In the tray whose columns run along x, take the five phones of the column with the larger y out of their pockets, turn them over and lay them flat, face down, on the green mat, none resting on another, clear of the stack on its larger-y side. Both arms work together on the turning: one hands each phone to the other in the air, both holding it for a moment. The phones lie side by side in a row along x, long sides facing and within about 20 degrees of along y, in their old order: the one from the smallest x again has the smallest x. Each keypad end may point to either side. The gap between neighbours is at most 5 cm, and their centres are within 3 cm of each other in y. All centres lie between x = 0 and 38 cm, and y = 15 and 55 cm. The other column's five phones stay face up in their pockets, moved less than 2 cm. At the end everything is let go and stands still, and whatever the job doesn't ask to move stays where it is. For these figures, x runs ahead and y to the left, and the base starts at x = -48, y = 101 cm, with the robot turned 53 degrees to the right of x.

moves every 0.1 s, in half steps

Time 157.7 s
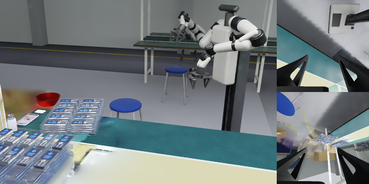C520 R567599796447582476537497407089e630598866 L599656696498600499593502536089e668569663

B504497504
B509495507
B513492509
B516491510
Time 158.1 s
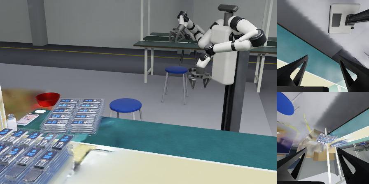C520 R564599795448582475538497408089e627598866 L598656695498600499593502538089e668569663

B517490510
B517490510
B517489511
B517489510
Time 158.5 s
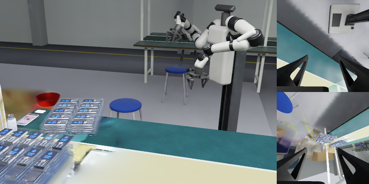C520 R559599793448582474541497409089e620598866 L595656694498600499592502540089e665569664

B517489510
B517489511
B516490511
B516490511
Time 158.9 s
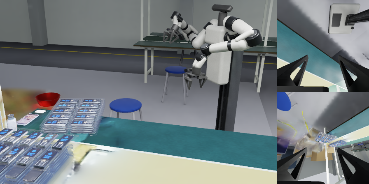C520 R553599792449582473543497410089e613598866 L591656693498600499591502542089e663569665

B516490510
B516490510
B517489510
B517489511
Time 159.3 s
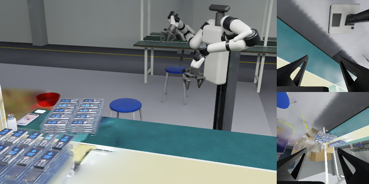C520 R548599790450582472545497411089e606598865 L588656692498600499590502544089e660569666

B517489511
B517489510
B517489510
B517490510
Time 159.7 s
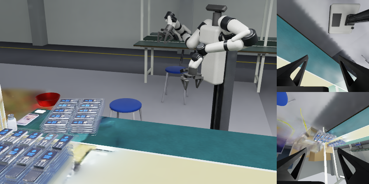C520 R542599788450582471547497412089e598598864 L585656692498600499589502546089e658569666

B517490511
B517490511
B516489511
B516489510
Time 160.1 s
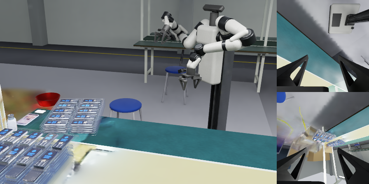C520 R537599786451582469549497413089e591598864 L582656690498600499588502548089e655569667

B516489510
B517489510
B517490511
B517490511
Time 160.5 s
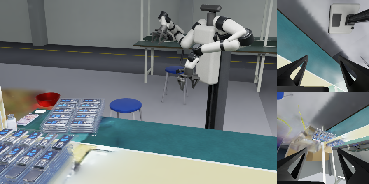C520 R532599784452582468551497414089e584598863 L579656689498600499587502550089e653569668

B517490511
B516489511
B516489510
B516489510
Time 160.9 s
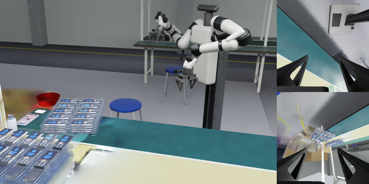C520 R527599782452582467553497415089e577598862 L576656688498600499585502552089e650569668

B517489510
B517489511
B517489511
B517489511
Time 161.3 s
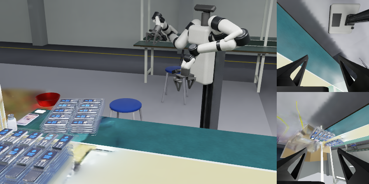C520 R521599779453582466555497416089e570598860 L573656687498600499584502554089e647569669

B516490510
B516490510
B516490510
B516490511
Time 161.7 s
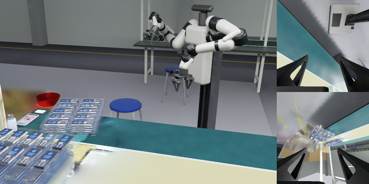C520 R516599777454582465557497418089e563598859 L570656686498600499583502556089e645569669

B517489511
B517489511
B517489511
B517489510
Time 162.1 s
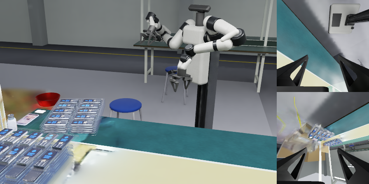C520 R511599774455582464558497419089e556598857 L567656684498600499582502558089e642569669

B516489510
B516489510
B516489510
B516490511
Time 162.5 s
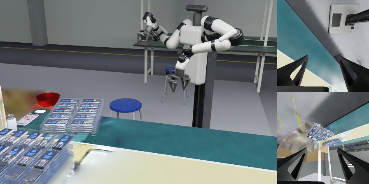C520 R506599772456582463560497420089e549598856 L564656683498600499580502559089e639569670

B517490511
B517490511
B517489510
B516489510
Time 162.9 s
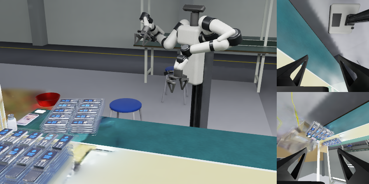C520 R501599768457582462562497422089e542598854 L561656681498600499579502561089e637569670

B516489510
B516489510
B516489511
B517489511
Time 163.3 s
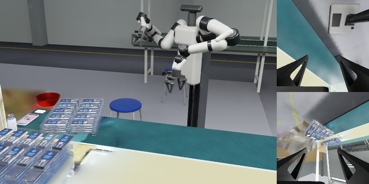C520 R496599766457582461564497423089e536598852 L558656680498600499578502563089e634569670

B517490511
B517490511
B516490510
B516489510
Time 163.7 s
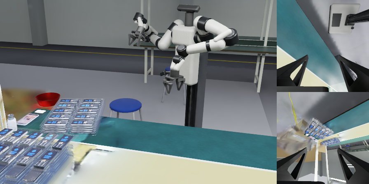C520 R492599762458582460566497425089e529598849 L555656678498600499576502565089e632569670

B516489510
B516489511
B517489511
B516489511
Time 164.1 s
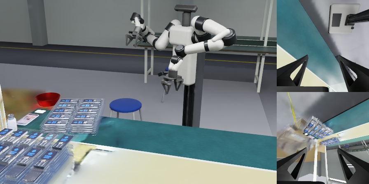C520 R487599759459582459567497426089e522598847 L552656676498600499575502567089e629569670

B516489511
B516490510
B516490510
B517490510
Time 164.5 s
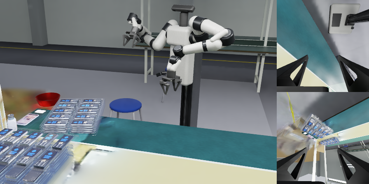C520 R482599756460582458569497428089e515598845 L550656675498600499573502568089e626569670

B517489511
B517489511
B516489511
B516489510
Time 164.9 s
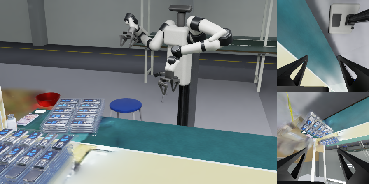C520 R478599753461582457571497429089e509598842 L547656673498600499572502570089e624569670

B516489510
B516489510
B516490511
B516490511
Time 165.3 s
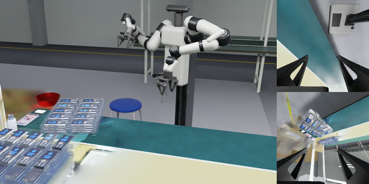C520 R474599750462582457572497431089e503598840 L544656671498600499570502571089e621569670

B516490511
B516489510
B516489510
B516489510
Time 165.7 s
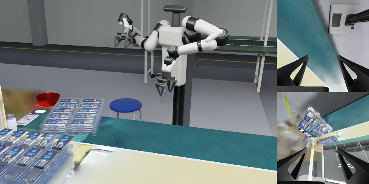C520 R469599746463582456574497433089e496598836 L541656669498600498568502573089e619569670

B516489510
B516489511
B516489511
B516490511
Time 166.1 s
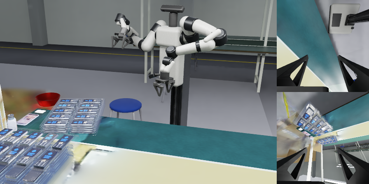C520 R464599742464582455575497434089e489598833 L539656667498600498566502575089e616569670

B517490510
B517490510
B517489510
B516489511
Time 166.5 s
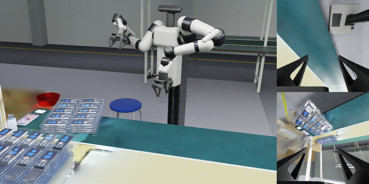C520 R460599738465582454577497436089e483598830 L536656665498600498565502576089e613569669

B516489511
B516489511
B516489510
B516489510
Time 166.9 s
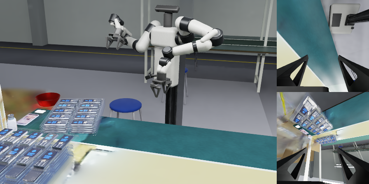C520 R456599734466582453578497438089e476598826 L534656663498600498563502578089e611569669

B516489510
B516490511
B516490511
B516490511
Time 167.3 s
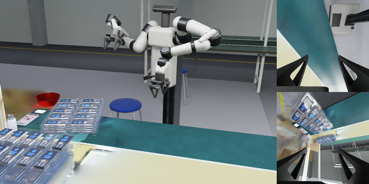C520 R452599730467582452580497440089e470598823 L531656661499600498561502579089e608569669

B516490510
B516489510
B516489510
B516489511
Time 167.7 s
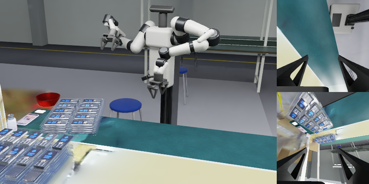C520 R448599726469582452581497442089e464598819 L529656659499600498559502581089e605569668

B516490511
B516490511
B516490511
B517490510
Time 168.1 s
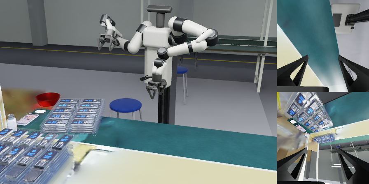C520 R444599722470582451582497444089e458598816 L527656656499600498557502582089e603569668

B517490510
B517490510
B517490511
B517491511
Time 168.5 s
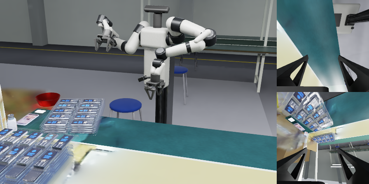C520 R440599718471582450584497445089e452598812 L524656654499600498555502583089e600569667

B517491511
B517491510
B517491510
B517491510
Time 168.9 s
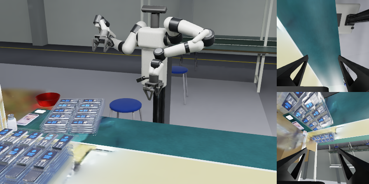C520 R436599714472582450585497447089e446598808 L522656652499600498554502584089e597569667

B517491511
B517491511
B518491511
B518492510
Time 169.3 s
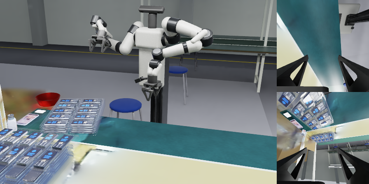C520 R433599709473582449586497449089e440598804 L520656650499600498551502586089e595569666

B518492510
B517492510
B517491511
B517491511
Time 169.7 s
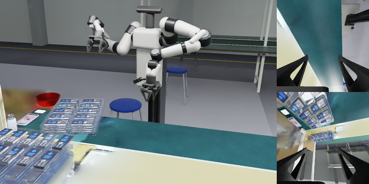C520 R429599705474582448587497451089e435598799 L518656647499600498550502587089e592569665

B517491511
B518491510
B518491510
B518491510
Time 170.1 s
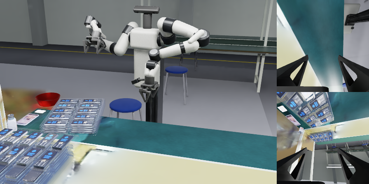C520 R426599700475582448588497453089e429598795 L515656645499600498548502588089e590569665

B517491511
B517491511
B517492511
B517492510
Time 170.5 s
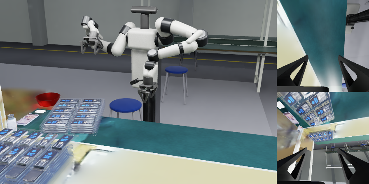C520 R423599696477582447589497455089e424598790 L514656642499600498545502589089e587569664

B517492510
B518491510
B518491511
B518491511
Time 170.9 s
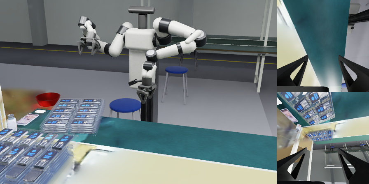C520 R420599691478582447590497457089e418598786 L512656639499600498543502590089e585569663

B518491511
B517491511
B517491510
B513494507
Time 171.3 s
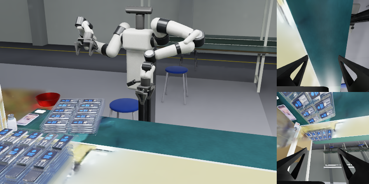C520 R417599686479582446591497460089e413598781 L510656637499600498541502591089e583569662

B509496504
hold
hold
hold
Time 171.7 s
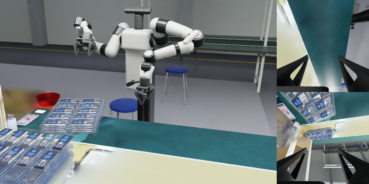C520 R415599685479582446592497460089e412598779 L509656636499600498541502591089e582569661

hold
Re500500500
R498500496e498500496
R497500493500502496500e496500495
R495502489501502493500e492498493
R496502486500504491500e491498491
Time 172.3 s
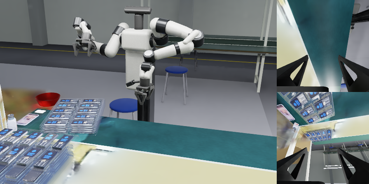C520 R415600684482583447591494459089e411598778 L509656636499600498541502591089e581569661

R494500481500504491500e490498487
R492500477500504489500e486496484
R493502475500504489500e486494482
R491502471501504487500e485494481
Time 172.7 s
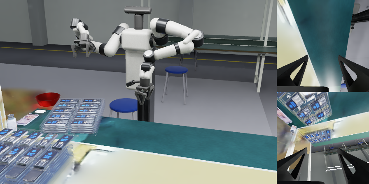C520 R414601679488584448589486457089e408598776 L509656636499600498541502591089e581569661

R492502468501506487500e481492478
R492498467501506487500e480490476
R493498464502506484500e480488474
R494502461503506483500e480486474
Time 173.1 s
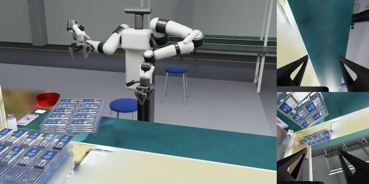C520 R413603673496586450585476453089e405596771 L509656636499600498541502591089e582569661

R493500459502508484500e480484474
R493498459502508484500e481482473
R495500459503508483500e481480471
R497500460506508484500e480476470
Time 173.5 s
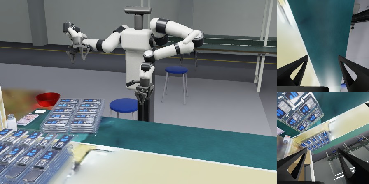C520 R413604665505588453579467448089e401593766 L509656636499600498541502591089e582569661

R497500460506510484500e481474471
R497498460506510484500e483472472
R498502461507510486500e483470472
R501502462507512486500e486468473
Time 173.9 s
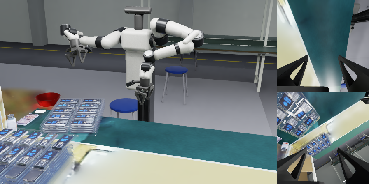C520 R413606658514589457570461441089e398589760 L509656636499600498541502591089e582569661

R503504463508512488500e487466475
R502508466508512490500e489464476
R504506470508512490500e490462478
R503506472509514491500e493460479
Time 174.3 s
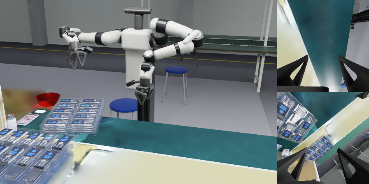C520 R415610652520591463561459432089e396582756 L509656636499600498541502591089e582569661

R503510477512514492500e494460483
R503512481510514493500e498458486
R504510485508516494500e500458489
R503516492512516497500e503458492
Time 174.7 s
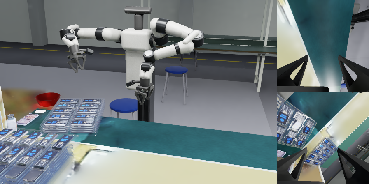C520 R417613649523592468552461424089e395576753 L509656636499600498541502591089e582569661

R504522498513516499500e504458494
R501518502511516500500e506458495
R498520505511518500500e508458499
R499524512512518501500e510460502
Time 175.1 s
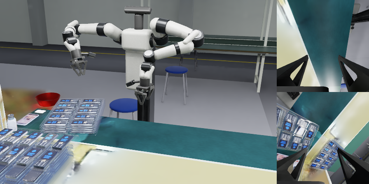C520 R419620650523594475542467416089e396569752 L509656636499600498541502591089e582569661

R496524515511518504500e512460503
R495522522511516506500e514460507
R492524526511516506500e515464509
R488524527510518507500e516466511
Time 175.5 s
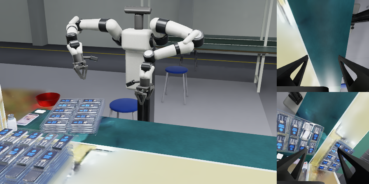C520 R420627656519597483532477408089e399561753 L509656636499600498541502591089e582569661

R491526533508518507500e517466514
R490526537508516507500e518468516
R489524540509514509500e518470516
R489522540509514509500e518474516
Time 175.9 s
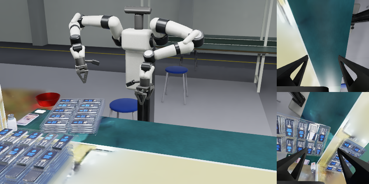C520 R420634664514598489522486404089e402556756 L509656636499600498541502591089e582569661

R488522541509514509500e518476516
R486522541507514510500e519478518
R484522542506514508500e517480519
R485518540506514508500e517482519
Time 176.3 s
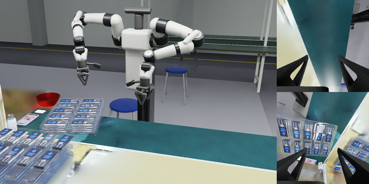C520 R419640673509599494514492401089e405552759 L509656636499600498541502591089e582569661

R485518540506512508500e517484519
R485516540504510509500e517486519
R485514535504510509500e514488518
R487514534504510509500e514490516
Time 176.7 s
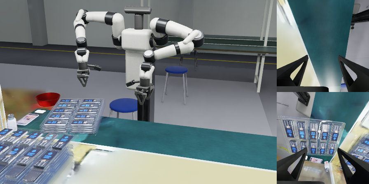C520 R418644681505600498507497400089e408550762 L509656636499600498541502591089e582569661

R492512530503508507500e513492514
R493510527502506505500e511492515
R490506522501506506500e510494513
R491506519501506506500e509494509
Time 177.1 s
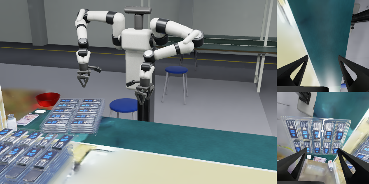C520 R417647687501600500503500400089e410549764 L509656636499600498541502591089e582569661

R493504514e505496506
R495500504e503498503
R494500501e501498502
hold
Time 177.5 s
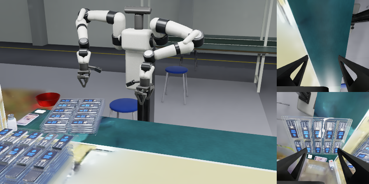C520 R416647688500600500502500400089e410548765 L509656636499600498541502591089e582569661

hold
hold
hold
R499508512500500500475
R500516524500500500475
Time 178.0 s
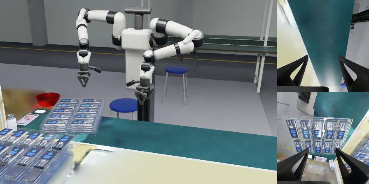C520 R416648689500600499502499400070e411548765 L509656636499600498541502591089e582569661

R499530547502502499486
R500538559
R505540561
R507536560
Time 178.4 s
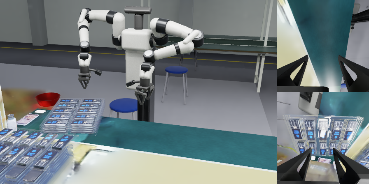C520 R415655699499600500501500400063e413548770 L509656636499600498541502591089e582569661

R506536558
R506538567
R503526547500502500500
R501526546
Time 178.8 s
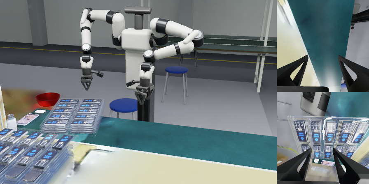C520 R416661709499600499501499400063e416548774 L509656636499600498541502591089e582569661

R500532553
R503542571
R501530550
R501528546
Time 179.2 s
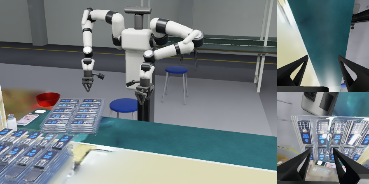C520 R416668719499600499501499400063e417548776 L509656636499600498541502591089e582569661

R500532555500502500500
R503542575
R501528552
R499530547
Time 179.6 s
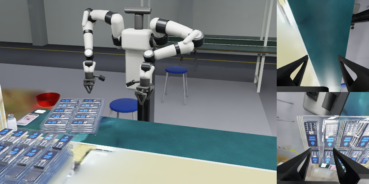C520 R416674729499600499500499400063e418548776 L509656636499600498541502591089e582569661

R501536550
R504544564
R505526535
R502526519
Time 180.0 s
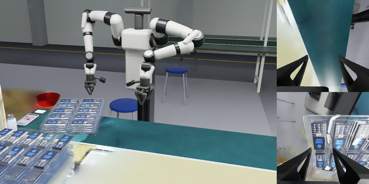C520 R416680738499600499499499400063e416550774 L509656636499600498541502591089e582569661

R501530517
R504532523
R507524515
R506520504
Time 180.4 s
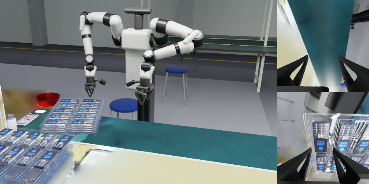C520 R416685741499600499500499400063e412553770 L509656636499600498541502591089e582569661

R505518502
R503518501
R500516500
R502514499
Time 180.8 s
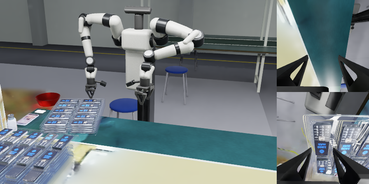C520 R417688742499600500500500400063e410555768 L509656636499600498541502591089e582569661

R501508497
R498508496
R497510497
R496512495
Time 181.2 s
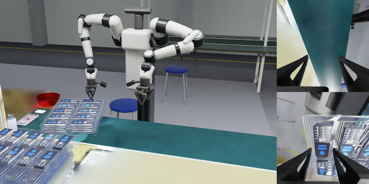C520 R417690742500600500500500400063e409557766 L509656636499600498541502591089e582569661

R498510495
R499506494
R498502495
R496502495
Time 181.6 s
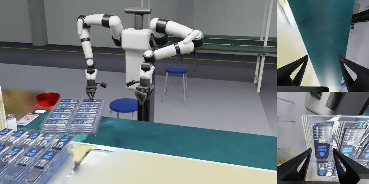C520 R417691742500600500500500400063e408558765 L509656636499600498541502591089e582569661

R498502495
R498502495
Re497502508
hold
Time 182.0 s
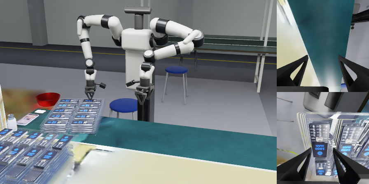C520 R415691739499600498500498400063e408558765 L509656636499600498541502591089e582569661

R506498513
R509500520505502498500
R497498497
R492498492
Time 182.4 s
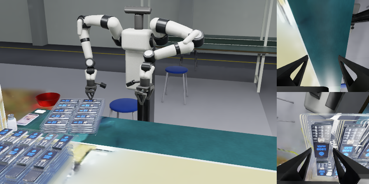C520 R416691741499600499499499400063e408558766 L509656636499600498541502591089e582569661

hold
R503500503
hold
hold
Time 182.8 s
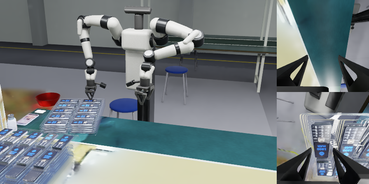C520 R416691741499600500499500400063e408558766 L509656636499600498541502591089e582569661

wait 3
R503502501
R505504502
R503508501
R502510499
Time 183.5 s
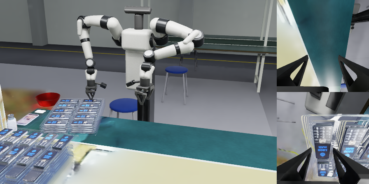C520 R417692742500600501499501400063e408559766 L509656636499600498541502591089e582569661

R500514496
R498512495
R496512495
R498514496
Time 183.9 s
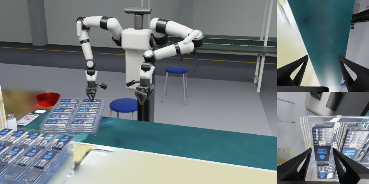C520 R418694742500600500500500400063e407561764 L509656636499600498541502591089e582569661

R496516495
R498512495
R496512495
R497514497
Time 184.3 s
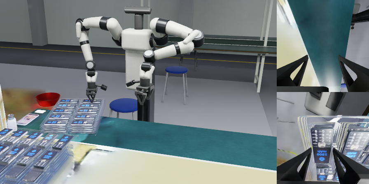C520 R418695742500600500500500400063e406562763 L509656636499600498541502591089e582569661

R497516497
R500500500
R500500500
R498498501
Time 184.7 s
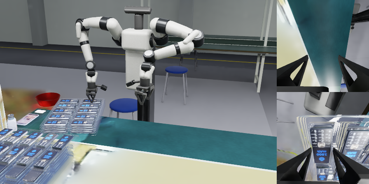C520 R418696741500600500499500400063e405563763 L509656636499600498541502591089e582569661

R500500500
R500498500
hold
R499492503502498499500
R499482503
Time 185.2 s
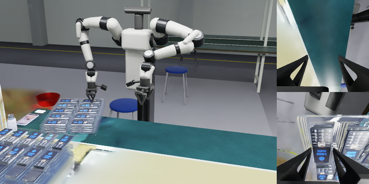C520 R417695741500600500499500400063e406562764 L509656636499600498541502591089e582569661

R496478502
R501482502
R502474504
R501464502
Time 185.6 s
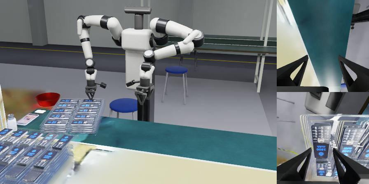C520 R417690741500600500500500400063e408558766 L509656636499600498541502591089e582569661

R500480504
R497502503
R502512504
R503514501
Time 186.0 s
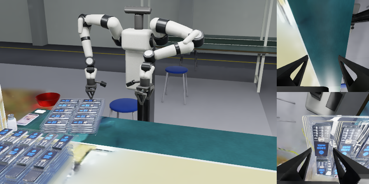C520 R417689741500600501500501400063e409556767 L509656636499600498541502591089e582569661

R500512500
R501512502
R500510500
R498508501
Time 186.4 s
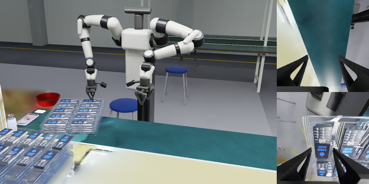C520 R418691742501600501501501400063e408558766 L509656636499600498541502591089e582569661

R499504498
R497502497
R497502497
R497502497
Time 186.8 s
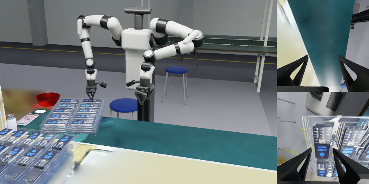C520 R418691742501600501500501400063e408558766 L509656636499600498541502591089e582569661

hold
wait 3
R500502500
R499504498498502501500
R499508498
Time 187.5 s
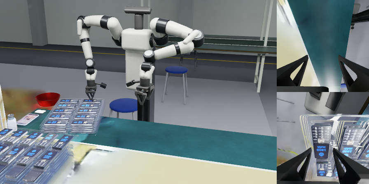C520 R417691741500600500499500400063e408559766 L509656636499600498541502591089e582569661

R500512500
R500514500
R499510498
R502510499
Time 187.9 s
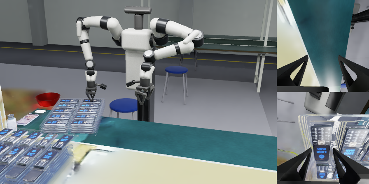C520 R417694741500600500499500400063e406561764 L509656636499600498541502591089e582569661

R499510498
R499512498
R501510497
R502510499
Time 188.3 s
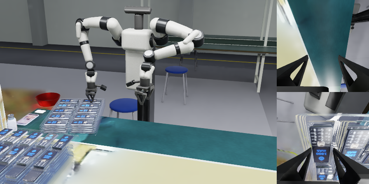C520 R417696741500600500499500400063e405563763 L509656636499600498541502591089e582569661

R500512500
R500512500
R501510502
R501506502500500500460
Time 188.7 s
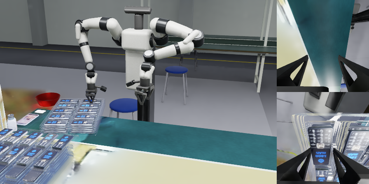C520 R417697741500600500499500400059e405565762 L509656636499600498541502591089e582569661

R501502502500500500460
R500500500500500500460
R501500502500500500460
R501500502500500500460
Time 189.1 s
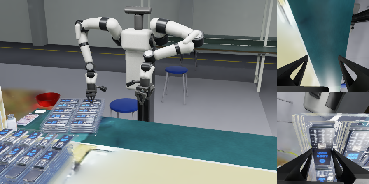C520 R417698741500600500499500400055e405565762 L509656636499600498541502591089e582569661

hold
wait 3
R500492500 L500502500502500504476
R500484500 L499504503504500509476
R501468502501500497490 L501508506508498523504
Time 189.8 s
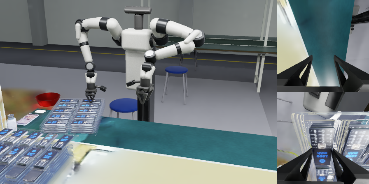C520 R416696741500600499498499400055e405563763 L508656636494600500541503591067e583568663

R503454501499500494490 L502512514513496534517
R509448491499502478490 L507520525516496537510e529464540
R512448484498504466490 L505524531516496537500e520466535
R512452458494506463490 L494520527513494534500
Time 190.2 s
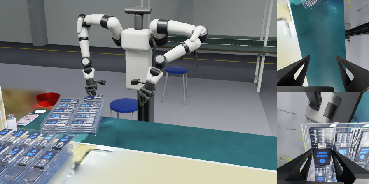C520 R420687737518598497497497400055e409556767 L507659641468594510539504592079e588564669

R509458448494506468490 L485516524510494533500
R518472461498502475490 L489518529511496524500
R522476462499500478490 L488518527509496520500
R531476451499502474490 L476516530510496522500
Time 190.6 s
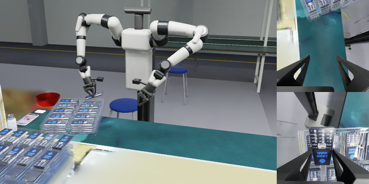C520 R424681729536593494492496400055e408556766 L503662646451586514537506593079e590565671

R535472436494502472490 L471518537511498526500
R536474438495500474490 L469520538511498526500
R538476443499500472490 L466520537511496526500
R539476441498500470490 L463518539511498526500e489530485
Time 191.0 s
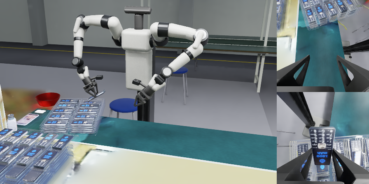C520 R430676716552585489489494401055e406559762 L497665653437575519534505594079e589570669

R539478441496500471490 L463518539512498527500e488534483
R543478444498500470490 L459514531510498528500
R541480444496500471490 L455510527508498527500
R542480442496500471490 L459516536511498526500
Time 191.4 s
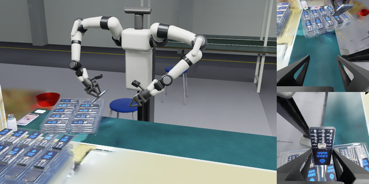C520 R437672704567573485485493401055e402564757 L490668660425561524533504594079e588578667

R542482442498500470490 L459514536512498527500
R542482442496500471490 L462514532510498526500
R542482442496500471490 L461516535510498526500
R545484443497500469490 L458514534510496528500
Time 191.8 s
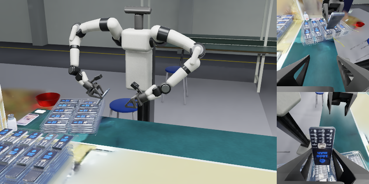C520 R444669691579558482481494402055e400572751 L482671667415545526531503595079e585589666

R543484444496500471490 L460514533510496526500
R549486447495500469490 L457512532510498528500
R552488455494500468490 L453508528511498530500
R544490465494500472490 L460506522510498526500
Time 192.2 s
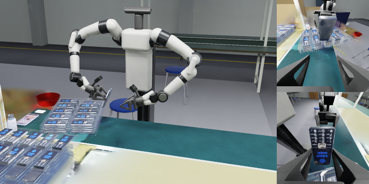C520 R452667681589540478478495403055e399581745 L474674672407526527529502596079e582603667

R542492477495500474490 L463502521509498525500
R537494484495500474490 L466500513509498525500
R536494486496498476490 L466500513508498523500
R529494491498498481490 L475500513507500516500
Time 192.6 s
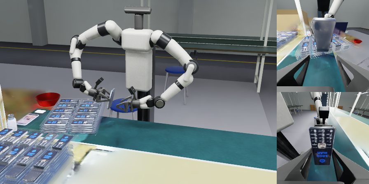C520 R459666677594525476476497403055e400590742 L468674675404511527527501596079e578613669

R524492494496500482490 L480498509506500513500
R520494495495500480490 L481496502505500511500
R520496500496500482490 L483496501504498509500
R520494500495498485490 L486496502503498507500
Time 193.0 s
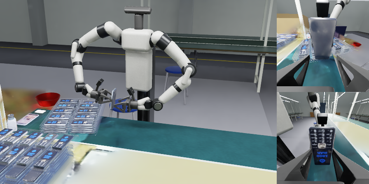C520 R462666676596514474474499404055e401596741 L465674676404504527528500596079e575618670

R514492498496498486490 L489498500503498507500
R509494496496500491490 L492500497502500505500
R511494500496500486490 L491498500
R511494500494500483490 L488496499
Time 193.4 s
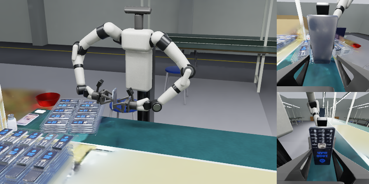C520 R463666675596505472472499404055e402600740 L464674677404501528528500596079e574620671

R511494500496498486490 L490498498
R508494503498498495490 L495498498499498503460
R503494501 L498500496500498500460
R500494500 L499502498500498500460
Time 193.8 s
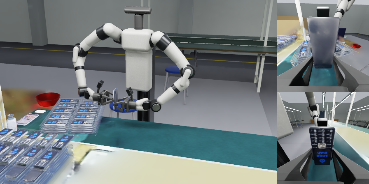C520 R465666676596501472472501404055e403603740 L463673677404500528528500596055e574620671

R501494502 L499500498500498500460
R501494502 L499500498500498500460
R500494500 L501500497500498500460
R498496501
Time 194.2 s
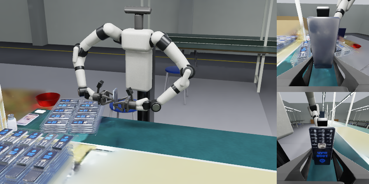C520 R465666676596501472472500404055e403603740 L463673677404500528528500596055e574620671

hold
hold
hold
R500498500499498498518
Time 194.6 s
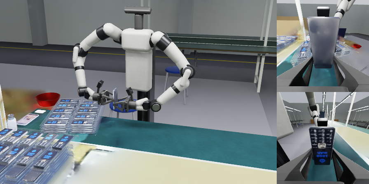C520 R465666676596501473473500404055e403602740 L463673677404500527527500596055e574620671

R500498500499498498518
R500498500500500500516
R502504499
R502504499
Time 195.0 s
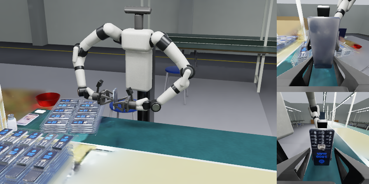C520 R464665675596500473473498404071e403602740 L463673677404500527527500596055e574620671

R503504501
hold
R492502501 L505500498498502496490
R485500505 L512500497498500490490
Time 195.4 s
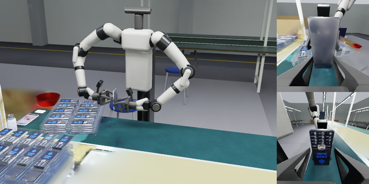C520 R464665675596500473473499404071e402601740 L463674676404503527527500596055e575619671

R464502512503496516500 L529500496494500476490
R446504516504494533500 L540496495490502467490
R431506522504494544500 L551500492487502462490
R434506529506496543500 L554504489485500461490
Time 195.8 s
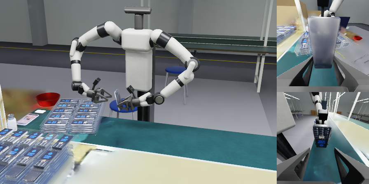C520 R454666678595521476476496403071e400592742 L471675675407526526527499596055e580607667

R437514541508496542500 L554512498487502462490
R437516546508496542500 L554518502487502462490
R439520549505494541500 L552524503487500462490
R442524552505494540500 L551526506488500464490
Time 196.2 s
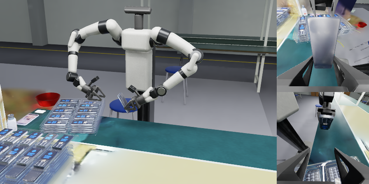C520 R443670687585548481481494402071e399579747 L482680675418553523526499596055e584595666

R462518537504498524500 L532516503492502477490
R464518538504498524500 L532518503491502480490
R459524545506496532500 L538526507490502472490
R463520541505498526500 L533522509494500476490
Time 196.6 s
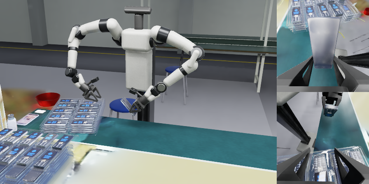C520 R435674694575564484484494401071e400573750 L489686676430569520527500596055e585591666

R459518536503498527500 L530518504492500477490
R456524544504496533500 L538526503490502472490
R463518541504496524500 L529520507493502479490
R460518538505498526500 L527520506493502479490
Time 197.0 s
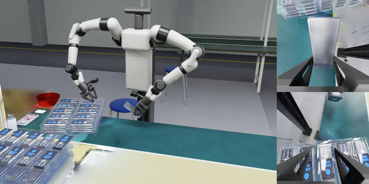C520 R428678701562577488488494401071e401568754 L497692676443581515526500596055e585590666

R453524543506496532500 L536526508490502472490
R464518538504496524500 L526518510493502479490
R461518539503498527500 L519516509493502479490
R460522542503496531500 L527524506490502474490
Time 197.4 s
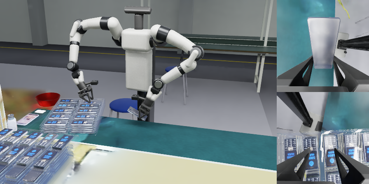C520 R421683708546589491492495400071e402565756 L505697676461591510526501597055e583591665

R470516540504498524500 L518518512494502481490
R479516531504498524500 L509520511495502478490
R486518528504496529500 L510526509492500473490
R492518532504496524500 L499522513495502480490
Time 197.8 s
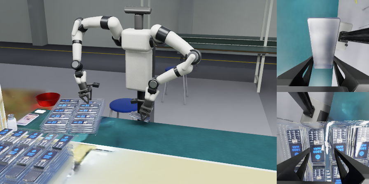C520 R417687715529596495494497400071e403562759 L509702676477597505527501596055e579597663

R495516522504496524500 L498522514495502480490
R496514515502496525500 L500522509495500478490
R505512515503496521500 L491520510496500482490
R503510512502498514500 L492514506496502486490
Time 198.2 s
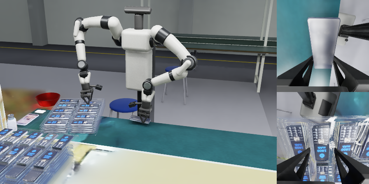C520 R416690719513599498496499400071e404562759 L510706678492600502527500596055e574605663

R502508504502496514500 L495510502496502491490
R504508500500496515500 L493510503497500493490
R508508503503496516500 L496512502498500490490e489532509
R506508504502496514500 L495510504499500492490e490532511
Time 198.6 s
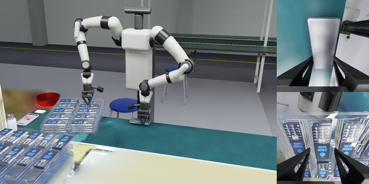C520 R415691719501600499497499400071e404563759 L510708677499600499527502596055e571610663

R506508504503496507500 L495508509
R506508504 L495508509
R504506505 L496504502
R503504507 L496502500
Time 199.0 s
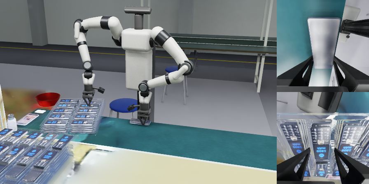C520 R416692718499600499498499400071e403564758 L510710678501600499527501596055e570612664

R501502506 L494500501
R501504506 L494500501
R502502505 L494500501
R503502503 L495500502
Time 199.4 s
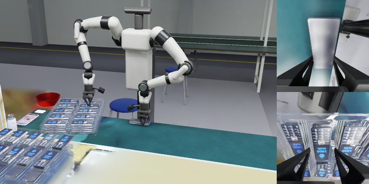C520 R416692718499600499499499400071e403564758 L510710678500600499527501596055e570612664

hold
hold
hold
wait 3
R501504502 L500500500500500500514
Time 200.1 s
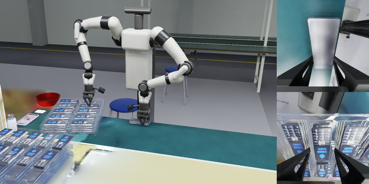C520 R416692719500600500499500400071e403565758 L509710678500600499527501596055e570613664

R501508502500498500500 L500500500500500500511
R501510502 L500500500500500500510
R498508501498498501500
R500510500 L500494500
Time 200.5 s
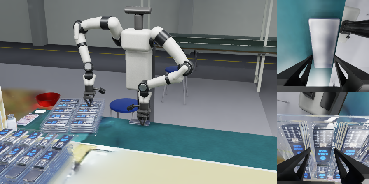C520 R417694719500600501500501400071e403566757 L509710678500600499527501596064e570613664

R497510499 L500490500
R498510496 L502488499
R496508495 L502488499
R495508494 L504488498
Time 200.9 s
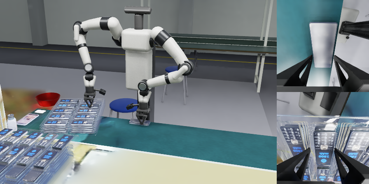C520 R418696720500600501501501400071e402568756 L508708678499600499528501596064e570613664

R495510494 L505486498
R497510493 L506486499
R496508491 L506488499
R496504491496500500460 L506492499
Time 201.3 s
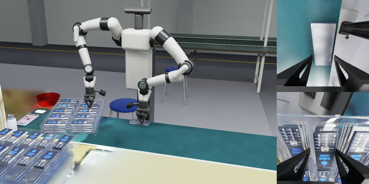C520 R417698721499600501501501400064e402569755 L508706678499600500527501596064e571612664

R498500490496500500460 L506496499
R497500493497500499460 L504496500
R498500495497500499460 L505498502
R498500495497502499460 L505498502
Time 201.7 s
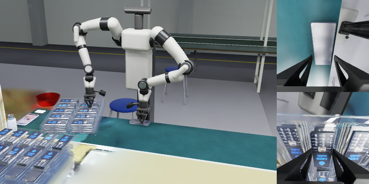C520 R417698720500600500501500400055e402569755 L508706678499600500527500596064e571611664

R496498495498502501460 L504498498
R498498495
R498500495
R498500495
R498498495
R498498495
R498498495
R498498495
R498498495
R498492495 L500496500502500504500
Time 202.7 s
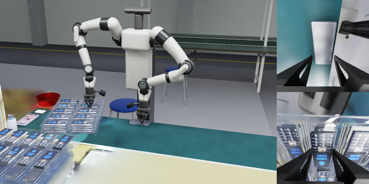C520 R417698720500600500501500400055e402569755 L509706678499600499527501596064e572610663

R498484495 L500494500502500510500
R498466495498500496490 L497488499506500524516
R498450495499502492490 L497484499511502534516
R501446493497504479490 L500476491510500537510
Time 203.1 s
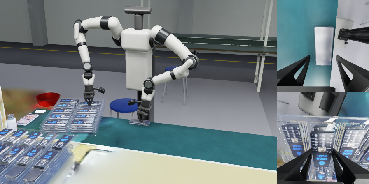C520 R418692719505600499501499400055e403565758 L507703678481598504527501596078e578602664

R508448488496508467490 L500472485509500535500
R512450468494508461490 L486466493512500536500
R512452458494508463490 L478464490510502537500
R529458452495506465490 L466466493510502537500
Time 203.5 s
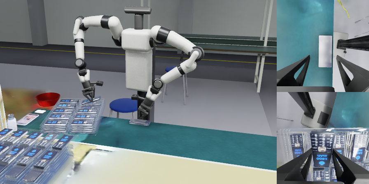C520 R423683713532595495496496400055e404560760 L503696677455589512527501596079e585592666

R536462449495506465490 L461468491509500535500
R527474462496504476490 L474482496508500523500
R532476459496504476490 L477484502508500523500
R542472457497504469490 L464478503510502528500
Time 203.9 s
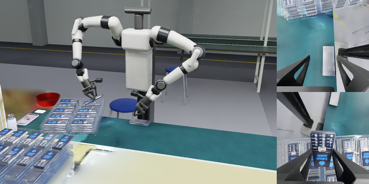C520 R430677705550586491491494401055e403562758 L495690675438577516527502596079e586590667

R533476457497502473490 L470482500508502523500
R535478456497502473490 L470482500509500525500
R544476456496504467490 L460474503511500530500
R537480460495502474490 L470482502508502523500
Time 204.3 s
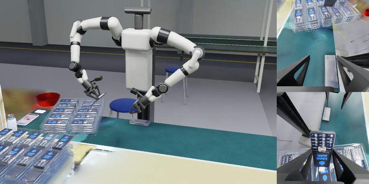C520 R437673696566574487488494401055e401566754 L489685674426564519526501597079e586592667

R537482460495502474490 L467480504509502525500
R541478453496504467490 L456474504510502533500
R534480459495504474490 L464480503509502525500
R538484459495502474490 L463480506509502525500
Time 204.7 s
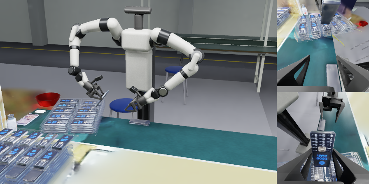C520 R444670689578561483484494401055e400573750 L482680674416549523527501596079e585597667

R544482452496504467490 L455474503510500533500
R536486458497502473490 L466482502509500525500
R542486466496502471490 L466486511510502526500
R541488469495504469490 L460484509509502531500
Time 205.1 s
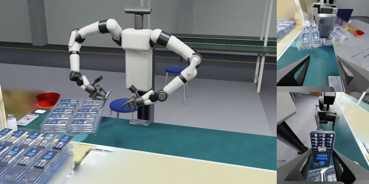C520 R451667682588544480480495402055e399580745 L475676673408530525526501597079e583604668

R534490469496504476490 L465490509509502525500
R537492479496502476490 L469492514508502523500
R529492482496502476490 L472494506506502524500
R530494484496502476490 L473496508508502523500
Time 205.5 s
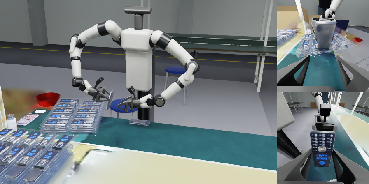C520 R458667678593528477477497403055e399589742 L469674674405514526527501596079e579612669

R525492487496502482490 L479498512506502517500
R517494490496502482490 L482498508504500514500
R514492492495502480490 L484498507503500512500
R514496492496502482490 L486500508502502510500
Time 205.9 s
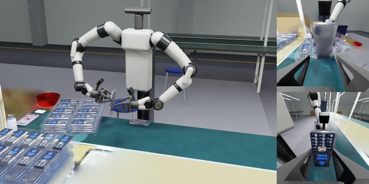C520 R462666677596516476476498403055e401595741 L466674675404505526526501596079e577618671

R515494493497502484490 L488500508504502509500
R509494491495502485490 L489500505503502507500
R504494494496502491490 L493498503501500506500
R506494495497502488490 L492498506
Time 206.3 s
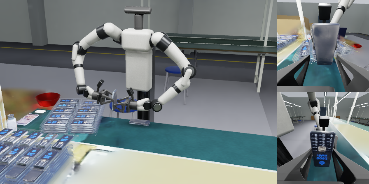C520 R464666676596507474474499403055e402600741 L464674676404501527527500596079e575620672

R508492494496504482490 L492502506
R506494495496502486490 L494502505500502500460
R503496497 L496502502500502500460
R498494495 L498502501500502500460
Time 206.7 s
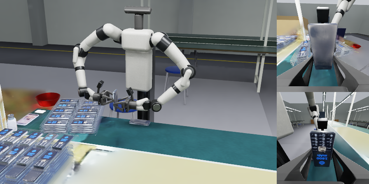C520 R465666676596501473473500404055e403603741 L463673677404500528528500596055e575621672

R499494498 L499502498500500500460
R499494498 L499502498500498500460
R499494498 L498502496500498500460
R498494496 L498502496
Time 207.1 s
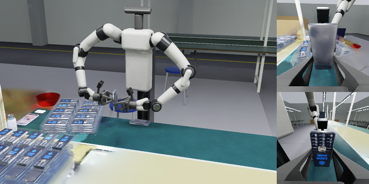C520 R465666676596501473473500404055e403603741 L463673677404500528528500596055e575621672

R499496498 L498502496
hold
L501502497
hold
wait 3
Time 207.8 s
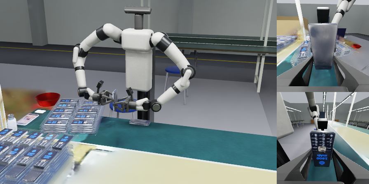C520 R465666676596501473473499404055e403603740 L463673677404500528528500596055e575621672

R500498500500500500517
R500498500500500500517
R500500500500500500516
L500496509
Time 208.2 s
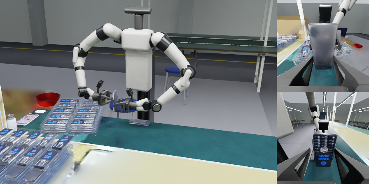C520 R465666676596500473473499404070e403603740 L463674675403501526526500597055e575621672

L500496509
L499496507
L501496506
R492500501 L505498502498502496490
R484500503 L511498500497502493490
R464502507503500516500 L527502497492502477490
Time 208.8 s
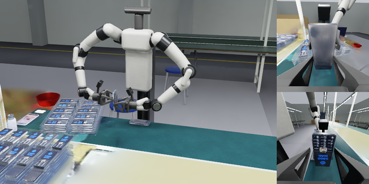C520 R464665676597501474474499403070e402602741 L464674676404505527527500596055e576618671

R446504511507498534500 L540504491489500465490
R432506515507498545500 L547502483487500460490
R433508517506496543500 L549508478485500461490
R436516524506496543500 L549514478486500463490
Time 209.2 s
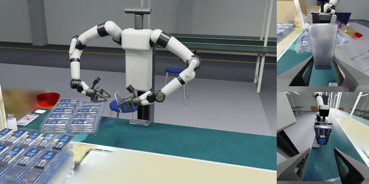C520 R453667679593528478478496402070e399589743 L473676674409532526527500596055e582605667

R437518526506498543500 L547520479486500463490
R438524528506498543500 L547528479487500460490
R436528529506496543500 L544532476485500461490
R436530529506496543500 L544536476486500463490
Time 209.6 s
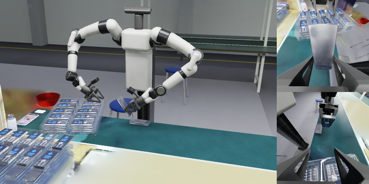C520 R441672684582555483483494402070e399579746 L482682670422558522527500596055e584595666

R438530528505498541500 L545538478486500464490
R439532530505498541500 L545540478487500462490
R438532532505496541500 L545538478487500462490
R439530530505496541500 L540534478486502464490
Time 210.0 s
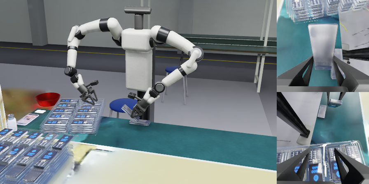C520 R430678689564576488489495401070e399572748 L493692666441579516527500596055e583592664

R438528528505496541500 L538536481486502464490
R441530529505496541500 L534536483486502464490
R444528527505496540500 L529534482487502466490
R464516518501498526500 L516520486491502480490
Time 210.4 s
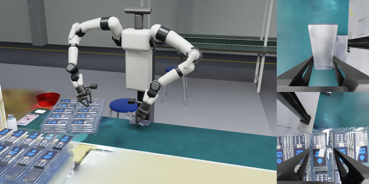C520 R420684694542591494493496400070e400569750 L500698663462592510527501596055e580594662

R478516514501498526500 L508522488490502478490
R479522516504498533500 L513532490489502470490
R489516514502498525500 L503524492491502480490
R494512505501498522500 L495518494492502482490
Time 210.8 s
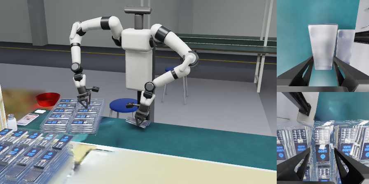C520 R416688697524597497495498400070e401568751 L502703662478597506528500596055e575599660

R494514501500496524500 L501522493490500478490
R503516503501496522500 L494520496491502480490
R506510499500496515500 L491514500494502487490
R501508497500496515500 L497512499495502489490
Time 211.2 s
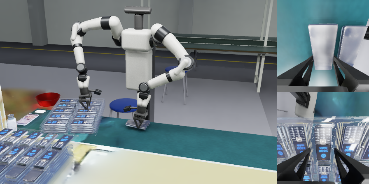C520 R416690698511599499497499400070e401569749 L502706660490599501528502596055e569604658

R499508498501496517500 L501512497496500491490
R503508501501496517500 L500514500496500491490
R503508503502496514500 L500512500496500491490
R503506501501498508500 L497510499496502495490
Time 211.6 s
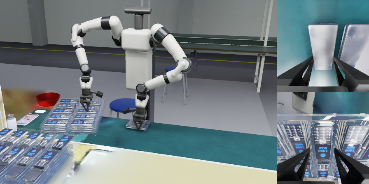C520 R416692698500600499498499400070e401570748 L502709661496600500528501596055e566607658

R503506501 L497510499
R501504502 L501508497
R499504503
R499502503
hold
R499502503
R497502503
R499502503
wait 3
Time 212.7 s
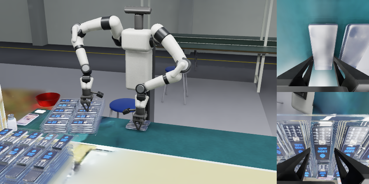C520 R416692697500600499499499400070e401570747 L502709661496600499528502596055e565608658

hold
R501506502 L501500497499500498514
R501510502500498500500 L502500499499500498511
R502512499 L499498498500500500510
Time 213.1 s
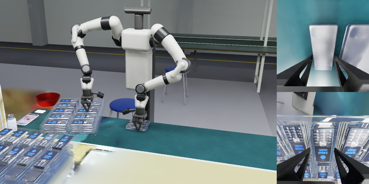C520 R417693698500600500500500400070e400571747 L502710660496600499528502596064e565608658

R499508498500498500500
R498508496 L502494499
R497508497 L500488500
R497510497 L501486502
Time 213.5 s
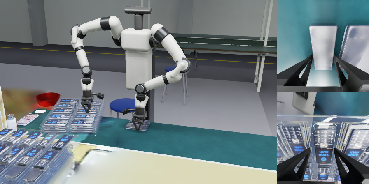C520 R417695699500600501500501400070e400573746 L501709661496600499529502596064e565608658

R498506495 L501486502
R498508495 L504488500
R497508493 L504486500
R497510493 L503484501
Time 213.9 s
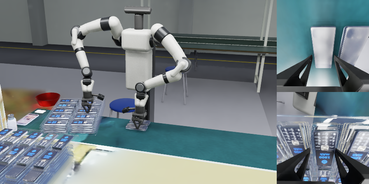C520 R417697699500600501500501400070e400574745 L501707661496600499529502596064e566607658

R498506490 L504486500
R498502490496500500460 L505492502
R500500491496500500460 L503494501
R499500494498500501460 L503496501
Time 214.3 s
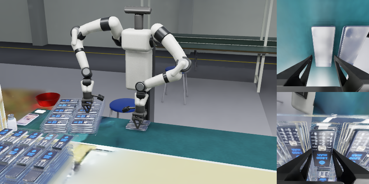C520 R417698698500600500500500400055e400575745 L501706661496600499529502596064e566606658

R498500496500500500460 L503496501
R498498496500500500460 L503496501
R500500496500500500460 L501496502
R500500496 L501496502
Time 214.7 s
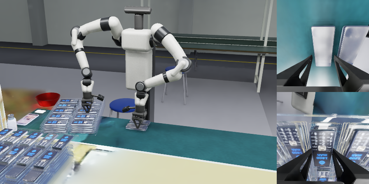C520 R417698698500600500500500400055e400575745 L501706661496600499529502596064e566606657

hold
hold
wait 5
R498492496 L500498500500500504500
R500484496 L500494500502500510500
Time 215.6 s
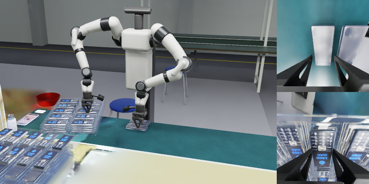C520 R417698698500600500500500400055e400574745 L502705661495600499528502596064e568605658

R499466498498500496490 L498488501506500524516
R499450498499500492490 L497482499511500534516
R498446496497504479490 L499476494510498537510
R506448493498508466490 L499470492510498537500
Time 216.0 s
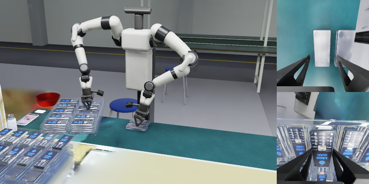C520 R420690697512599498501498400049e401569748 L500701661472596506528502596079e576598660

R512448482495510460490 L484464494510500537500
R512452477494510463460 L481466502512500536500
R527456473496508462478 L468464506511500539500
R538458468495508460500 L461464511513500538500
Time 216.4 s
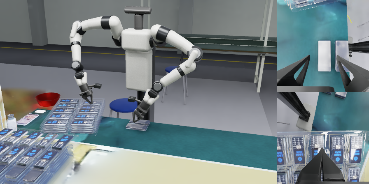C520 R424682692535593494496495400000e401566751 L496695661450586512528503596079e582592663

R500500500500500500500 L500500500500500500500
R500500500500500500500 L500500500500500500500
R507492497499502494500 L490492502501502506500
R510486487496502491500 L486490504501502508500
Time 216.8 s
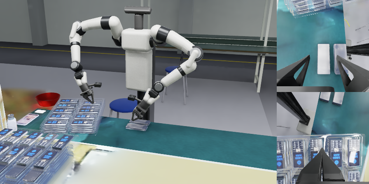C520 R427680691542591493495494400000e401567751 L494693662445582514528502596079e583592664

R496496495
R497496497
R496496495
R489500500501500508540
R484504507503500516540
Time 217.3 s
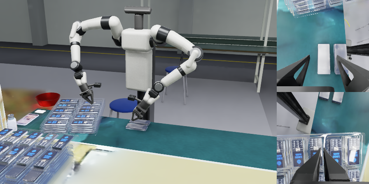C520 R425680690538592493494494400018e401566751 L494693662445582514528502596079e583592664

R472510517505498531540
R475516527506496537540
R467516528507496541528
R467514524505496540514
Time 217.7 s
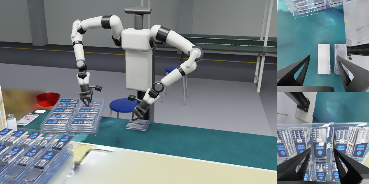C520 R418684695513599497497498400068e401565751 L494693662445582514528502596079e583592664

R483506512503498523500
R497508508502498514500
R493512508503496516500
R498516510503496512500
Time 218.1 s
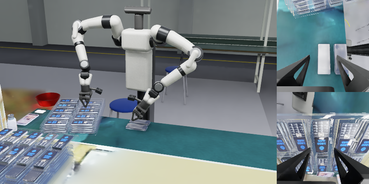C520 R415686696500600498498498400069e401566750 L494693662445582514528502596079e583592664

R507514506
R505514502
R503516503
R499512503
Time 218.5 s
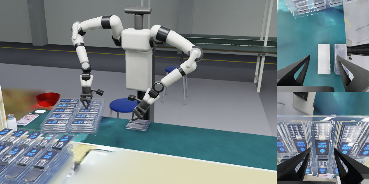C520 R416688697500600500499500400069e401568749 L494693662445582514528502596079e583592664

R498510501
R497510499
R498510501
R499508498
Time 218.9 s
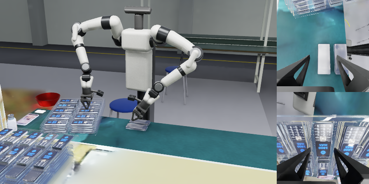C520 R417690698501600500499500400069e401569748 L494693662445582514528502596079e583592664

R498508496
R497510497
R496508495
R495504494
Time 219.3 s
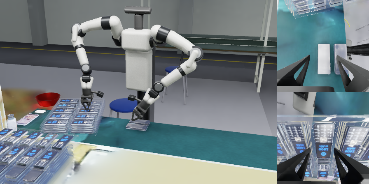C520 R417692698501600500499500400069e401570747 L494693662445582514528502596079e583592664

R498500495
R498500495
R498500495
R498500495
R497498497
hold
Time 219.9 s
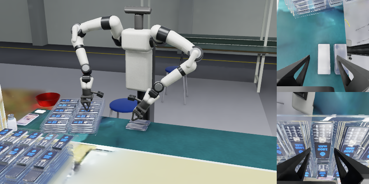C520 R416692697500600500499500400069e401570747 L494693662445582514528502596079e583592664

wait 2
R497504499
R497508497
R497512497
R502510499
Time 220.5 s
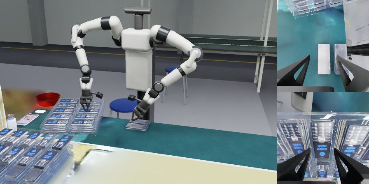C520 R415693697499600499499499400069e400571746 L494693662445582514528502596079e583592664

R504510500
R504512500
R504514498
R502508499
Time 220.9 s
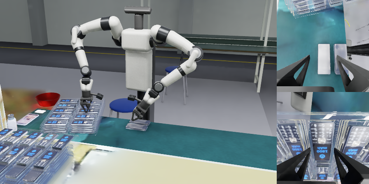C520 R415695697500600500499499400069e400573746 L494693662445582514528502596079e583592664

R502508499
R502510499
R502514499
R504510500
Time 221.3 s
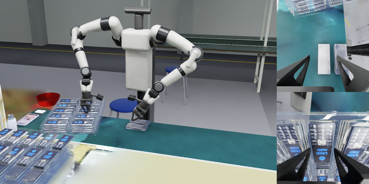C520 R416697697500600499499499400069e400574745 L494693662445582514528503596079e583592664

R502504499502498499460
R500500500502498499460
R500500500502500499460
R500500500500500500460
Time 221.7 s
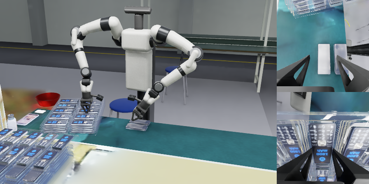C520 R416697697500600499499499400055e400574745 L494693662445582514528503596079e583592664

R500500500500500500460
R500500500502500499460
hold
hold
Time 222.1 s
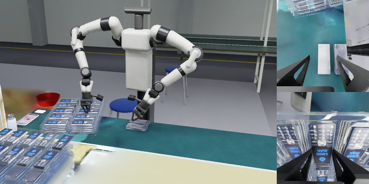C520 R416697697500600500499500400055e400575745 L494693662445582514528503596079e583592664

hold
hold
R500492500 L500498500502500504486
R500484500 L500496500503500507486
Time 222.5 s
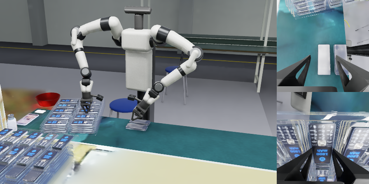C520 R416697697500600500499500400055e400574745 L493692662443581514528503596069e583592664

R503466501498500496490 L502494499504500514507
R501452502499500494490 L505494498506498519516
R509448500497504479490 L506492499509498520510
R518450496497506464490 L503488501510500522500
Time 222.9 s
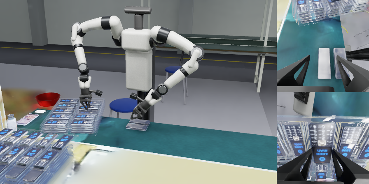C520 R417689695511599498499498400055e401569748 L492689663432571518528503596079e585592665

R523452488495508459490 L492482501508500523500
R521454479495508460490 L489484500508498523500
R536458477495508460490 L478482505510498522500
R547460472495506459490 L473484508510498522500
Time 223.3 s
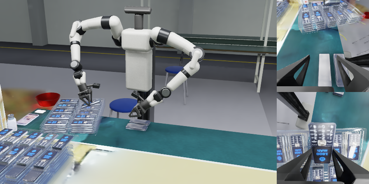C520 R423679689538592492494494400055e401566750 L488685663422559520527502596079e585594666

R556466473496506458490 L464480507509500525500
R555470471496506458490 L458478510509500525500
R561470466496504458490 L460478509509500525500
R563470465496504456490 L460478509509500525500
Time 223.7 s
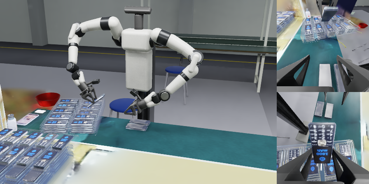C520 R433673682562578487488494401055e400570748 L481681664413544523527502596079e584599666

R563474465496504456490 L459480507509500525500
R562478468496506456490 L458480510509500525500
R562480468496504456490 L458480508510500526500
R562480468494504457490 L458480510511500524500
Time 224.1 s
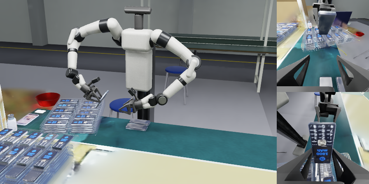C520 R443668675581556482482494402055e399578744 L473677666407527526527502596079e581607667

R562484468494504457490 L458484510509500525500
R562488477495504460490 L462486508509500525500
R544494487499502472490 L476494504507498515500
R536494493498502475490 L478496505506500513500
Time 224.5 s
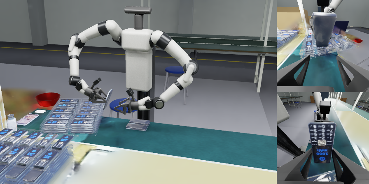C520 R452666670591536478478495402055e399588741 L466674668405513527527501596079e577614669

R531494491498502475490 L479494503505500515500
R533494492498502475490 L477496503507500515500
R530498498498502481490 L483498506505500511500
R523496497497502479490 L487498501503498507500
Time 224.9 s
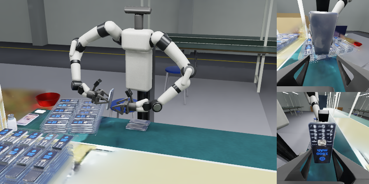C520 R457666669594523476476497403055e400594739 L463674668404505527527501596079e574619670

R518494496497502479490 L491500500502498505500
R521496497497502479490 L491500500502500505500
R521496502498502481490 L491500500502500505500
R515496500497502484490 L491498500502500505500
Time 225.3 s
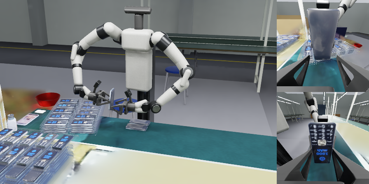C520 R459666668596511474474498403055e402600739 L461674669404502527527500596079e573621671

R515494500496502482490 L492500501
R514494498497502479490 L493500499
R513496499500500485490 L497498497501498502460
R509496500499500494490 L498500496501498502460
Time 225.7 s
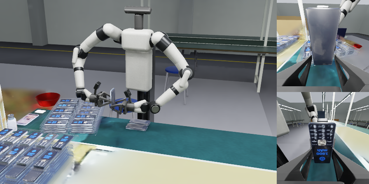C520 R461666668596501473473500404055e403605738 L460674669404500528528500596061e572622671

R504494500 L501502497500498500460
R502494499 L501500497500500500460
R502496499 L499500498500500500460
R502494499 L499500498500500500460
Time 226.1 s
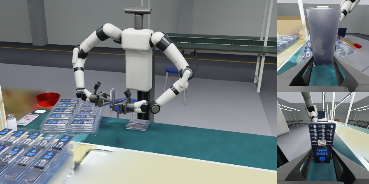C520 R461666668596501473473500404055e403605738 L460674669404500528528500596055e572622671

R502496499
hold
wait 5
R500498500499500498518
R500498500499500498518
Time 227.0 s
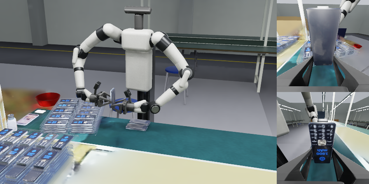C520 R461665668596501473473499404062e403605738 L460674669404500528528500596055e572622671

R500498500500500500516
hold
hold
R499504503
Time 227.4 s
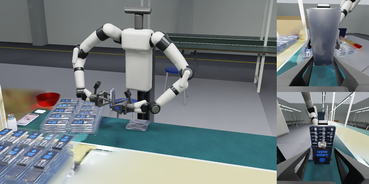C520 R461665668596500473473499404071e403605738 L460674669404500528528500596055e572622671

R499504503
R493504503 L506500499498500496490
R486502504 L514500498496500491490
R470502507503498516500 L529500491492500477490
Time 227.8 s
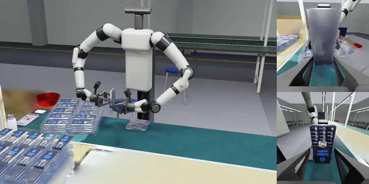C520 R461665668596501473473499404071e403603739 L461674669404505527527500596055e574620670

R452504510506496532500 L543504489488500464490
R439504510506494543500 L552504479487500460490
R443502510504494544500 L553506472487500460490
R446510511506494543500 L553516467487500460490
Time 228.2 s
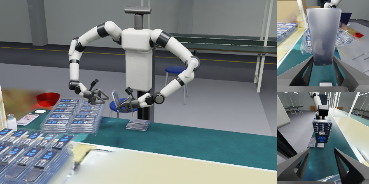C520 R450666670593529477477497403071e400592740 L470676666409532526527500596055e580606666

R444516512505494541500 L551518466487500460490
R443522510505496541500 L549526463487500460490
R444526512505496541500 L547530464487500462490
R444528512505494541500 L547536464487500462490
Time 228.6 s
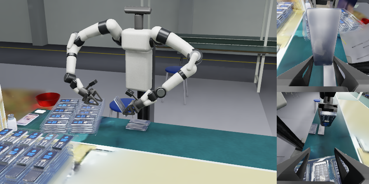C520 R440672671582555482482495402071e399583741 L480682658422558522526500596055e582596663

R442528508505494541500 L548538465487502462490
R445528509505494541500 L547538464487502462490
R447530508505494541500 L545538464487502460490
R445530509505494541500 L544538467488502459490
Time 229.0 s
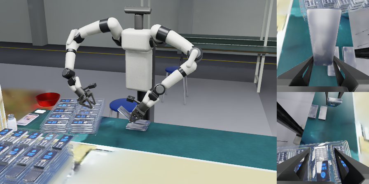C520 R429678673563577488487495401071e399578741 L491691651442580515526501597055e581592662

R445528509505494541500 L541536469489502461490
R447528508505494541500 L538536468488502464490
R450526507505494540500 L540540467488502464490
R473516503502496523500 L522524481494502476490
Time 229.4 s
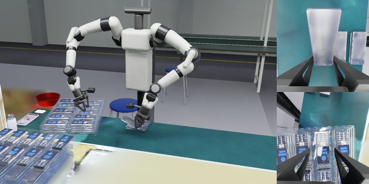C520 R418684675540591493491496400071e399575741 L499698645463593509526501596055e577593659

R488516499502496523500 L511522484492502477490
R490522498504494529500 L511528484491500471490
R499516498503494523500 L507524490494500476490
R503512492503494521500 L496518495494502481490
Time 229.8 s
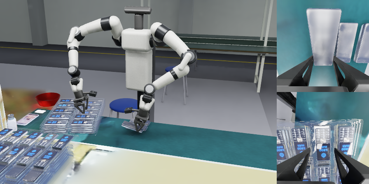C520 R415687675524597496494498400071e399574739 L501703643479598505526501597055e572597656

R500514496502494523500 L500520496492502477490
R505514498503494521500 L498520496495502478490
R506510495502496514500 L493514499496502486490
R502508495502496514500 L498510495495502489490
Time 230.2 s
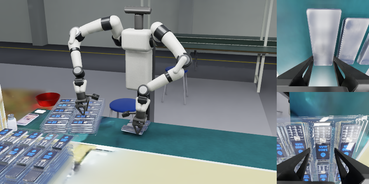C520 R415690674511599498496499400071e400575736 L501707642492600502527501596055e565601655

R504508498503496516500 L501510497495502489490
R507508501503494516500 L501512497497502488490
R506506499503494516500 L499510498497500488490
R504506500502496510500 L501508497497500493490
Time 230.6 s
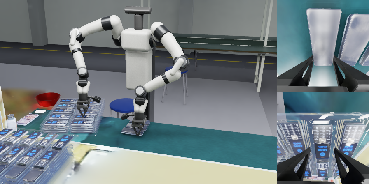C520 R415692674501600499497499400071e400576734 L501709642498600500526501596055e562603654

R506506499 L499506498
R503504503 L502506499
R502502504
hold
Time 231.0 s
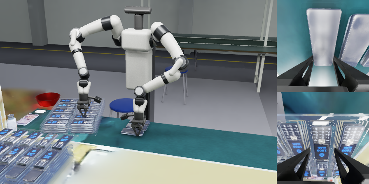C520 R415692674500600499498499400071e400576733 L501709641499600499527501596055e561604654

R499502503
R500502504
R502502504
R502502504
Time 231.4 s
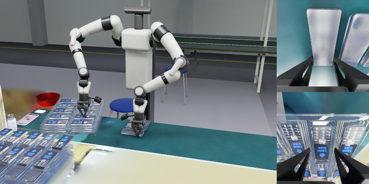C520 R416692674499600499499499400071e400576733 L501709642499600499527501596055e561604654

hold
hold
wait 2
R500504500 L500500500500500500514
R500508500 L502500499500500500511
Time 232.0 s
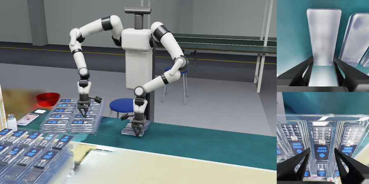C520 R416692674500600499499499400071e400577733 L501709642500600499527501596059e561604654

R502512499499502498500 L500500500500500500510
R498510501
R499510498 L502494499
R499508494 L500490500
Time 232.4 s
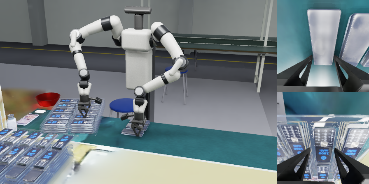C520 R416695675500600501498501400071e400578733 L501709642500600499527501596064e561604654

R499510494 L500488500
R499508492 L498486501
R498508490 L502486499
R497508488 L504486500
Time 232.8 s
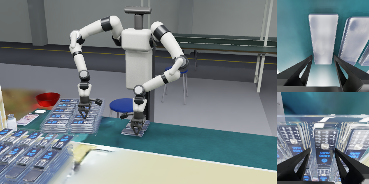C520 R416697676500600502498502400071e400580732 L500708642499600499528502596064e561603654

R497508488 L504486500
R498506490 L502486499
R498502490496502502460 L503490501
R499498487496500500460 L504494500
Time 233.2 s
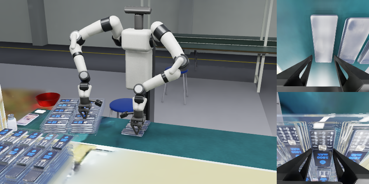C520 R416698676500600501498501400056e401581732 L500706642499600498528502596064e562602653

R500498489497500499460 L504498500
R498498490497500499460 L503498501
R498498490497500499460 L504496500
R499498494497500499460 L504498500
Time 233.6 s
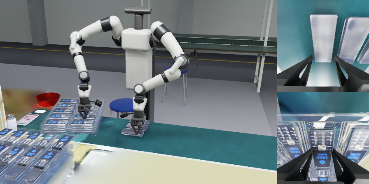C520 R416698675500600501498501400055e401581731 L500706642499600498527502596064e562602653

R500498496
R500498496
hold
hold
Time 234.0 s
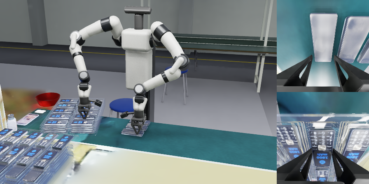C520 R416698674500600500498500400055e401581732 L501706642499600499527502596064e562602653

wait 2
R498492501 L498496501502500505500
R498484501 L498494501502500510500
R501468502501502497490 L497488499506500524516
R502454504499502494490 L495482498509500535516
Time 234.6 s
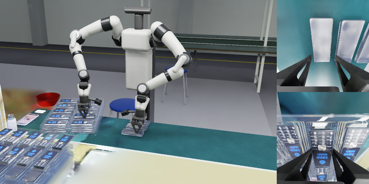C520 R416694673501600499498499400055e400579733 L499704643488599503528501596074e567599655

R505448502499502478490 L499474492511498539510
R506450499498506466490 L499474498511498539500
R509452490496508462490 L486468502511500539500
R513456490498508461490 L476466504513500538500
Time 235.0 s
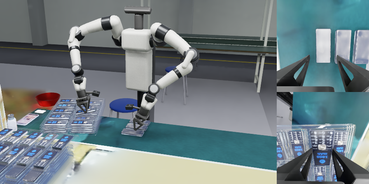C520 R420684670525597494495495400047e399574737 L497698642461592510528501596079e576594658

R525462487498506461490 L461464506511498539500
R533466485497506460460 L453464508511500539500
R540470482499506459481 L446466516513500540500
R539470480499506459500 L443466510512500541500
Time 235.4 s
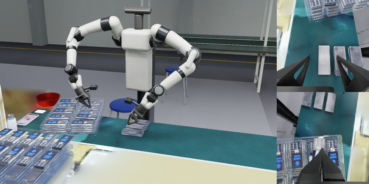C520 R426676665551585489489493401000e399575738 L486689644437576517527502596079e579594660

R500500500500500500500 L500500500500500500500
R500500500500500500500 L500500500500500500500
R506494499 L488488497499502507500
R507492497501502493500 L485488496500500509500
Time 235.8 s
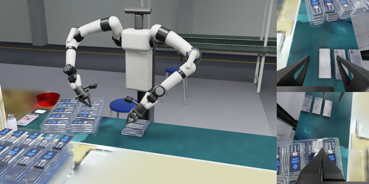C520 R427674663554583487489492401000e399576738 L485688644435574517527502596079e579594660

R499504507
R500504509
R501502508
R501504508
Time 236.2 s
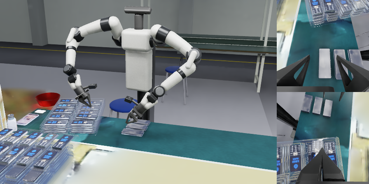C520 R427674663553584487488493401000e399576738 L485688644435574517527502596079e579594660

R500502504
hold
hold
hold
R497504503501500506540
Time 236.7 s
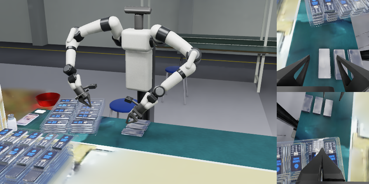C520 R427675664553584488488494401004e399575738 L485688644435574517527502596079e579595661

R494508505503500512540
R490516511506500524540
R486518513507500534540
R487520510507500541528
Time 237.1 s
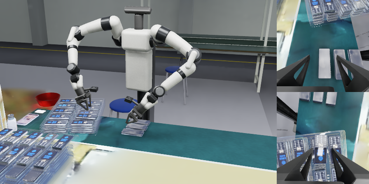C520 R423679668536593494486499401061e399573738 L485688644435574517527502596079e579595661

R488520508507500541514
R491518504506498537500
R493516503503498531500
R496512500502498525500
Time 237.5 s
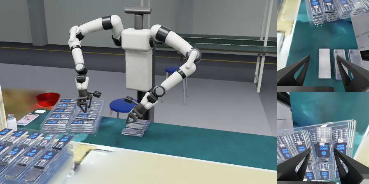C520 R420684671513599500484502401068e400573735 L485688644435574517527502596079e580595661

R502504495499498513500
R503504492498496510500
R498506496498498510500
R500510500500498511500
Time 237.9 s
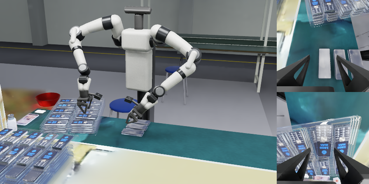C520 R419685671505600501483502401068e400574733 L485688644435574517527502596079e580595661

R502508499500498511500
R505506496500496509500
R505506496498496505500
R504506494
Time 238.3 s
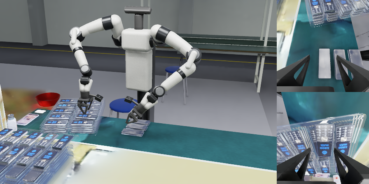C520 R419687671500600502484502401068e401575731 L485688644435574517527502596079e580595661

R503504497
R505502496
R503502497
R503502497
R503502497
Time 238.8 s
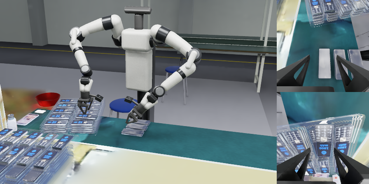C520 R419687671500600502484502401068e401575731 L485688644435574517527502596079e580595661

R504502498
hold
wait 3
R502504499
R501508497
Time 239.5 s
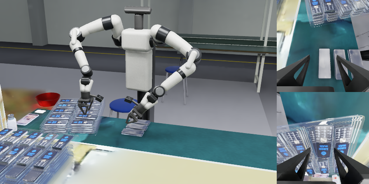C520 R419687670500600501485501401068e401575731 L485688644435574517527502596079e580595661

R503512497
R498508496500498500500
R498508495
R495508494
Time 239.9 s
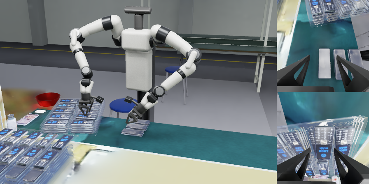C520 R420690670500600502486502401068e401577730 L485688644435574517527502596079e580595661

R499510494497498499500
R499506494
R498508495
R498510495
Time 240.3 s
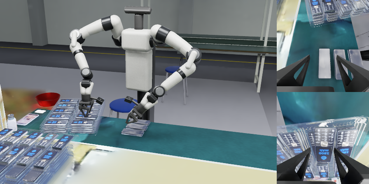C520 R420692671500600501487501401068e401578729 L485688644435574517527502596079e580595661

R499510494
R499504492
R496504491
R496506491
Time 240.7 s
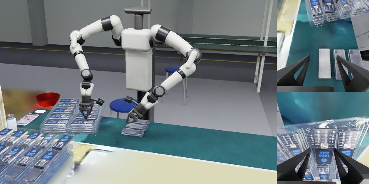C520 R420694671500600501487501401068e401580729 L485688644435574517527502596079e580595661

R496510491
R497506493
R496500491498502501460
R496496491498502501460
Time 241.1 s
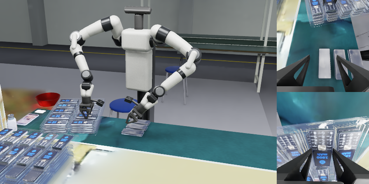C520 R420695670500600501487501401056e401581728 L485688644435574517527502596079e580595661

R498498495500500500460
R498498495500500500460
R496498495500502500460
R496498495498502501460
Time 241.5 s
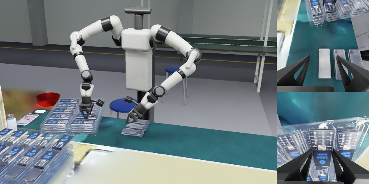C520 R420695670500600500487501401055e401581728 L485688644435574517527502596079e580595661

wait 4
R500494500 L500500500501500502500
R500492500 L500498500502500505500
R497482499 L500496500503500512500
R498474501 L500494500505500515500
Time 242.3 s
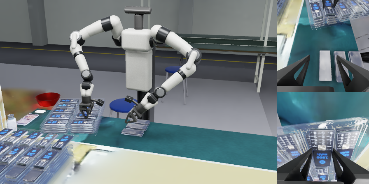C520 R420693669500600499487499401055e401580729 L484687644430569518527502596079e580595661

R496464502499500494490 L503494501507500515500
R498460505501502488490 L503494501507500515500
R503458503498502477490 L494490501506500517500
R509456491494502468490 L490490502506500517500
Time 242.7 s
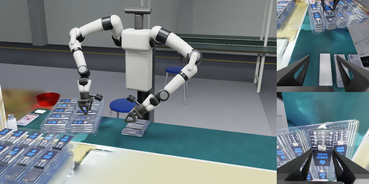C520 R421686668512599497487499401055e400575733 L483685644422560520527502596079e580597662

R514460492493504464490 L485490505506500517500
R516466493494504463490 L478488505506502517500
R523472492497504464490 L468486508506502517500
R527472488497504464490 L464484507506502519500
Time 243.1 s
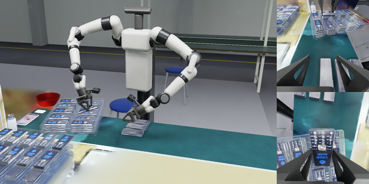C520 R426678664536593491484497401055e399574737 L479683644416550522527502596079e580601663

R536472482494502463490 L463484510506502519500
R534474483494502463490 L467488508506500517500
R533478485494502463490 L465486509506500519500
R535478485494502463490 L464484507506500519500
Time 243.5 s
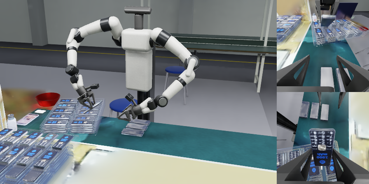C520 R432673660558580486482496402055e399577737 L472680645411538524526501597079e577606663

R538480481496502462490 L465484509506502519500
R543480479495502460490 L463484510506502519500
R546480475494500461490 L464486507506500517500
R545484478494500461490 L465486509506500517500
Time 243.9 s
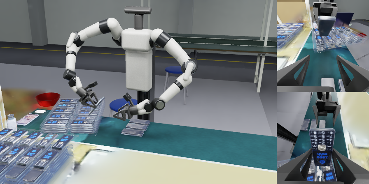C520 R439669655576562481478497402055e399584735 L466677646407526525526501597079e574612664

R543486479492500462490 L465484509506502519500
R546488480492500462490 L465486509506502519500
R545492482494500461490 L465490509506502519500
R542494486495500465490 L467492510506500517500
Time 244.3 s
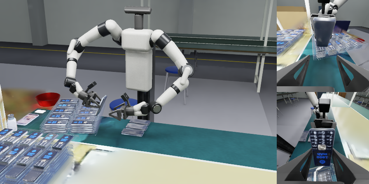C520 R446666650589540477476497403055e400594733 L459675647405514526527500596079e570619665

R531496491496500476490 L477494508503500512500
R526496495495500478490 L482494508503502512500
R521494493494500476490 L484496503503502512500
R522494495495500478490 L484496503504500509500
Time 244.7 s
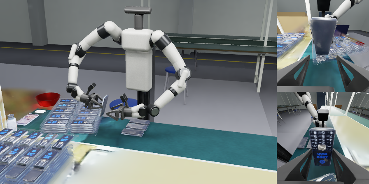C520 R450666649593526475475498403055e402601731 L456675648404506527527500596079e567623667

R522498499496498482490 L486496508503500507500
R516494497496498482490 L488496503501500508500
R513494494495500478490 L490498502501500506500
R516494497494500476490 L489498505502500505500
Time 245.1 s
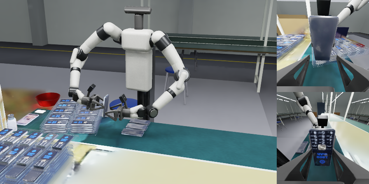C520 R453666648596513474474499403055e404607731 L454674649404502526526500596079e565625668

R516498502496500482490 L491496504
R512496501497500484490 L493498503
R508494499494500483490 L495498502
R505494496494500487490 L496498502499502503460
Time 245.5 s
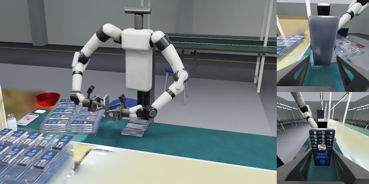C520 R454666648596502473473500404055e407612730 L453674649404501526526499596073e564626668

R509498500498498495490 L498500501499502503460
R504496500 L498500501498502501460
R503494501 L498498501500500500460
R503496501 L498498501500500500460
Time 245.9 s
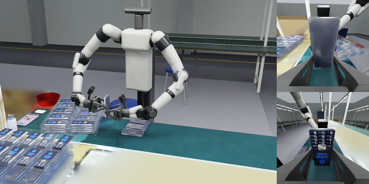C520 R455666648596501473473500404055e407613730 L453674649404500527527500596055e564627668

R501496502 L499498503500500500460
R503496501
R503494501
R501496502
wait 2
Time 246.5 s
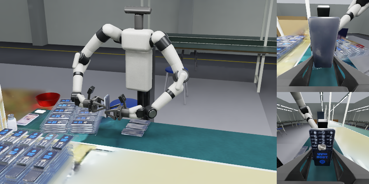C520 R455666648596501473473500404055e407613730 L453674649404500527527500596055e564627668

hold
hold
R500500500500500500518
R500500500500500500518
R501500502500500500517
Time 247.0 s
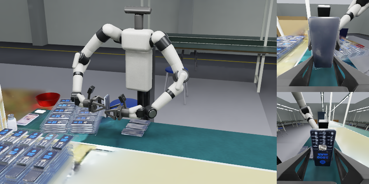C520 R455665649597500474474499403070e407613730 L453674649404500527527500596055e564627668

hold
hold
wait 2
R495500498 L505500498498500496490
R489502500 L514502496496500491490
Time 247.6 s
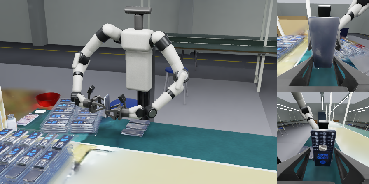C520 R455665648597500474474499403071e407612730 L453674649404501526526500596055e565625668

R474504505503498516500 L529502496492502477490
R462502508506496532500 L542502490489502465490
R447508508506496543500 L550502480485500461490
R447514508506496543500 L554506474485500461490
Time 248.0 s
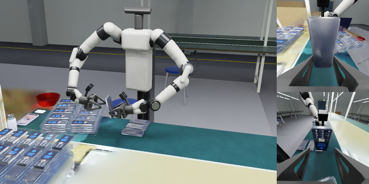C520 R448666649595521476476496403071e403605731 L460675647406525525526499597055e572614664

R450524511508496542493 L552514475487502460490
R453524512508494542493 L551520473487502460490
R449520509506494543495 L547526468485500461490
R449518508506494543500 L547532468487500462490
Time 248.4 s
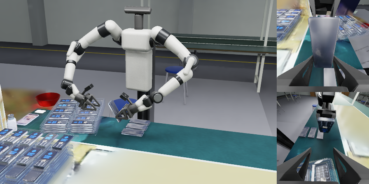C520 R439671651586548481482495402064e401595731 L470680642417552522526500597055e576603660

R449520508506496543500 L547536468487500462490
R449520509505496541500 L548538470487502462490
R449518509505496541500 L545538469487502462490
R448520510508496542500 L545538469487502462490
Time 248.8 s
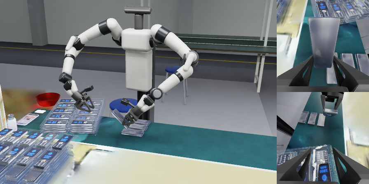C520 R430675652569571487486494401064e399587731 L480689635435574516525501597055e575598658

R449518508506494543500 L545538469487502462490
R448518506505494541500 L542538470487502462490
R450516507505496541500 L542540470489502461490
R451518509505496541500 L537538470490500463490
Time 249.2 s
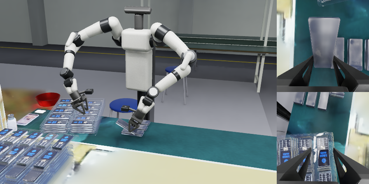C520 R421679654546589492491496400064e400582730 L490697629457590509525502597055e571597655

R465516505505494541500 L526538475487500462490
R473516499505494541500 L514538483487502462490
R493516494505492541500 L499536492490504463490
R503514492505492540500 L493534494490502463490
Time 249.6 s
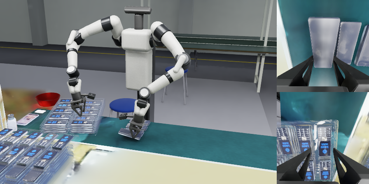C520 R415683655518598498495499400064e401579727 L495706626484599502525502597055e562600652

R503514492503494536500 L490528498491502471490
R501514493502494534500 L489522500495502480490
R502514495502496519500 L497514499497502488490
R506514495500496504500 L498508496
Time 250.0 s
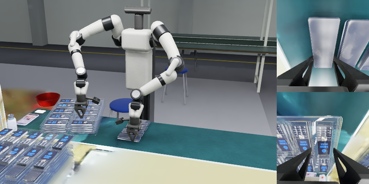C520 R416686654501600500498500400064e402579723 L493709626496600498525502597055e554604651

R499516498 L499504498
R496518502 L501504497
R500514500
R499512498
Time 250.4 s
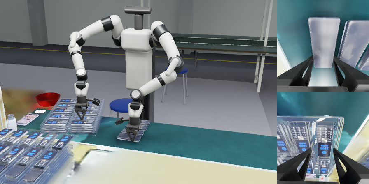C520 R416688654500600500499500400064e402580722 L493709626496600498526502597055e554604651

R497512499
R497510499
R499510498
R498510496
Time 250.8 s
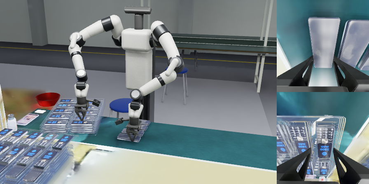C520 R416690654500600501499501400064e403581722 L493709625497600498526502597055e554604651

R498512496
R498510496
R498506495
R499502494
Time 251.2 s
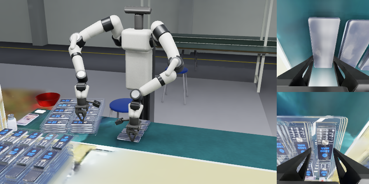C520 R416691655500600501499501400064e403582722 L493709625497600498526502597055e553604651

R498500495
R498500495
R498500495
R498500496
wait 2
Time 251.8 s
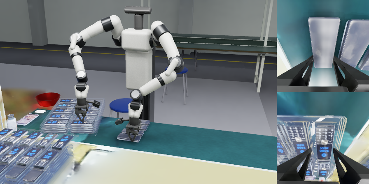C520 R416691654500600500499500400064e403583721 L493709625497600498526503597055e553604651

R498502496 L503500501500500500514
R498504495501502502500 L503500501500500500511
R498508496 L503496501500500500510
R500510500 L498490501
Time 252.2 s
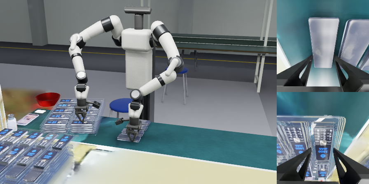C520 R416692653500600500499500400064e403584721 L493710625497600498526503596064e553604651

R496512502 L496486502
R496510502 L497488503
R500510500 L499486503
R500510500 L500486504
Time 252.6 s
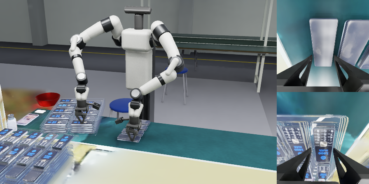C520 R416694653500600500499500400064e403585720 L493708625497600498527503596064e554603651

R498510501 L499484503
R498508501 L497484503
R500510500 L498490505
R500510500 L500496504
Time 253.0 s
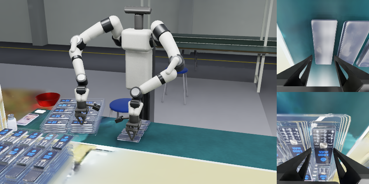C520 R415696653499600500498500400064e404586720 L493706625497600497527503596064e554602650

R500512500 L500496504
R500510500 L500496504
R500504500500500500460 L500496504
R502500499500500500460
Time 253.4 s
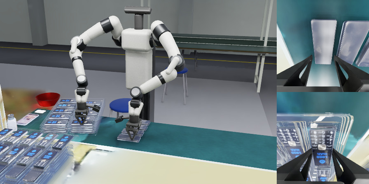C520 R415698653499600500498500400055e404587719 L493706625497600498526503596064e555602650

R500500500500500500460
R500500500500500500460
R500500500500500500460
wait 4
R500496500 L500498500502500504500
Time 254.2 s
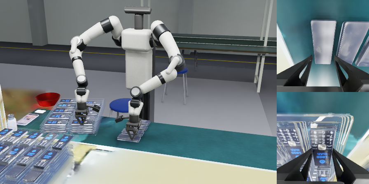C520 R415698653499600500498500400055e404587719 L493706626496600498526503596064e555602651

R500492500 L498496501503500507500
R500480500 L497492499504500520516
R499470503 L495488502508500532516
R497458503499500494490 L501482502508498533510
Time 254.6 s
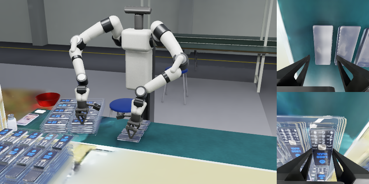C520 R416694652500600499499499400055e403585720 L492703626482598503527502596079e561600652

R495456509501504488490 L504482505509498531500
R500456509500506476490 L492476508510500533500
R506452499497506469490 L485472507508500533500
R513454499497506464490 L479470512508500533500
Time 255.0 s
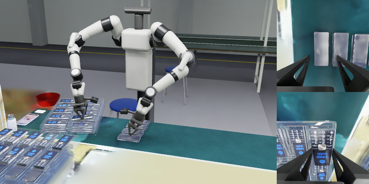C520 R418685651518598496497496400055e401581724 L490698628460591509526502596079e570598655

R520462506499506463490 L473470514510500533500
R529466502499506463490 L467468515510500533500
R529470502499506463490 L461468515508500533500
R534470498499506463490 L460468518509500535500
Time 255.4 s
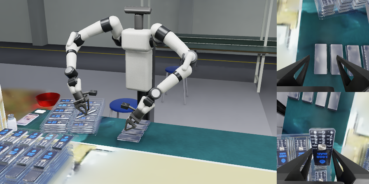C520 R425678649542590492493494400055e400582727 L483692631440579515527501596079e573598657

R536472497499506463490 L460470518511500535500
R538474496498506461490 L462470517510500533500
R536474497498506461490 L461470515510500533500
R536478497499506463490 L463472516510500533500
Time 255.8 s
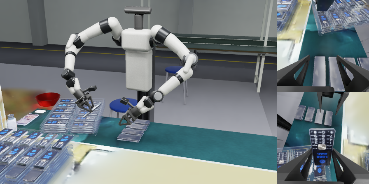C520 R433672647564576487488493401055e400585728 L475685634424562520526501596079e574602659

R538478496499506463490 L463472516510500533500
R539480494496504462490 L461472520510500533500
R544482491496504462490 L458470519511500535500
R549486491498504461490 L457472517511500535500
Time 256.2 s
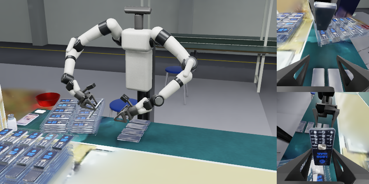C520 R440668645580557482482494402055e400592728 L467679638412542524526501596079e574608661

R549486491497502460490 L459476516510500533500
R546488490495502460490 L457480517510500533500
R541492493495504465490 L460484513509500531500
R532496499498502477490 L473490508508500523500
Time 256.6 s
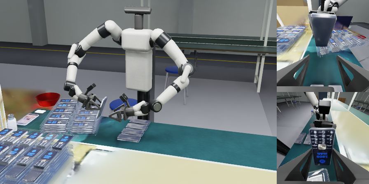C520 R448666643591536478478495403055e403600727 L460675641406522526527500596079e570616663

R525496498499500478490 L477492508505500522500
R522492495498502477490 L479494503505500522500
R521492493496502476490 L480496504506500519500
R521500502498500481490 L485498505504500514500
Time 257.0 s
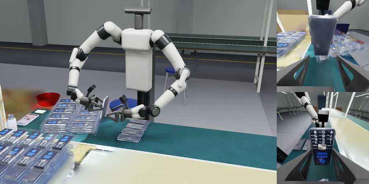C520 R452666642594523476476497403055e405606727 L457674642404509527527500596079e566623666

R513498501499500483490 L487496501503500512500
R513492499497500479490 L489496500503498512500
R512492497497502477490 L487498501503498512500
R515498500498502481490 L490500502502500510500
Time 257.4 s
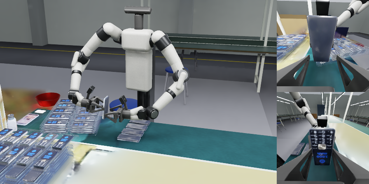C520 R454666641596511474474498403055e407612727 L454674642404502527527500596079e564626667

R514498502498500481490 L491498500
R508492499497500479490 L491496500
R505494498498500486490 L495498498499498503460
R505496502 L497500497498498501460
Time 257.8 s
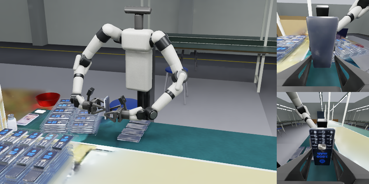C520 R455666641596501474474500404055e410616726 L453674643404500527527500596061e562627668

R501494502 L499500498500498500460
R500494500 L500500500500500500460
R500494500 L501500497498500501460
R499494498 L499500498498500501460
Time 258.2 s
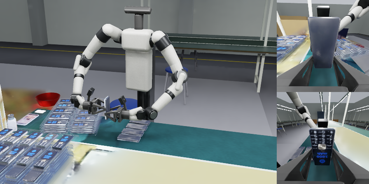C520 R455666641596501474474500403055e410616726 L453674642404500527527500596055e562627668

R500494500
R500494500
hold
hold
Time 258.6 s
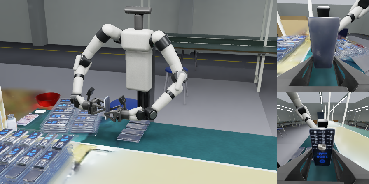C520 R455666641596500474474500404055e410616726 L453674642404500527527500596055e562627668

R500500500500500500518
R500500500500500500518
R500500500501500502517
hold
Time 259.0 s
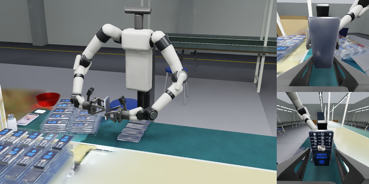C520 R455665641596500474474500404071e410616726 L453674642404501527527500596055e562627668

L500496500
L500496500
R499504503
R495504502 L506498499500500496490
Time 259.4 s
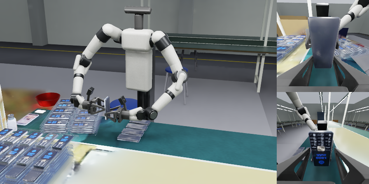C520 R455665641596500474474499404071e410616726 L453674642404501527527500596055e563626667

R491502504 L512498497499500492490
R480502504501500506500 L525500493494500476490
R471504509504500514500 L538504487490500463490
R463502510504500520500 L547504477486500458490
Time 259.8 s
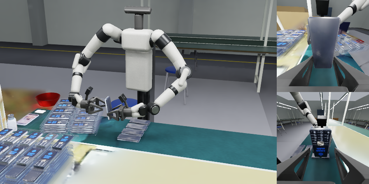C520 R451665642596506473473499404071e408614727 L458674641405518527527499596055e568619664

R462500508504500520500 L549508467484500459490
R465504509506500517500 L546516466487500460490
R465506509506500517500 L545520463488500459490
R465504511506500517500 L541528455487500460490
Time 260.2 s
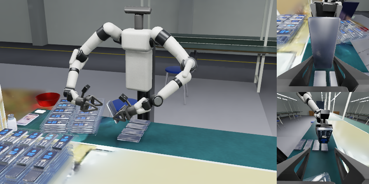C520 R443665643595518473473498404071e405607729 L467678634414545524526499596055e573607660

R465502511506500517500 L541534453487502460490
R465502509504500520500 L541538453487502460490
R465504509504500520500 L542544453488500457490
R465502509506500517500 L541544453488500457490
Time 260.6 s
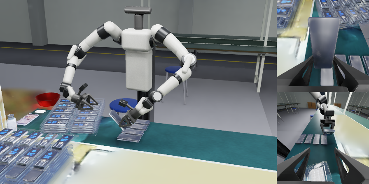C520 R437666645592531474474497404071e402602730 L476687624431570518526500597055e571601656

R465504509506500517500 L535538456489502461490
R465504511506500517500 L535538456489502461490
R467502508506500517500 L537540455488500459490
R467502508504500518500 L533540457488502459490
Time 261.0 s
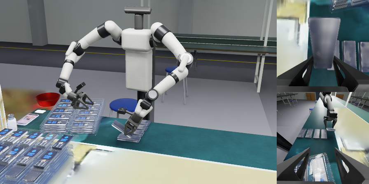C520 R430666646587542475474497403071e400597731 L484695616453587512526500597055e566600653

R469502509504500518500 L530536458488502464490
R482504508505500511500 L516520473492502477490
R487504506505500511500 L510522483494500476490
R493504503504500514500 L510530483493500470490
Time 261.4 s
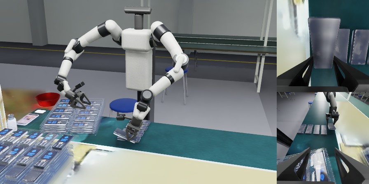C520 R426666647584549476474497403071e400593731 L488700610468594508526501597055e560601651

R493502503503500512500 L502524486493502475490
R495500502502500510500 L494518492492502477490
R497504503504500509500 L499518492492500477490
R502504504504500509500 L500518496495500478490
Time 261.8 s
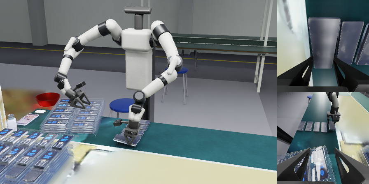C520 R425666647579556477475496403071e399590732 L489706608487599503526501597055e551603649

R500500500501500508500 L497512497494502483490
R499502503501500508500 L498508496494502487490
R497504503503502507500 L499508498497500488490
R499504503503500507500 L505510498496500486490
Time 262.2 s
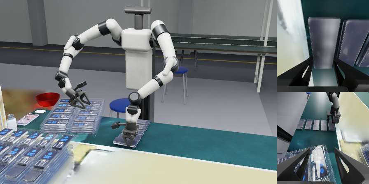C520 R425666647576561478475496403071e399588732 L489708608495600501527501596055e546604649

R499502503503500507500 L503510497497500488490
L499508498497500493490
L501506497
R499504503 L504504498
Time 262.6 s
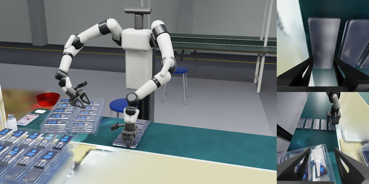C520 R425666647575562478475496403071e399587732 L488709608499600500527501596055e543605649

R499504503 L505502498
R499504503 L504500498
L504500498
hold
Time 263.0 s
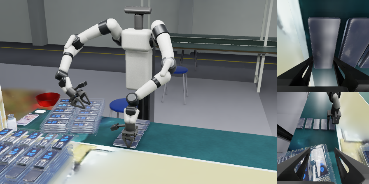C520 R425666647575563478475496403071e399587732 L489709608499600499527501596055e543605649

hold
hold
L500500500500500500514
L500500500500500500511
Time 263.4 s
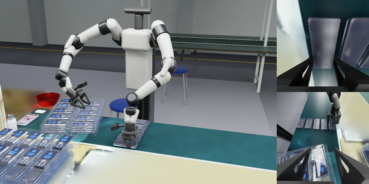C520 R425666647575563478475496403071e399587732 L489709608499600499527501596059e543605649

L500500500500500500510
hold
hold
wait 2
L502490499
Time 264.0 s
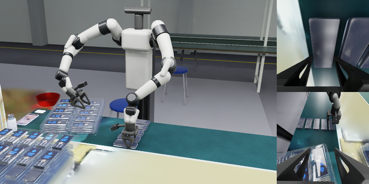C520 R425666647575563478475496403071e399587732 L489710608500600499527501596064e543604649

L500480500
L498454501501500502516
L501430497501500502516
L510414493500500500510
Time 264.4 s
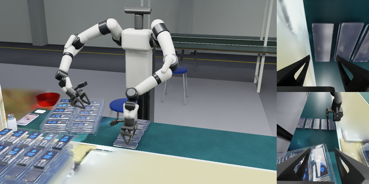C520 R425666647575563478475496403071e399587732 L488703609499600499527501596078e545601648

L516408491
L518412492
L523418492
L520438496
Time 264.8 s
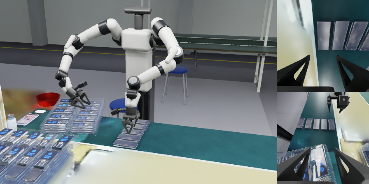C520 R425666647575563478475496403071e399587732 L490684607499600498527502596079e552589646

L518452496
L512476501
L507492506
L502500505
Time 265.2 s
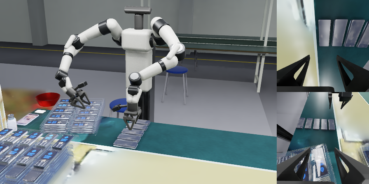C520 R425666647575563478475496403071e399587732 L492680606499600498527502596079e554585646

L501500506
L502500505
hold
hold
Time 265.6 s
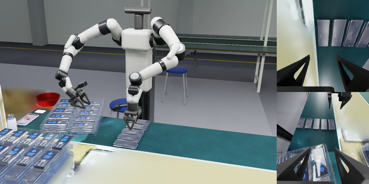C520 R425666647575563478475496403071e399587732 L492680607499600499527501596079e554585646

hold
hold
hold
hold
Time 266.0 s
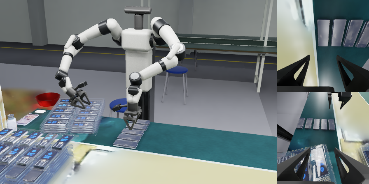C520 R425666647575563478475496403071e399587732 L492680607499600499527501596079e555585646

hold
hold
hold
hold
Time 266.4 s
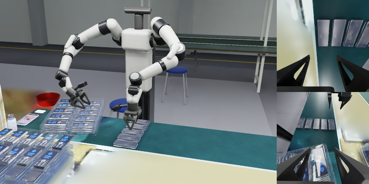C520 R425666647575563478475496403071e399587732 L492680607499600499527501596079e555585646

hold
hold
hold
hold
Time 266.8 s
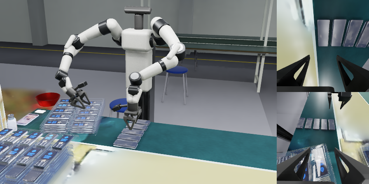C520 R425666647575563478475496403071e399587732 L492680607499600499527501596079e555585646

done
